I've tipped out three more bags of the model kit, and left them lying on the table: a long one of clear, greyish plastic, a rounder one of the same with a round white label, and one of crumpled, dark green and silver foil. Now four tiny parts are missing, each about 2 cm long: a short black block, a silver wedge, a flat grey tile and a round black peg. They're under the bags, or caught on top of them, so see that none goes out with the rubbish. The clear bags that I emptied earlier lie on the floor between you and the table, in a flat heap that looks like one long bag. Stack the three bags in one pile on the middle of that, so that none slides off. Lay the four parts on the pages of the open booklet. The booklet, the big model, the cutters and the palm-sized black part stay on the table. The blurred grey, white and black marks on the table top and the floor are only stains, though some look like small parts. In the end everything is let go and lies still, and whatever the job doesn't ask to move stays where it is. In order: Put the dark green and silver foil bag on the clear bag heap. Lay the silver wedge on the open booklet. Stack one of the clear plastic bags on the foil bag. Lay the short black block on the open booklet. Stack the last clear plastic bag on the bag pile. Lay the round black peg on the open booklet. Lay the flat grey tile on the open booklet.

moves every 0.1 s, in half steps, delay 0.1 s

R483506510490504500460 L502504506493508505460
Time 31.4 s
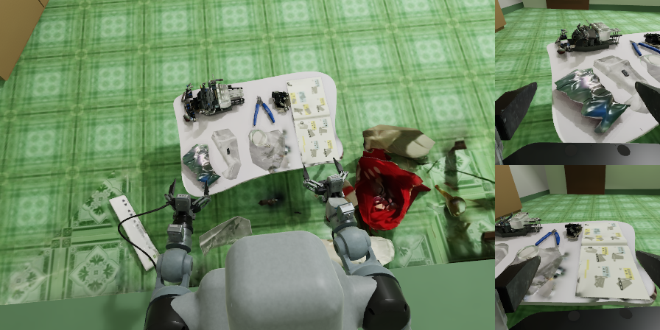C570 R547789359477525594597501524101e592768201 L446795346505529596600499495102e433768183

R465512520480506502460 L503506510487516509460
R437508535470510502460 L502502523482528516460
R422516546460514502466e430588622 L504504529474536519475
R405508553458514503478e566554743 L497502537472540523487
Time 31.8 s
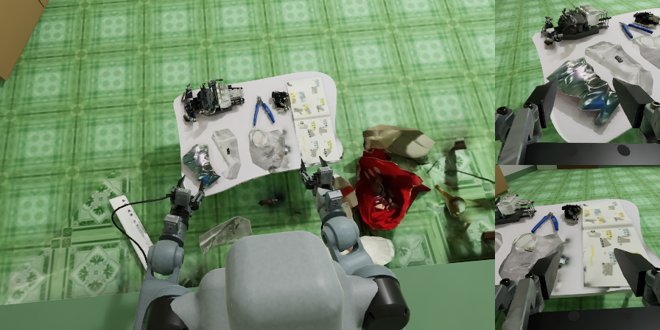C570 R542795362482541590598504518061e585776209 L448798347515539591598503482060e423769188

R403510557457514499489 L498506538470542524495e348468628
R408534554445518488500e558488849 L495508538471542525500e337432644
R396544557434520483500e455488835 L498512536471544525500
R404546559441516483500e398492755 L496514535469542525500
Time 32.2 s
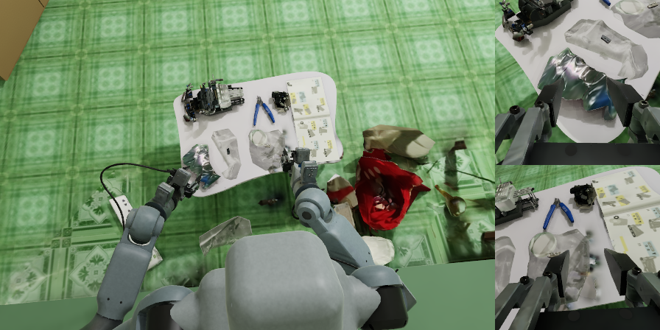C570 R524798372488564576599514503040e590785251 L449800353535564569584511448048e391760217

R434526545462508485500e412490662 L489512523481524518500e412376615
R471498528490500493500e461490565 L484506512494506509500e470446541
R502504506 L497506500
hold
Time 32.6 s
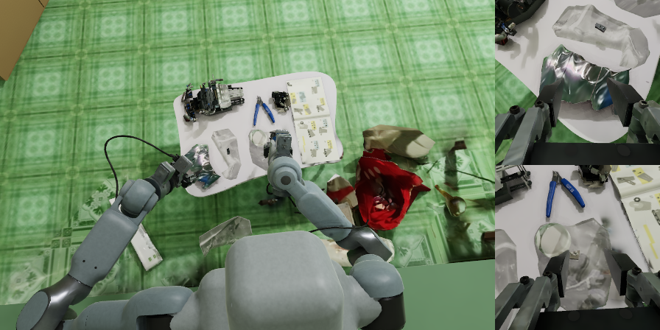C570 R514802379496579562600508496040e578784279 L448801356537574556575512435048e373740237

hold
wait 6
R487496502500498500500e502494513
R454490504500492503500e513478545
R422484504497484507500e525454583
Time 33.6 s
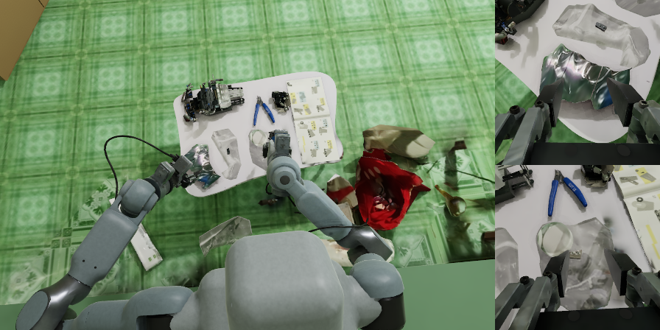C570 R511802379495579561600508498040e579782283 L448801356537574556575512435048e373740237

R417488505495482503500e536428612
R442498505492486496500e541402623
R481510508490494490500e543384619
R526516519488504487500e543376602
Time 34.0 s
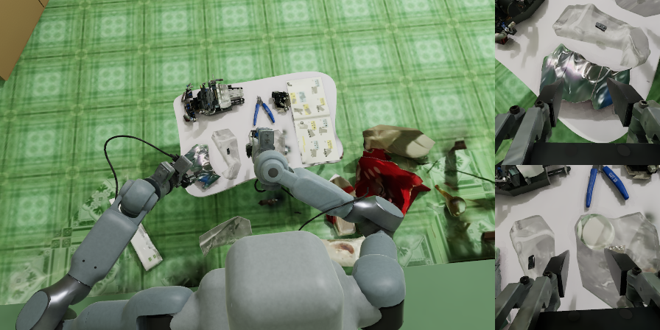C570 R497801378487582555599511508040e586767303 L448801356537574556575512435048e373740237

R557518525490512485500e540382580
R567510528492516486500e531402554
R551506520496510491500e519438530
R523498511499504496500e508474511
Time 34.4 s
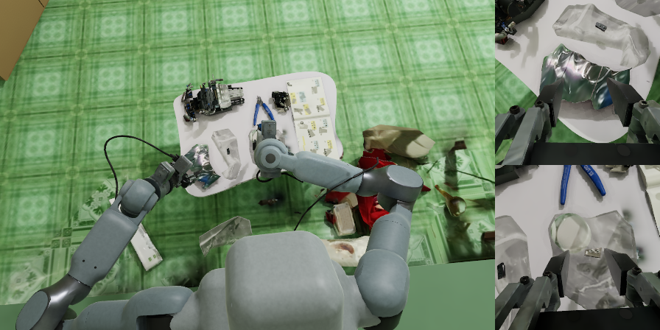C570 R506805382498587549600503500040e593746318 L448801356537574556575512435048e373740237

R506500501
hold
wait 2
R497518500500510500500 L503510508492510503500
R497534500500520500500 L505520514486520508500
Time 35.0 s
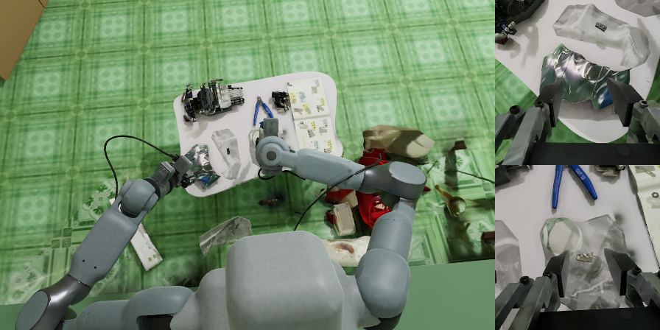C570 R508805383500587549600501499040e594744319 L448801356537574556575512435048e373740237

R498546497500518500500e478496514 L501530532480532514500
R502548499500512500500e486486515 L502540538474542516500
R505530504 L498538541476536515500
R501518502 L497534537479528512500
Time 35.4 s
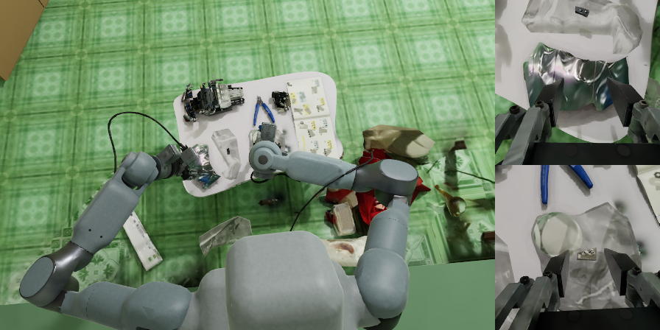C570 R508813383505587549599502487040e590743321 L450808359542585531553504416048e374736258

R498510501e498478511 L496542522490516507500
R499510498e499470516 L496550515
R502502503 L496548501
R504500502 L500536497e502498506
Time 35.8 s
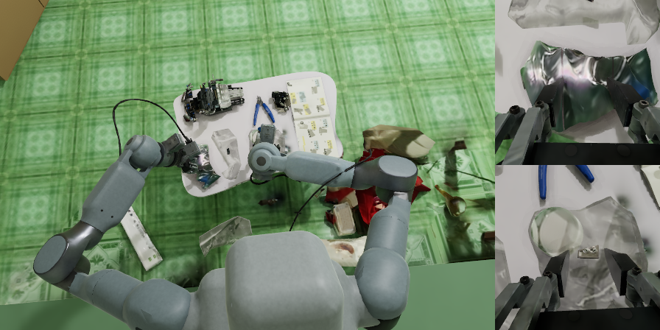C570 R507815383505587549599502487040e590740323 L449816363542588522545501410048e378738269

L500518500e499492506
Re500484507 L497508500
Re499484508 L497504500
L497504500
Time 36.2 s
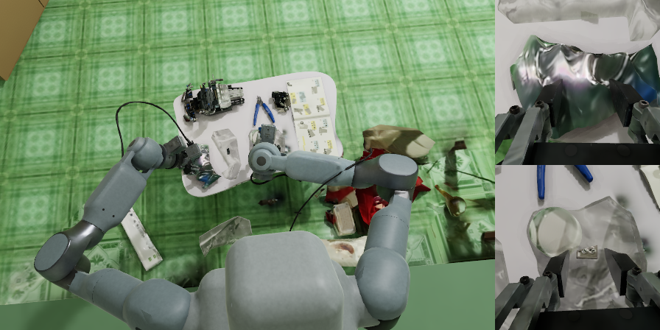C570 R508815383505587549599502486040e590739323 L450819363542588522544501410048e378737269

L497504500
L497504500
hold
hold
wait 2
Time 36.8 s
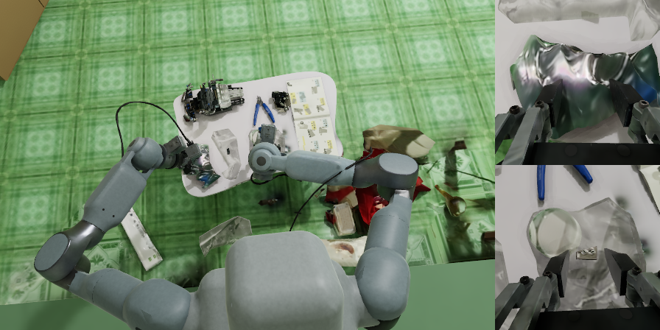C570 R508815383505587549599501486040e590738324 L450819363542588522544501410048e378737270

hold
hold
R500504500500500500460 L499502498498498501460
R500506500500500500460 L499502498498498501460
R500506500500500500472 L499504498498500501462
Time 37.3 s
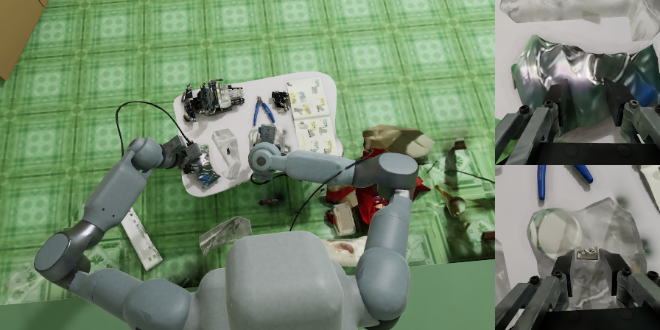C570 R508815383505587549599502486025e590738324 L450819364542588522545501411033e378737270

R500504500500500500479e497486507 L499504498500502500471
R502502499499500498479e497486507 L499502498500500500471
R502498503500500497479 L499502496500500500471
L499502496
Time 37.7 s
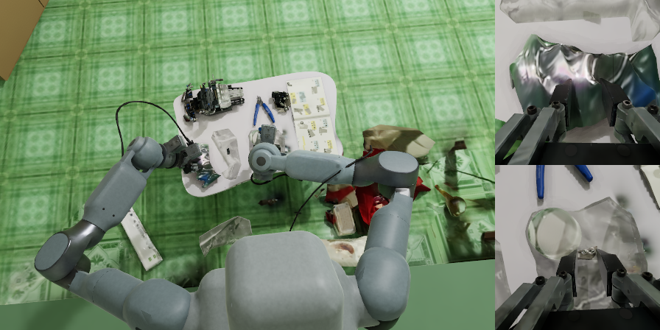C570 R508816383506587549599501486022e590736325 L450819364542588522545501411029e378737270

L499502496
L499504496
L499504496
L499502496
L499502496
L499502496
L499502496
L499502496
L499502496
L499502496
L499502496
L499502496
R506472501500494500490 L501474494502492496490
R508442501500490500490 L501446492504482492490
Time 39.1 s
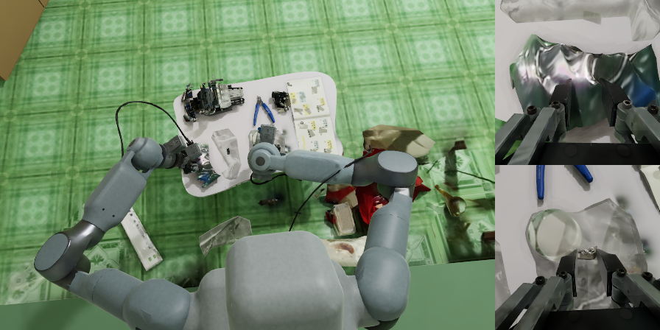C570 R508815383506587548599501487022e591735324 L449819363541588523546501411029e377736268

R554444518501492502490 L517426476508474487490
R593466527e587440474 L530420459510470486490
R633490530e597440460 L538450416503460493490
R634496532502502499490 L546472389498452501490
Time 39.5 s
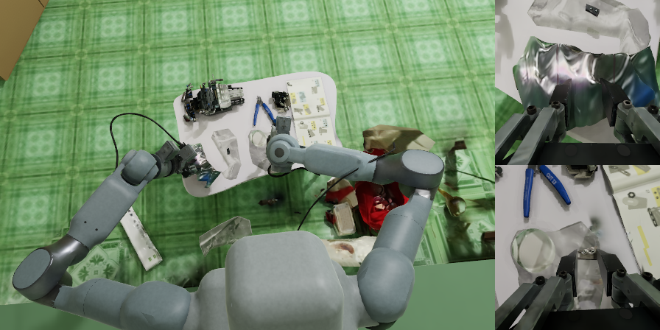C570 R521807387503587549600502491022e603727321 L450807359540584536566500425029e371728258

R640506530 L556492359494448502490e482448451
R638504531500504500490 L561496341492444503490e491482460
R625516531500502500490 L561508338492440503490e500514486
R611528528500498497490 L562522333491434501490
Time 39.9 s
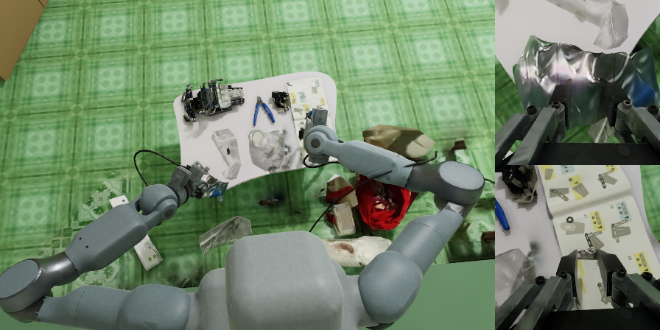C570 R548808393503587549599502490022e619721310 L456806341524585547588502452029e368720253

R565550512499494498490 L559550342487434499490
R527564500499490498490 L556572354484438499490e545616556
R504556492499492498490 L550602391483452497490e554622545
R505542494 L539618435487464495490
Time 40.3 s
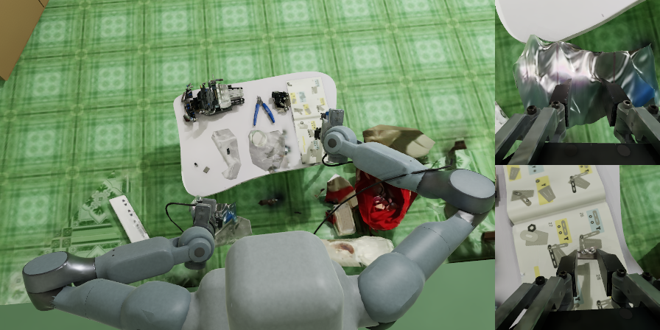C570 R559816397501587550600502494022e624721304 L463815320503587549600503490029e372732258

R502520499 L517630473490466497490
R502508499 L511634487490466497490
L507634495492466499490
L506632498492466499490e559580487
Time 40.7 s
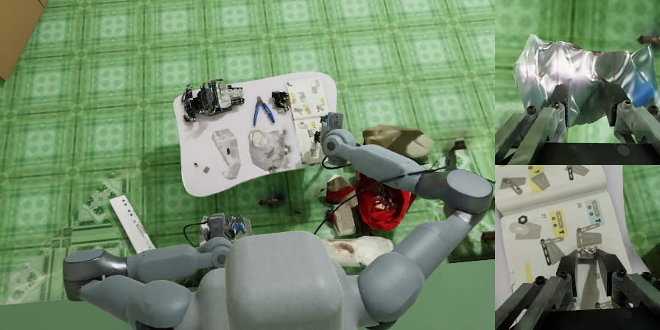C570 R559821396501587549600501495022e624722305 L469843312492591541598500519029e385754263

L504618499493468500490e558572481
L501606502494470499490
L502578503497482500490
L498556504499490498490
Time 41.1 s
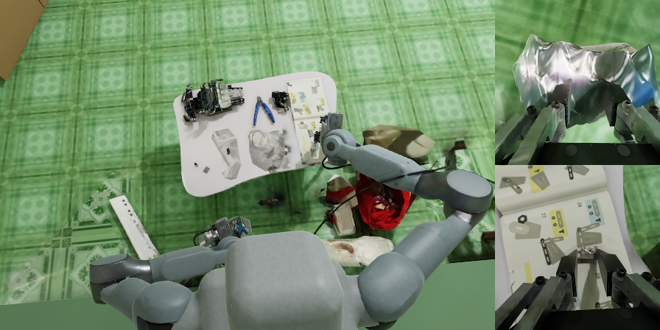C570 R559821396501587549600501495022e623722305 L470865312486593535593501537029e395766261

L503540505
L502536503
L505520504
L505504504
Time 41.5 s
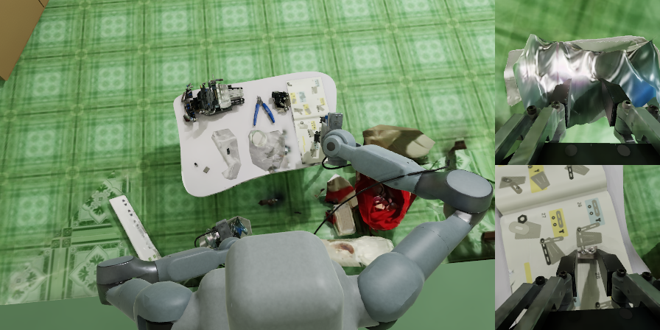C570 R559821396501587549600501495022e623722305 L469875312484593533591501540029e399770260

L506498505
L506496505
L505496504
L505496504
L507496503
L504498502
L504498502
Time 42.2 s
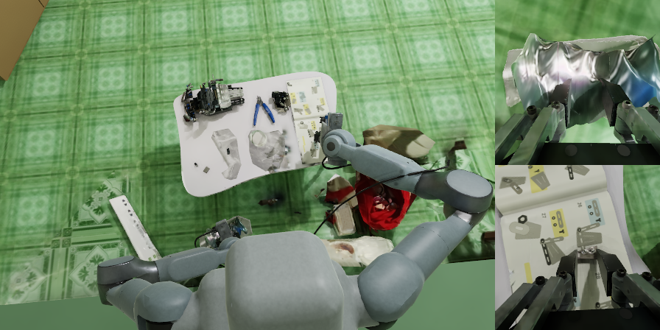C570 R559821396501587549600501495022e623722305 L469876312484593534591501541029e399770260

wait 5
R500500500500500500514 L500500500500500500522
R500500500500500500514 L500500500500500500522
R500500500500500500512 L500500500500500500519
L500500500500500500506
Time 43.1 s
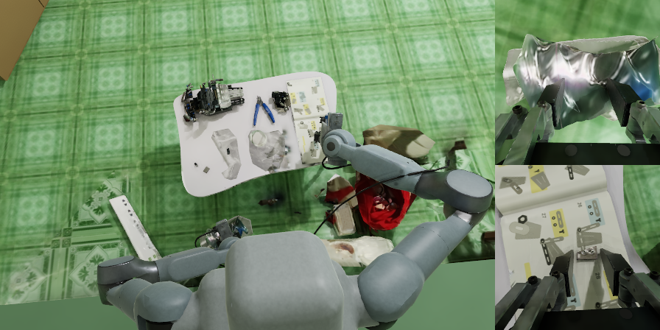C570 R559821396501587549600501495032e623722305 L470876312485593534591500541047e399770260

hold
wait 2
L500472500500502500500
L500444500500504500500
R499480498 L503412510503514500500
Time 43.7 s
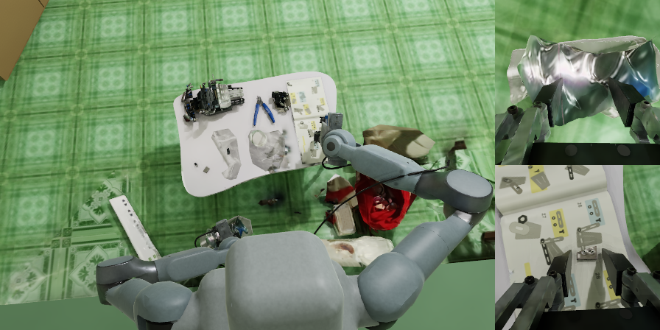C570 R559821396501587549600501495035e624722304 L469872312485593533592501540050e397768260

R497458500500498500500 L505394514507524500500
R490436500500494500500 L507374517510532500500
R483428497500490500500 L508364514510536500500e450448489
R480438497501490502500 L510356520512536499500e451444486
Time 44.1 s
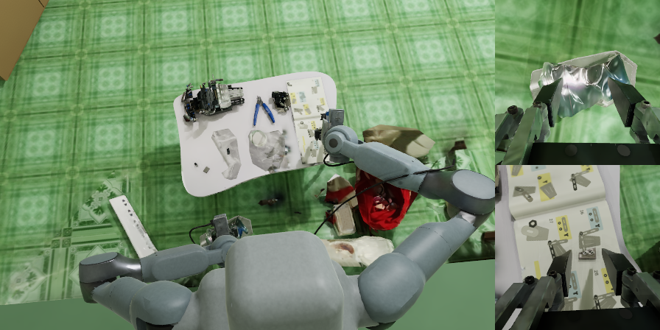C570 R558813395500587549600501498035e625719304 L469850314490591539597501523050e389760262

R485452496501494502500 L507358520512534499500
R492476496 L514358530512538499500
R496490498 L518360539514542500500
L535380566513550498500
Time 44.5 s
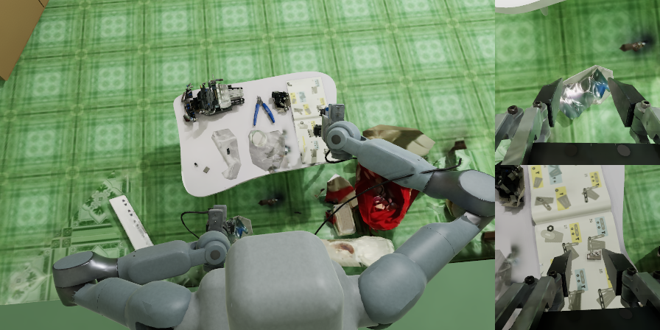C570 R556805395498587549600502502035e626717303 L471823318502588547600500496050e380747261

L549404585510556497500
L554436614510554497500e499464547
L555466625509552499500
L557486631507548500500
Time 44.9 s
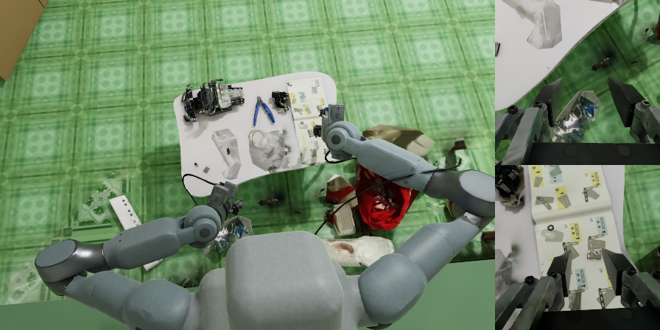C570 R556805395498587549600502502035e626716303 L484806333525585547589498455050e378736269

Re498488504 L554492631507544500500
Re499488506 L552500630506544501500
L547504634505544504500
L542510630500538510500e578422619
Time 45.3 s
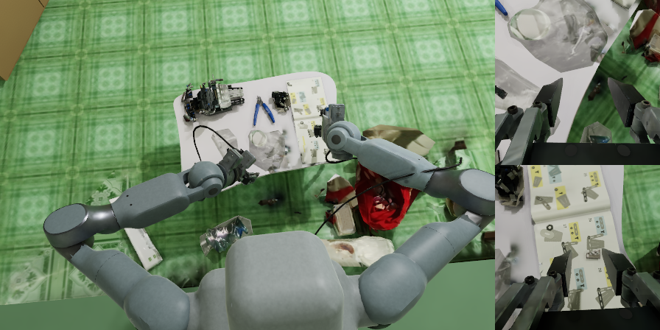C570 R556805394498587549600501502035e626715303 L499804357543582537567499425050e386726290

L538514625494534516500e601418620
L520508604498524514500
L505508580498514511500
L495510541497506507500e535470529
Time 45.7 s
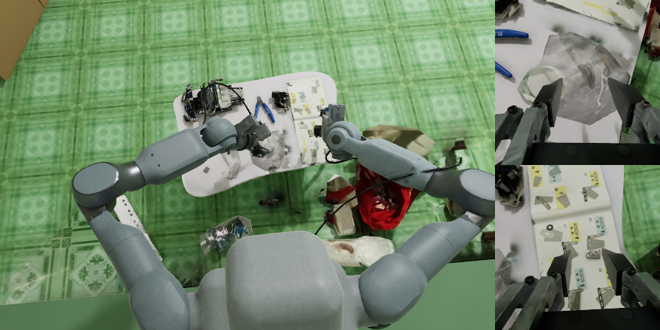C570 R556805394498587549600502502035e626715303 L508805375546585525548500412050e401714309

L495502521e514478512
L489504508
L497504502
L497502502
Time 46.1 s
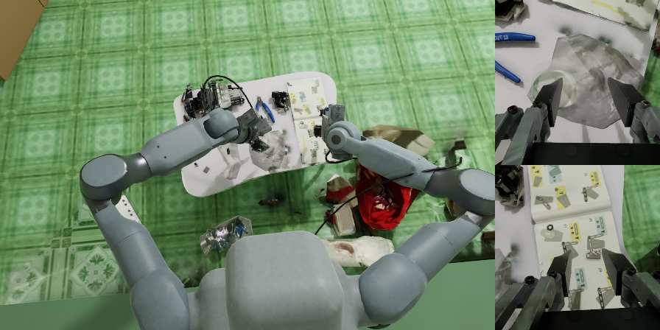C570 R556805394498587549600502502035e626715303 L508806379544587523545500411050e406711313

L497502502
L497500502
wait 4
L499526498
L499550498
L498566497
L499560498e519502513
L499544498e519486513
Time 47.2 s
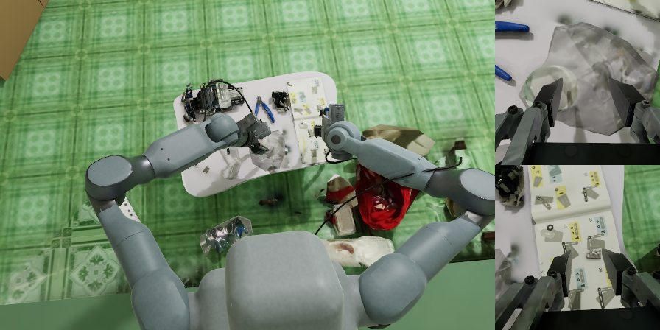C570 R556805394498587549600502502035e626715303 L508815379544587523545500411050e407714313

L494530502
L495514503
L498506501
hold
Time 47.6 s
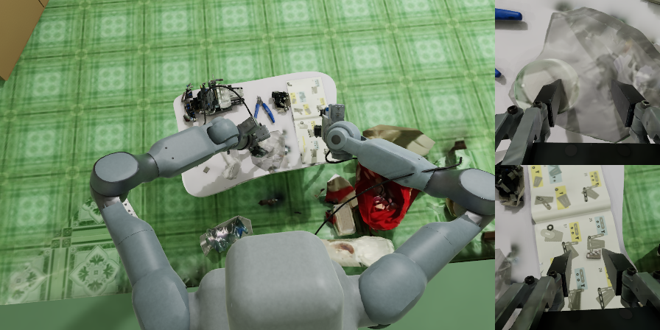C570 R556805394498587549600502502035e626715303 L507820380544587523545500411050e410712315

hold
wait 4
L500500500502500499460
L500500500502500499460
L500500497500500500460
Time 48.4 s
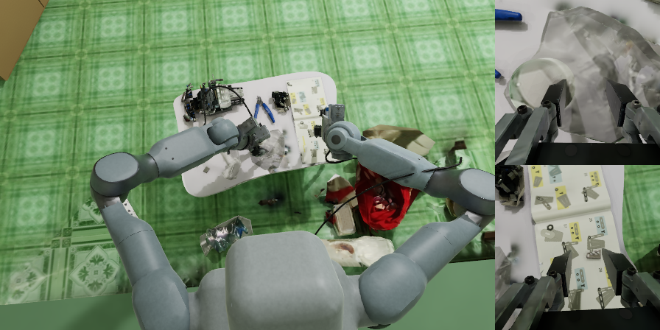C570 R556805394498587549600502502035e626715303 L507820380544587523545501411040e410713315

L502500499500500500469
L502500499500500500469
L502500499500500500469
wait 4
R500500500500500500493 L500470497500496497490
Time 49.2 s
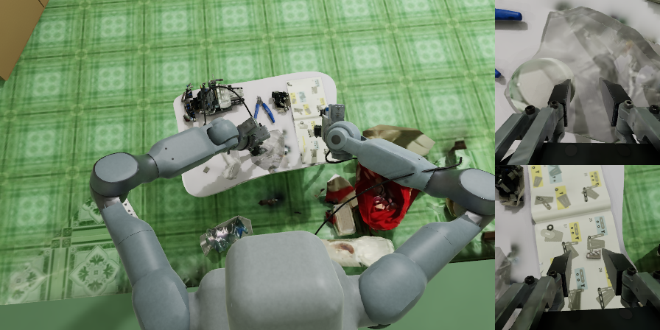C570 R556805394498587549600502502035e626715303 L507820380544587523545501411031e409712315

R500500500500500500493 L499442496500492497490
R500500500500500500495 L492416486504488495490
L489408471504484495490e452444471
L469436429500474500490e440454457
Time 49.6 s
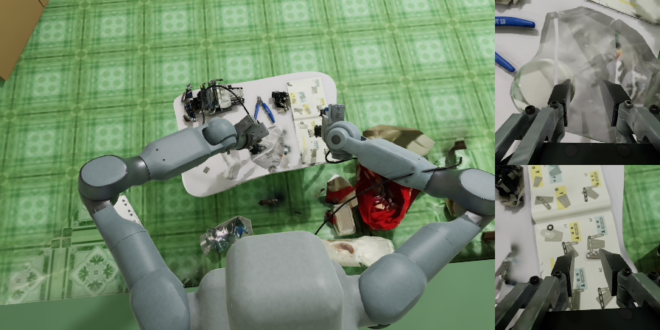C570 R556805394498587549600502502029e626715303 L506809377544586527553500415031e403709311

L452462399498466504490
L446488369492464503490
L451494366492464503490
R475500496500498500500 L448500365492464503490e452494446
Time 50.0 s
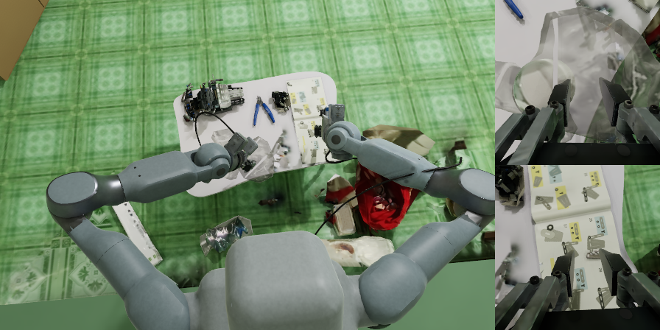C570 R556805394498587549600502502029e626715304 L494803359532588536574500433031e390705300

R451500491 L446500366494464502490e458496449
R414500483500494500500 L441502370493462505490
R395500477500492500500 L444504368492460503490
R376502471500490500500 L447522371492454503490
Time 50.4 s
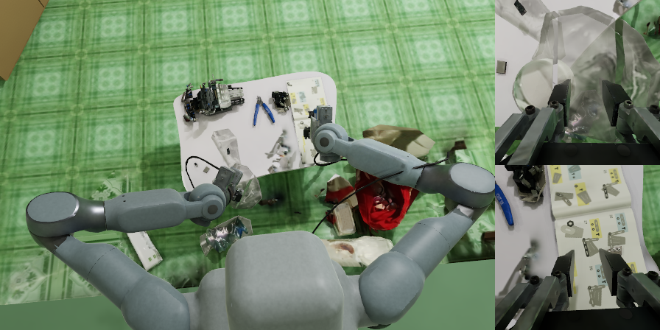C570 R544805392497587549600501504029e621717309 L482803334518590540591500459031e382707290

R374502472500490500500 L446542374490450503490e487562472
R370502473498490501500 L458580397491450501490e505586489
R374502475500492500500 L468608424497450500490
R375502476500492500500 L481632452497458500490
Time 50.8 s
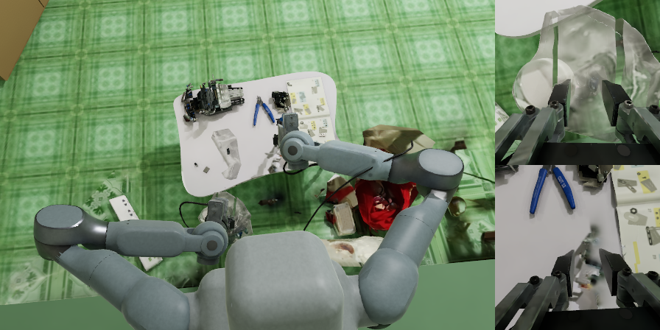C570 R521805387494587549599501510029e608720319 L472811316503591541600501490031e380717285

R375502474500492500500 L485644476496464501490
R377500475500494500500 L488646497500464503490
R375502474500494500500e393500540 L488646501500464503490
R390502480500494500500e400492532 L488634501500468503490
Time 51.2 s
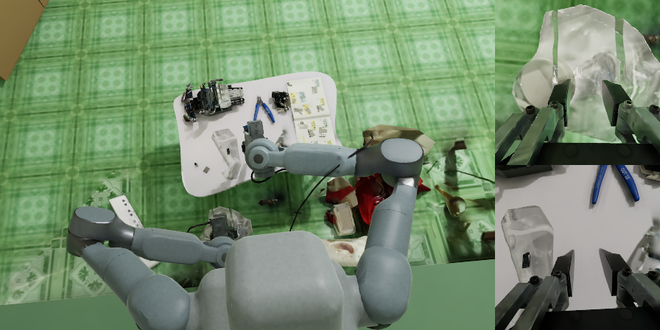C570 R491805381491587548599502516029e586724330 L471841311492592539598499522031e390739288

R406500486 L486620505500470503490e537586469
R439502494 L489590505501480502490e523568464
R459502495500498500500 L491566504501488502490
R488502501e482482506 L493550505
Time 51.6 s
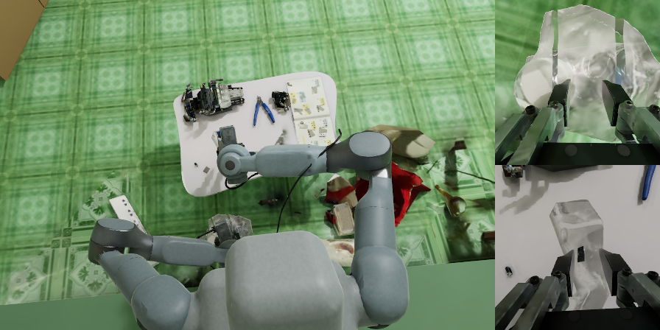C570 R473805377489587548598501519029e570724334 L470863311485592537593500538031e397754285

Re490478507 L495544506
R502498506 L493526505e503518480
L493508505e497512482
L495500503
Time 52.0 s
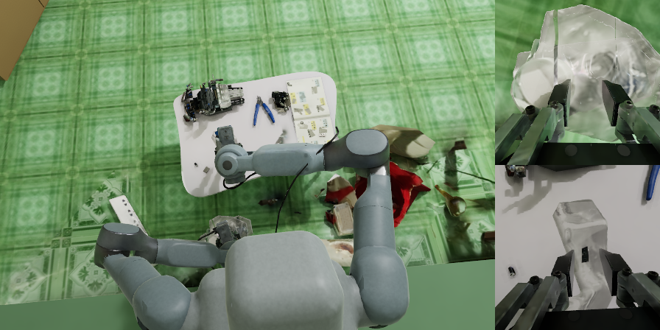C570 R472805377489587548598501520029e568721335 L470870311484592537592500538031e399758283

L493500505
L495500503
L495500503
L497500502
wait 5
R500520503
R498540504
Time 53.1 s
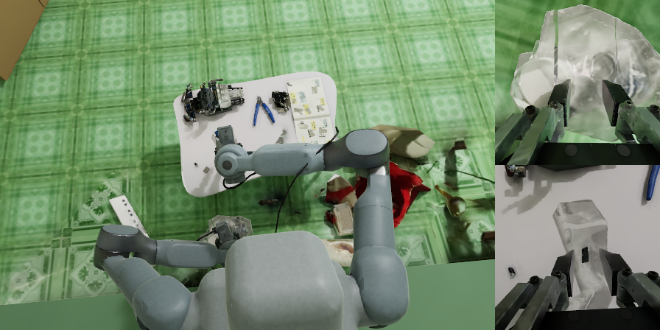C570 R472805377489587548598502520029e568722335 L469870311484592537592500539031e399758282

R501552502
R500550500
R500534500
R502522499
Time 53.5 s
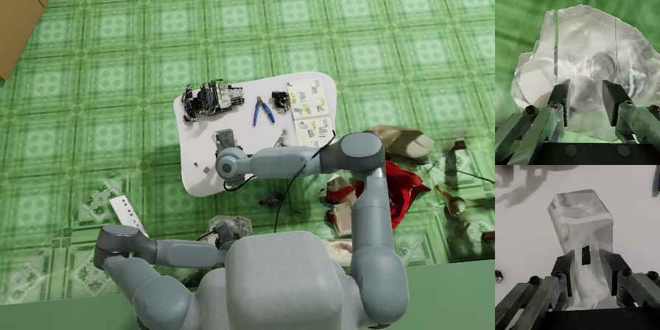C570 R472814378489587548598501520029e567725334 L469870311484592537592500539031e399758282

R500512500
R500510500
R499506498
hold
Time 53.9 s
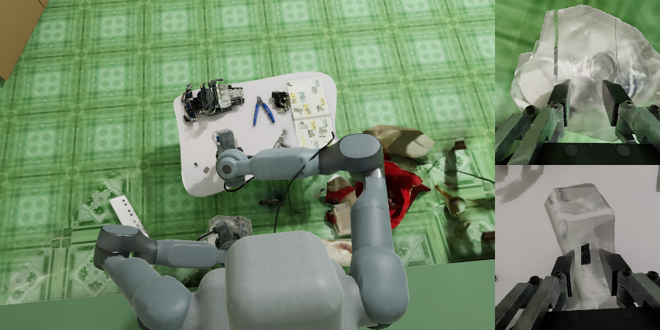C570 R472816378489587548598501519029e566727334 L469870311484592537592500539031e399758282

hold
hold
R499504498499500498472
R499504498499500498472
R500504500500500500482
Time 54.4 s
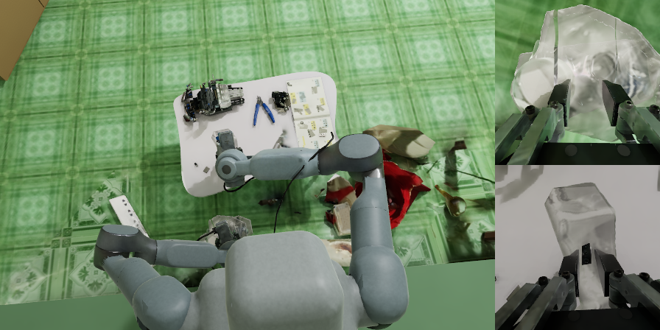C570 R472817378489587548598501519014e566727334 L469870311484592537592500539031e399758282

R502502499500500500492
R502502499500500500492
R500500500500500500492
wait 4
R504470502500498500492 L500500500500500500524
R507442503500494500492 L500500500500500500524
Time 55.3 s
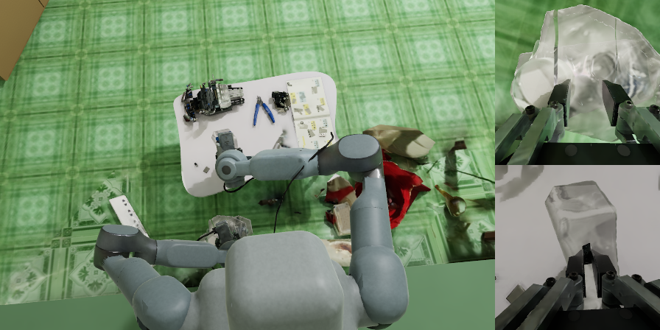C570 R472817378490587548598501520009e567726334 L469870311484592537592500539032e398758282

R542436514 L501472502497502500521
R579450517 L500446503497504500506
R615478523500504500492 L505410511500518497500e458458493
R622492523500506500492 L505392511503532498500e446442487
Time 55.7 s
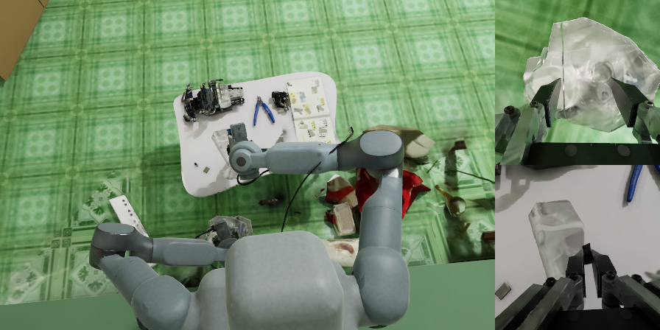C570 R484807381489587548598501521009e580720333 L468863312484592536593502536054e395754282

R631500524499508498492 L506372515505540497500
R631500524500508500492 L507360517506546498500
R629498526500508500492 L505354521508546497500
R632502523500508500492 L507354520508548497500e434404446
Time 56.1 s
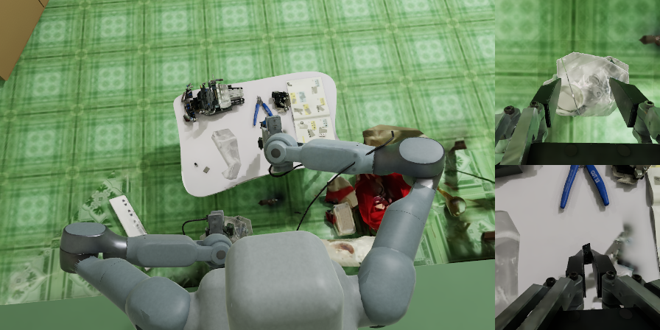C570 R511807387492587548599501515009e600716325 L467837315496591542600501508054e383738278

R630500527500508500492 L509364540508552497500e442408436
R635502527500510500492 L513372562508556497500
R613516524502508499492 L510404586510558497500
R597534519 L513432597511558495500
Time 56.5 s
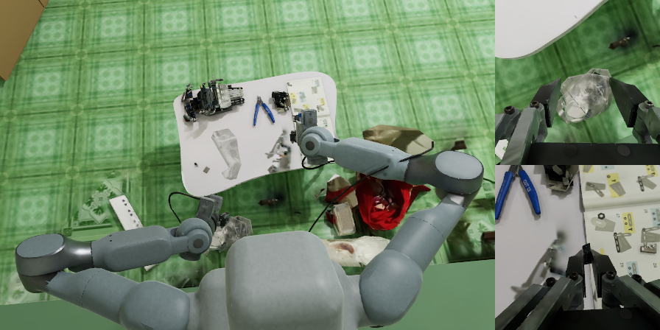C570 R535808391494587548600502510009e616713315 L468815321512589543596500473054e372721268

R549554507498498501492 L506466611509556496500
R520562500497494500492 L503480628509556496500
R500550497 L502492634508556497500
R502536499 L501494639508556497500
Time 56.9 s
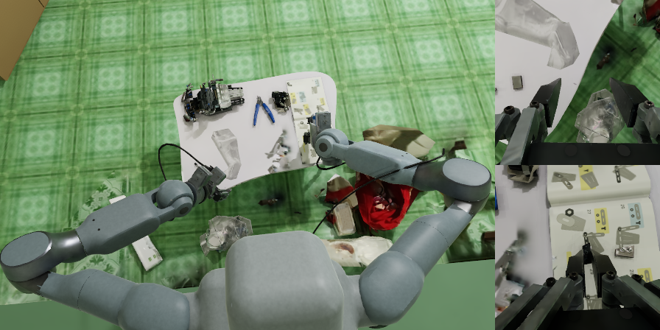C570 R547818394494587548599501511009e620715310 L473805343538585537570499429054e372712270

R500516500e499516498 L499502639501552504500
R499506498e500512497 L491510639497548512500
L491508615498532514500
L486510584498520511500
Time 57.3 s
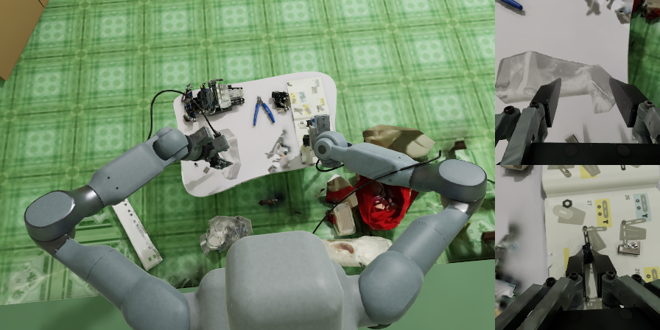C570 R547821394494588548599501511009e620717310 L475805367547586520538500407054e382708290

L492506540499510506500
L492502516e512486513
Le503488505
hold
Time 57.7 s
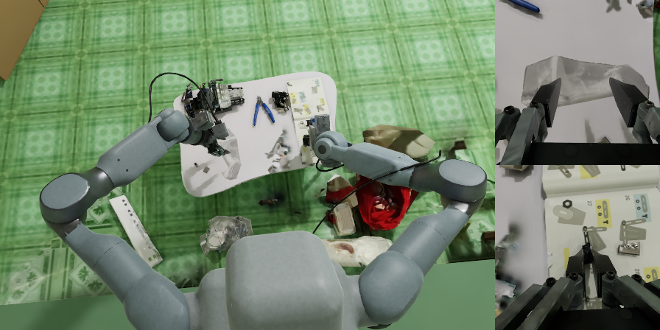C570 R547821394494588548599501511009e620717310 L473806375545588517532501405054e388705298

L503502498
L505500497
L503500498
hold
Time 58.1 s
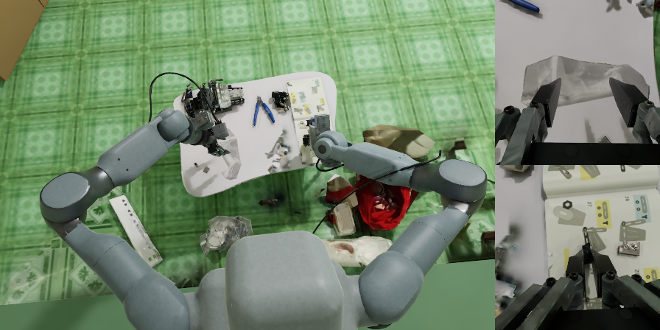C570 R547821394494588548599501511009e620717310 L473806375545588517532502405054e389705299

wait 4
L502526499
L502552499497502500500
L498566497
L494560502
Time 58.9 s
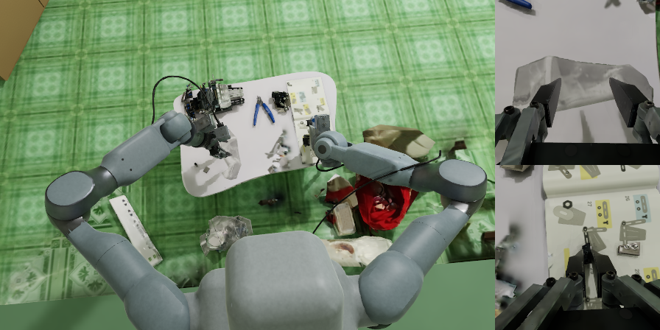C570 R547821394494588548599501511009e620717310 L474812375546587515531500405054e390707300

L495544503
L496534501
L495518503
L496508501
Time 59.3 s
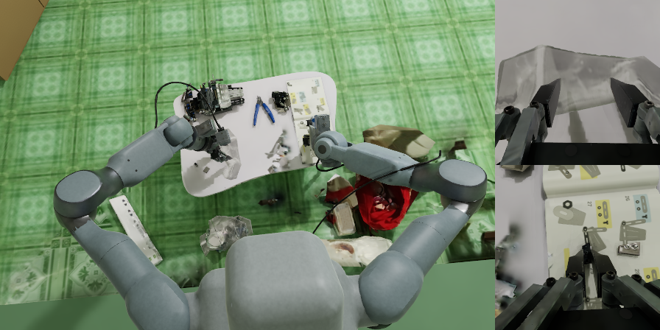C570 R547821394494588548599501511009e620717310 L474820375546588515531500405054e392711302

L497502502
hold
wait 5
L500500500500500500460
L500500500500500500460
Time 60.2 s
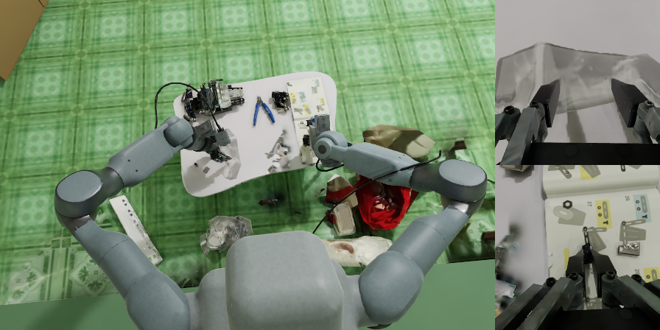C570 R547821394494588548599501511009e620717310 L474820375546588515531500405054e392711302

L499502498500500500460
L499502498500500500464
L499502498500500500464
L499502498500500500464
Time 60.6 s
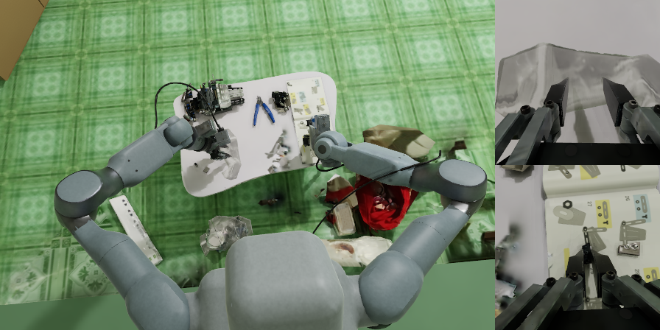C570 R547821394494588548599501511009e620717310 L474820375546588515531500405036e392711301

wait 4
R500500500500500500518 L499472496502494499490
R500500500500500500518 L501444492500488497490
R500500500500500500515 L508418480503484493490
R500500500500500500505 L513408466505480494490
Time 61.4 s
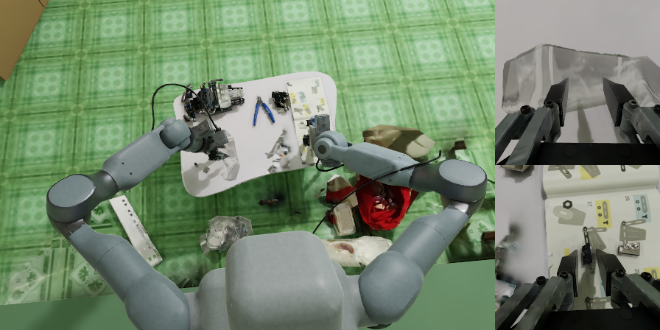C570 R547821394494588548599501511023e620717310 L472814373545587518538500407036e388709297

R498472501 L509434427499466498490
R497444500 L514454399496452501490
R471424501503494500500 L514480369494450502490e458494431
R448426493503486500500 L514490355494450502490e467496440
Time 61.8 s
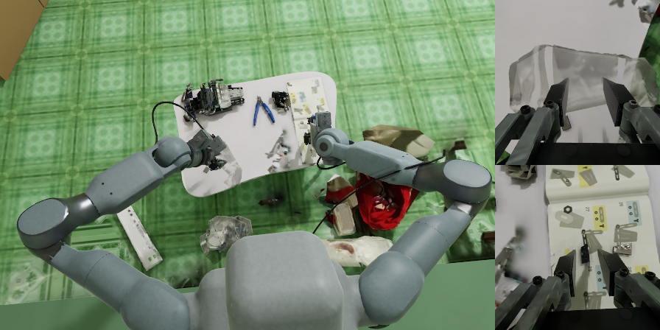C570 R547815393494588548599500511025e620715310 L471804360536588531565500424036e378708283

R403454478501474502500 L507496348492448503490
R374480472500466503500 L507498342491446504490
R358496464500462503500 L508510349491444504490
R365496469500462500500 L510518363492446503490
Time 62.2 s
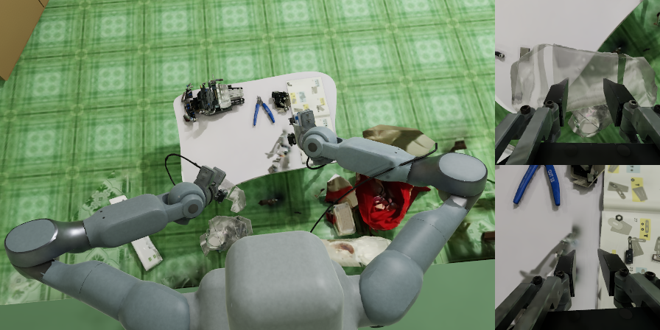C570 R530807389486588546596501527025e617713313 L470804337521590538588500452036e373709274

R364498465500462500500 L509550383491450501490
R366498471500462500500 L509574403493450500490
R369500468500464500500e421480551 L505608435496452501490
R369498471500464500500e411472551 L506630457497456500490
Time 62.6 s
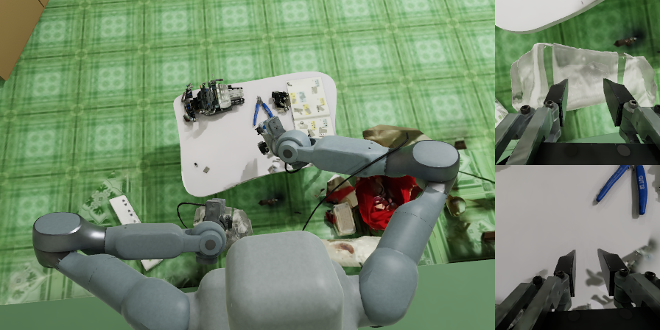C570 R499807381472588540583502555025e602714324 L471816315501592540600501497036e380723282

R370498473502464499500 L496640481498458501490
R373502473502466499500 L494642492498460501490
R370508470500468500500 L493630500500462503490e549592492
R371512474500468500500e384472531 L494616502501466502490e544584483
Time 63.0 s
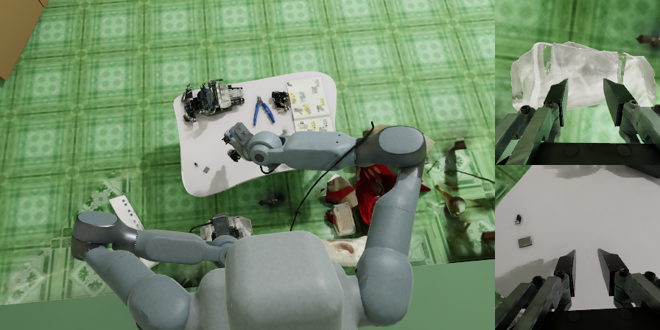C570 R474806375464587532568502573025e586711332 L471839311491592538597500523036e390741287

R379520476500470500500e383468525 L498584504500478500490
R391518485503474498500 L496560505501488502490
R420516491502482499500 L499544508
R443512492500488500500 L501542504
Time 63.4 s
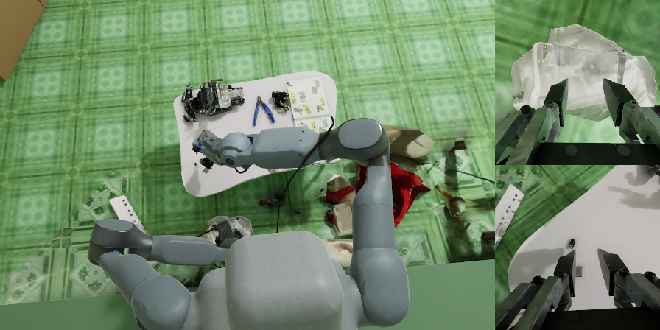C570 R448810368457587523550502587025e564708337 L471858311484592537592501539036e396754284

R477510502e468490501 L498524504e502516486
R494506502e483486500 L498508504e498508487
R502500506 L501500504
R500498503 L500498507
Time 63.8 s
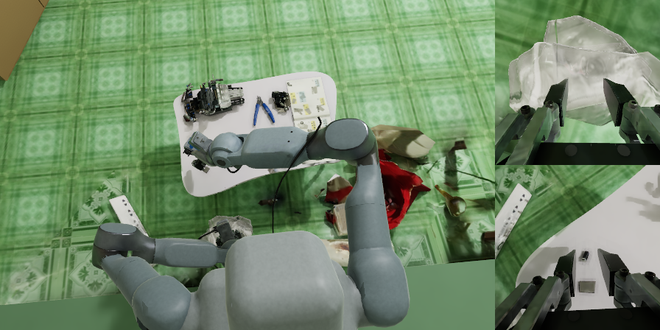C570 R441811367456587521545502589025e557707337 L471863311484592537592501539036e398757282

L500498507
L500498507
L501498504
hold
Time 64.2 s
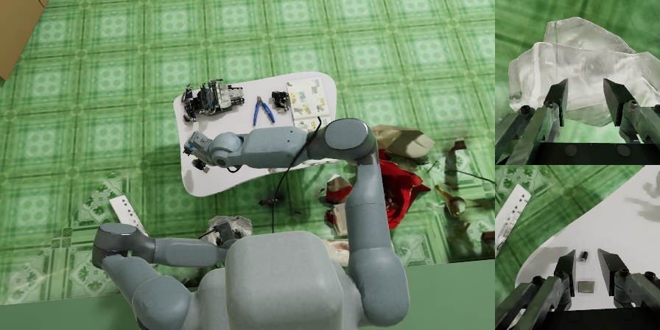C570 R441811367456587521545502589025e556708337 L471863312484592537592501539037e398757282

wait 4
R500508500501512502500
R500518500505526504500
R497532490505538507500
R496538483503548508500
R494538482502536506500
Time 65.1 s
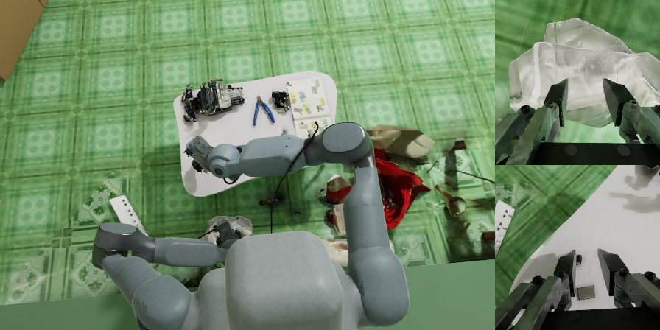C570 R442815369460585535565500576025e556714337 L471863312484591537592501539036e398757282

R494536485501522504500e491570487
R499526496500510503500e503558488
R499520496
R501510502
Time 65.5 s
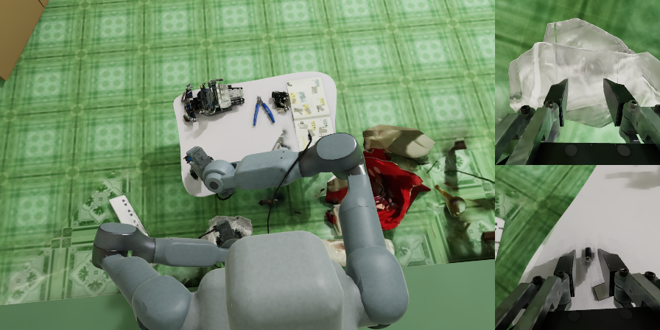C570 R441821367463583541575501566025e554725335 L471863312484591537592501539037e398757282

R501510502
R500506500e505524494
Re504522495
R502504496
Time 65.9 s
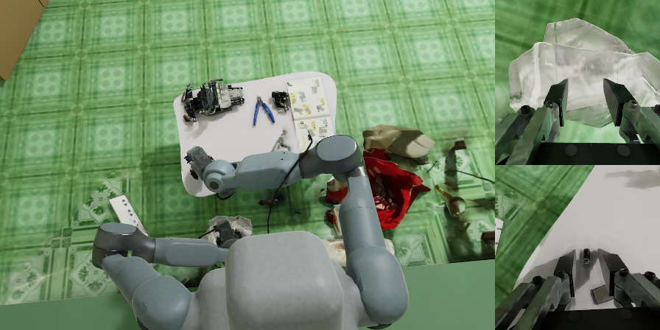C570 R441822367463583541575501566025e554728334 L471863312484591537592501539037e398757282

R503504498
R503504498
R503502498
R502502499
R502502499
hold
R502502499499500498475
R502502499499500498475
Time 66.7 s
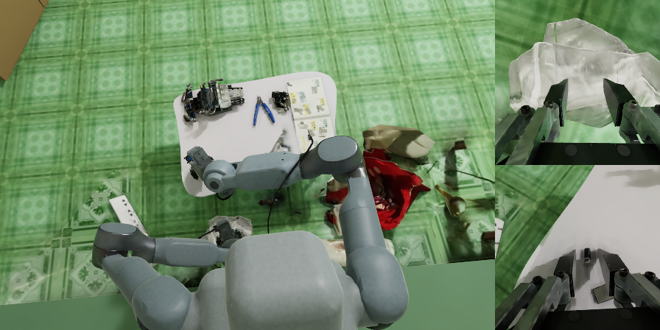C570 R441822367463583541575501566021e555729334 L471863312484591537592501539037e398757282

R501502502500502500484
hold
hold
hold
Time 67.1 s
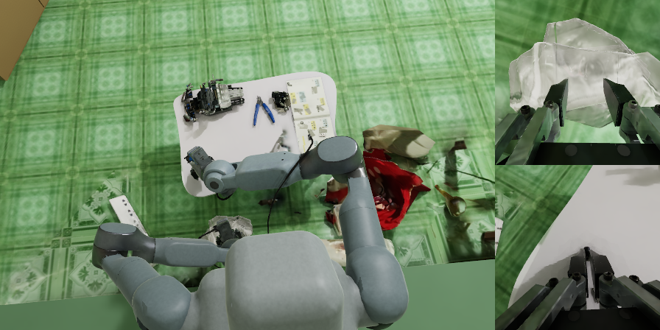C570 R441822367463584541575501566005e555728334 L471863312484591537592501539037e398757282

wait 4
R508472501500498500496 L500500500500500500516
R518444504 L500500500500500500516
R539424514 L500476500497502500514
R557422514 L500452500496504498500
R595452516501504502496e600478495 L500424510500514497500
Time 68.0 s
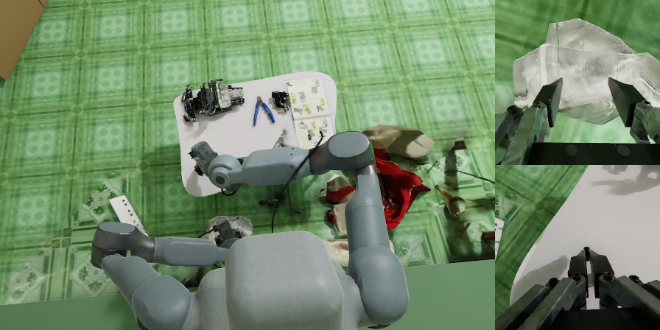C570 R448813368464584540575501566006e563724335 L470860312484592536592501539051e396755283

R616474518501508502496e612488484 L495412511502524499500
R630494513500510500496 L493392515502532499500
R627494512500510500496 L490378517503536498500
R625492514501512502496 L492372520506540498500e434416463
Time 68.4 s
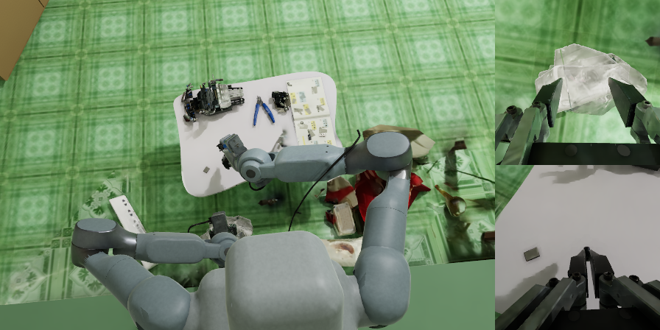C570 R473810372467584543580501560006e585720331 L468841314491592538598501521051e387742282

R628490517501514502496 L493372517504540499500e438416451
R629492516500514500496 L490376534506542498500
R629492518503514500496 L485382555508544497500
R627492520501514502496 L475416585508540497500
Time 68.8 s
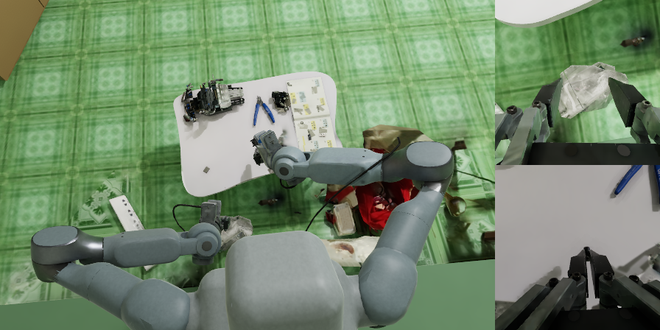C570 R497810376471584545585501553005e603716324 L467820317502591541600501494051e376726274

R628494517501516502496 L470444613509538499500
R630492520503518500496 L456478627510532500500
R629494518500518500496 L455494633509528499500e498488497
R630492523500518500496 L453514620504526499500
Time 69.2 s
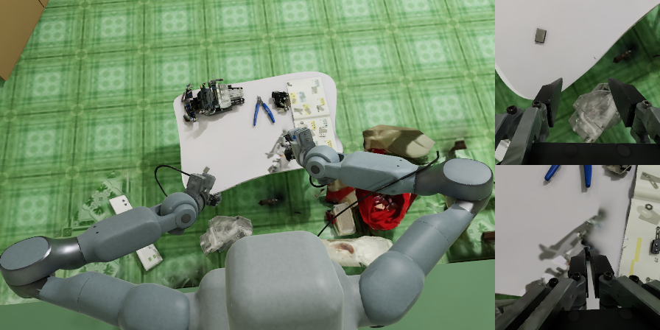C570 R525810379476584549591501542005e621713310 L463807336518589543593499463051e370714265

R631492524503518500496 L454520614506524501500
R620508520503516500496 L461524582504518502500
R603522517500512500496 L468522558501512502500
R557538511 L481514526e505478521
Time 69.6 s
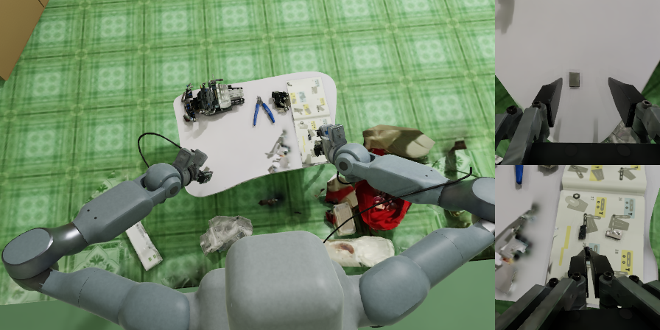C570 R553811384483584552595501530005e632710296 L456810358527587542584500445051e371713269

R522550506502498499496 L487506509e503472515
R497544500 L494502499
R500532500
R498512504
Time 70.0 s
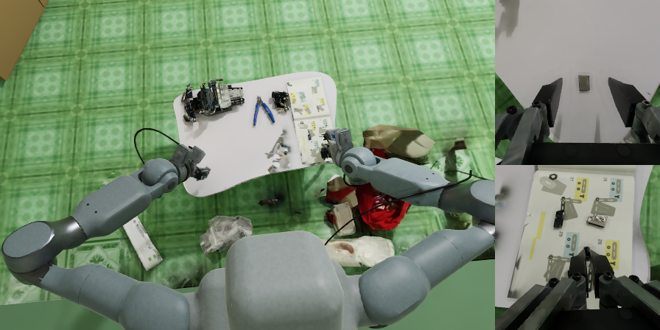C570 R558820384483584552596501530005e632711295 L454812360527587541583501444051e372710272

R497502502 Le501490504
R498496504 Le501490504
R496494505
R498496504
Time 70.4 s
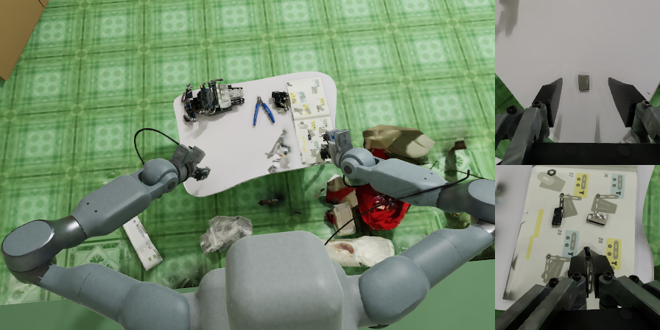C570 R558822384483584552595501530005e632712296 L454812360527587541583500444051e372709272

R497496502
R497496502
R500496503
hold
hold
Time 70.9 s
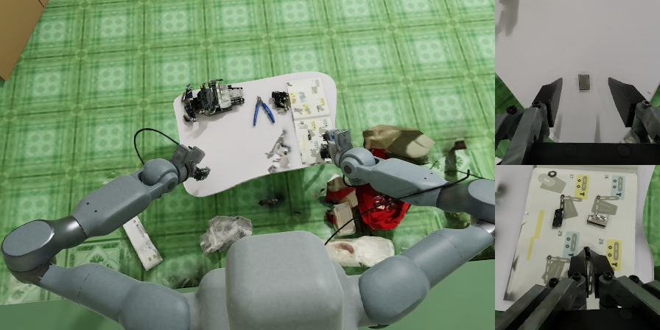C570 R558821385483584552595501530005e632712296 L454812360527587541583501444051e372709272

hold
hold
R500500500500500500516 L500500500500500500480
R500500500500500500516 L500500500500500500480
R500500500500500500513 L500500500500500500486
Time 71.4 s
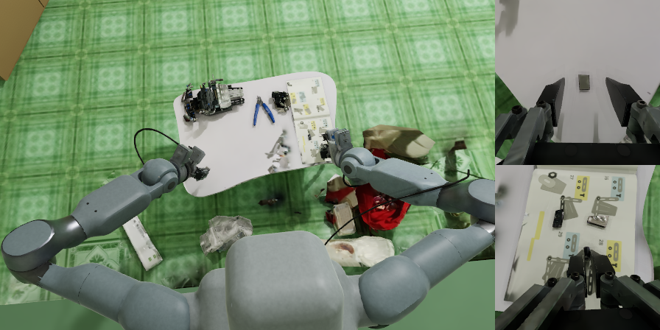C570 R558821385483584552595501530012e632712296 L454812360527587541583500444040e372709272

hold
hold
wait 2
L503520500
L504540502
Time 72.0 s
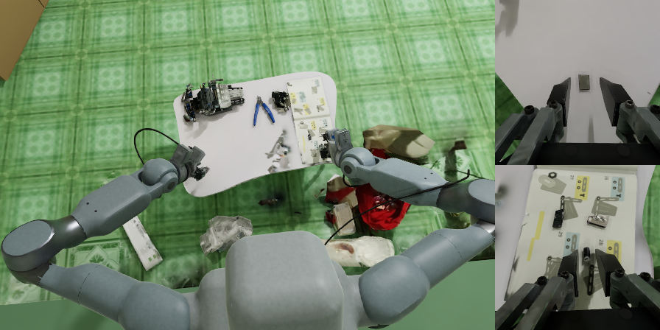C570 R558821385483584552595501530020e632712295 L454812360527587541583500444032e372709272

R502472499 L500552497
R503442498 L497550500
R530420491501506502500 L497536500e508498519
R557418476504508502500 L496522498e506490515
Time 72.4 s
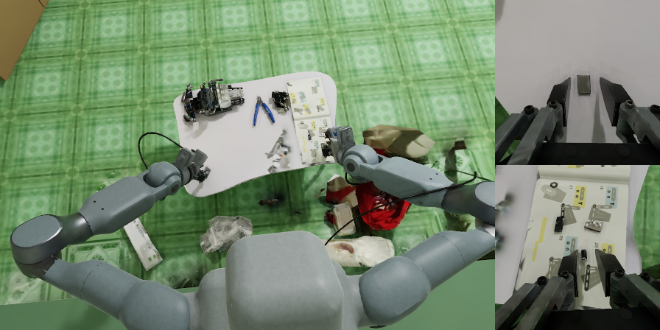C570 R560814384483584552596501529020e634709291 L455821360528587541583500444032e374711276

R586426465504510502500 L497510500
R593430458504510502500 L498508501
R580444467503510500500 L499506498
R559458475503508500500 L499504498
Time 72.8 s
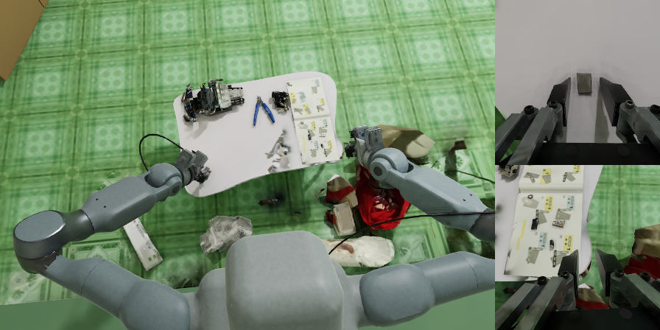C570 R578799377487582555598501522020e642705272 L455823360527587541583500444032e375710278

R525478487 L498504497e502488506
R508494494 L498504497e502488506
R496500498 L495504496
L498504497
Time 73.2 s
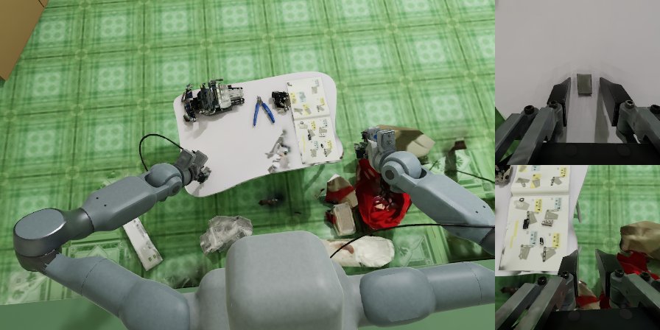C570 R583795375488581557598501519020e644704263 L455823361528587541583500444032e375709279

L498504497
L498504497
L498504497
L498504497
L498504497
L498504497
L498504497
L498504497
L498504497
L498506497500500500467
L498506497500500500467
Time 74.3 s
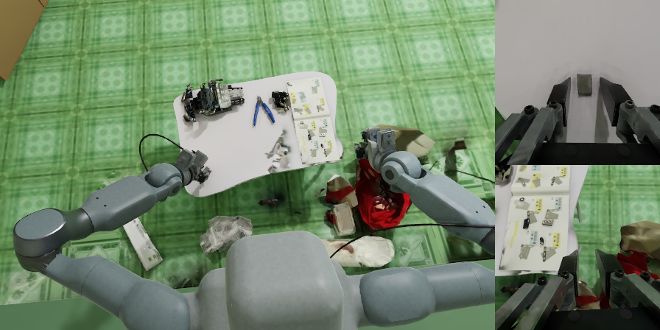C570 R583795375488582557598501519020e644704263 L455823361528587541583500444027e375709279

L496506498500500500479
L496506498500500500486
L496506498498500501486
L498506497498500501486
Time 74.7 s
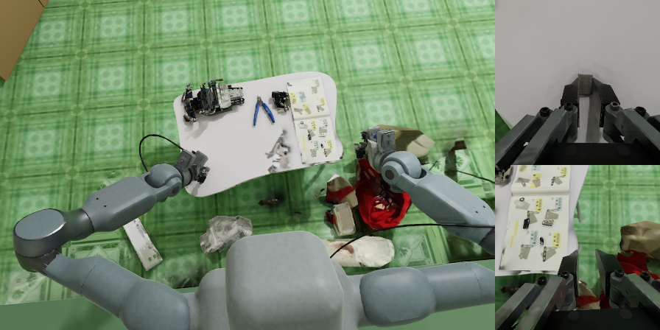C570 R583795375488582557598501519020e644704263 L455823361528586542583500444014e375709278

L496506498
L496506498
L496506498
L496506498
L496506498
L496506498
L496506498
L496506498
L496506498
L498506497
L496506498
L496506498
L496506498
L503480498498496501490
L510454500498494501490
L544432510502496499490
L570422522
L606448525503504498490
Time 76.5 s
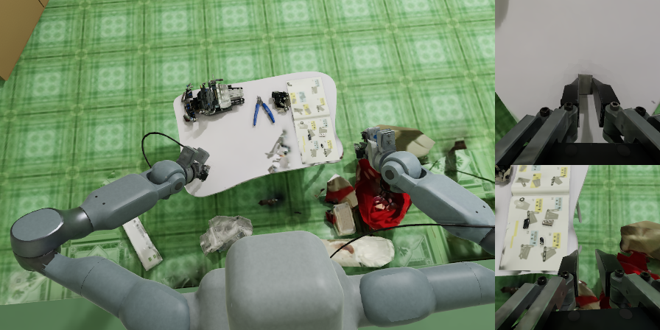C570 R583795375488582557598501519020e644704263 L456817360525588541585501448014e375707279

L626474528503506498490e558492591
L637490527503508498490e572498601
L625492531503506500490
L627492532502506499490
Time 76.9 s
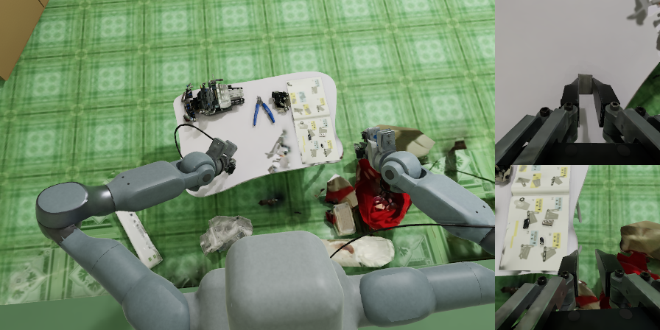C570 R583795375488582557598501519020e644704263 L483811365527587541583501445014e388707297

L628494534
L628494534
L629494533
L629492533
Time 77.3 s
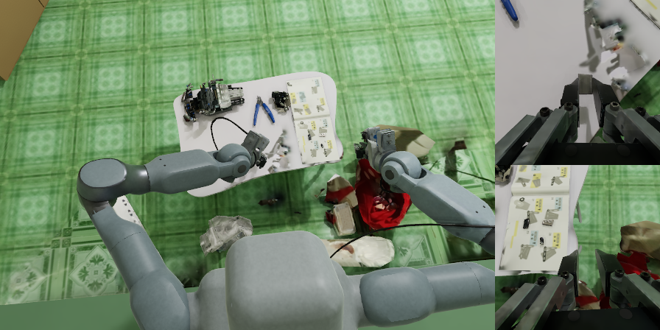C570 R583795375488582557598501519020e644704263 L508811370527587540582501443014e407711313

L628494534e611510551
L626494535e615512543
L624494536502496499490
L609506532502492499490
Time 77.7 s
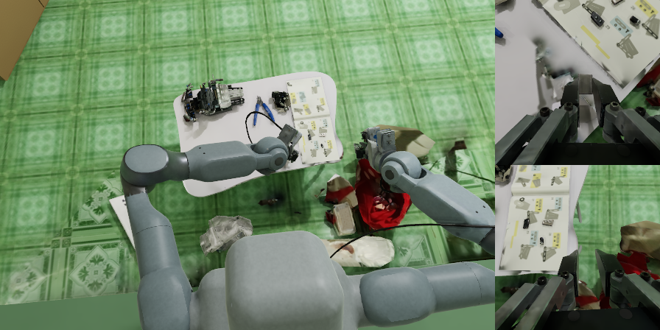C570 R583795375488582557598501519020e644704263 L534812375528587540582500443014e429714323

L600518529502492499490
L553534519502490499490
L517542513502490499490e525548494
L496538508500494500490e506542491
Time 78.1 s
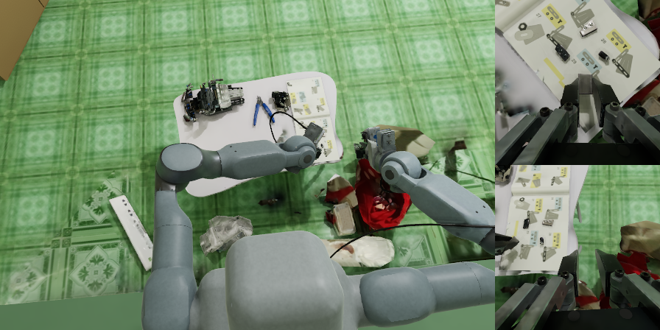C570 R583795375488582557598501519020e644704263 L550817379526587542585501447014e446720325

L504528499
L508506504
L507498503
L505494504
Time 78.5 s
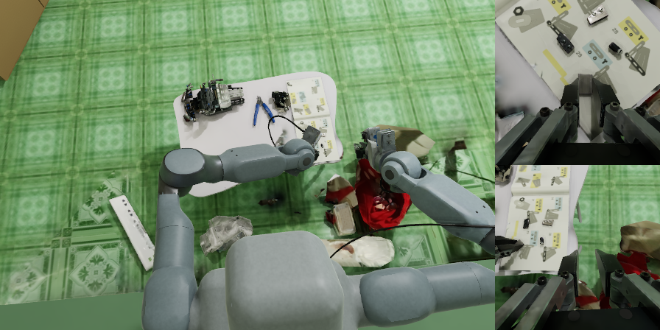C570 R583795375488582557598501519020e644704263 L549822379525587542586501449014e447726324

L505494504
L505494504
L504494502
L504496502
L503496500
L503496500
hold
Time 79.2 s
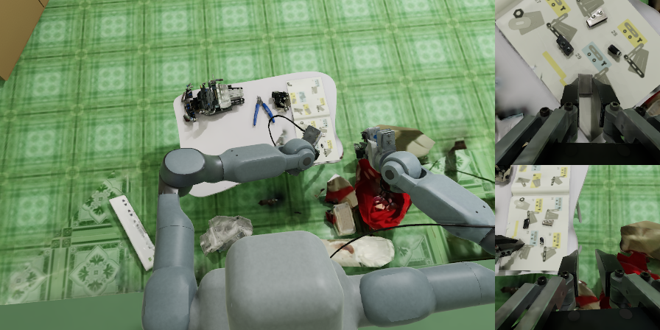C570 R583795375488582557598501519020e644704263 L550822380525587542586500449014e447726324

hold
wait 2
L502500499500500500514
L500500500500500500514
L500500500500500500512
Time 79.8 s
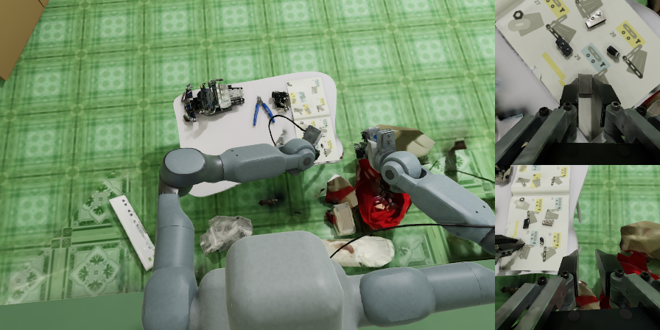C570 R583795375488582557598501519020e644704263 L550822380525587542586500449015e447725324

hold
hold
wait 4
L497470500
L496442498
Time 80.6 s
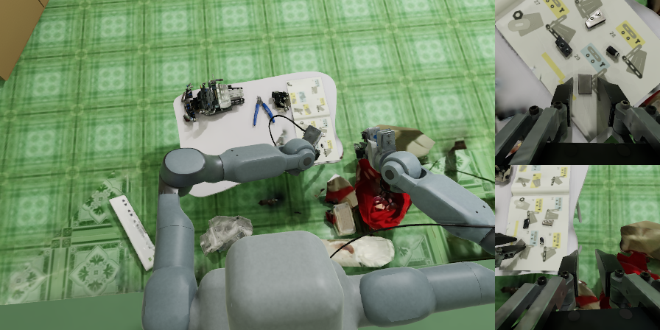C570 R583795375488582557598501519020e644704263 L550821379525587542586500449027e446725324

L469420488505500497500
L439420473507500495500
L414428456507500495500
L410432446508502494500e380480466
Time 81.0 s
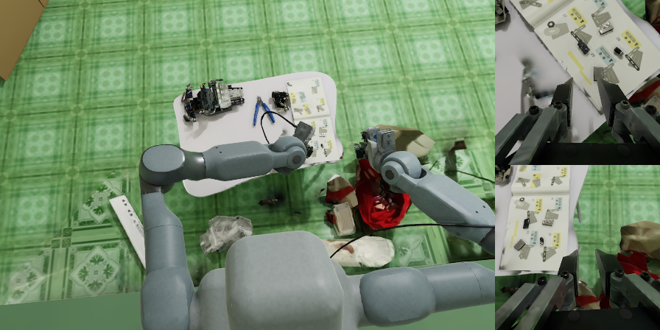C570 R583795375488582557598501519020e644704263 L542808378525586545587501450027e436719324

L426450452507502495500e402488467
L446462460505500497500
L478478476
L496492491
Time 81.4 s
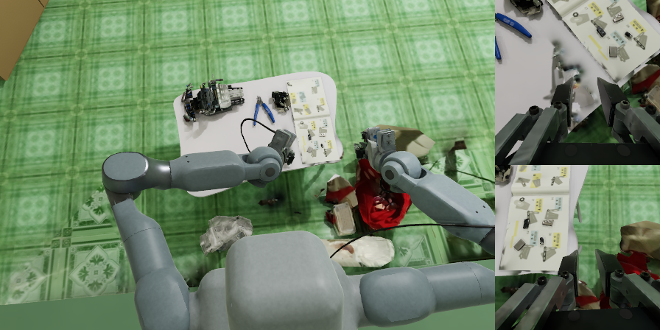C570 R583795375488582557598501519020e644704263 L526797370528583549587500451027e416715318

hold
hold
hold
hold
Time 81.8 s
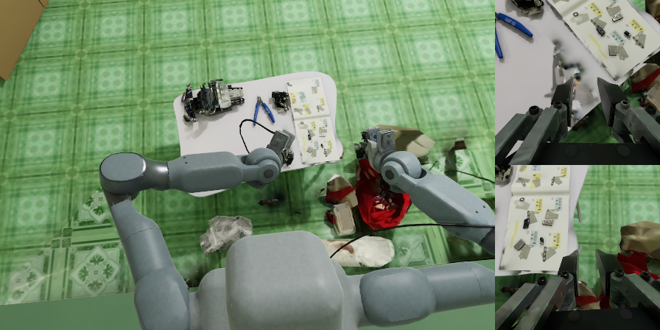C570 R583795375488582557598501519020e644704263 L526796369528582549587500450027e415714318

hold
hold
hold
hold
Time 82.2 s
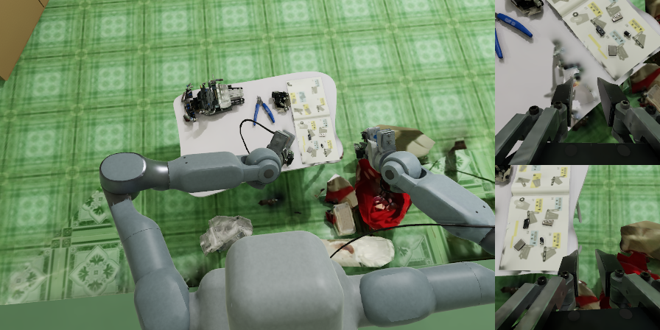C570 R583795375488582557598501519020e644704263 L526796369528582549587500450027e415714318

hold
hold
hold
hold
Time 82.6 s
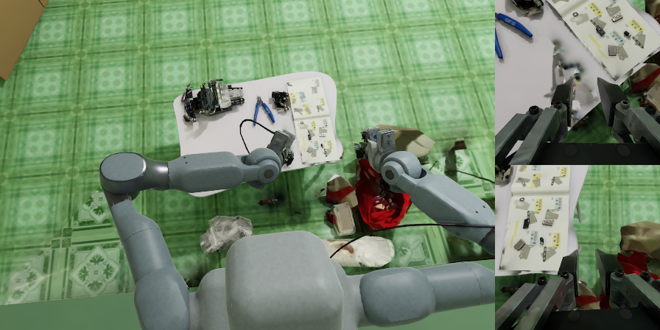C570 R583795375488582557598501519020e644704263 L526796369528582549587500450027e415714318

done
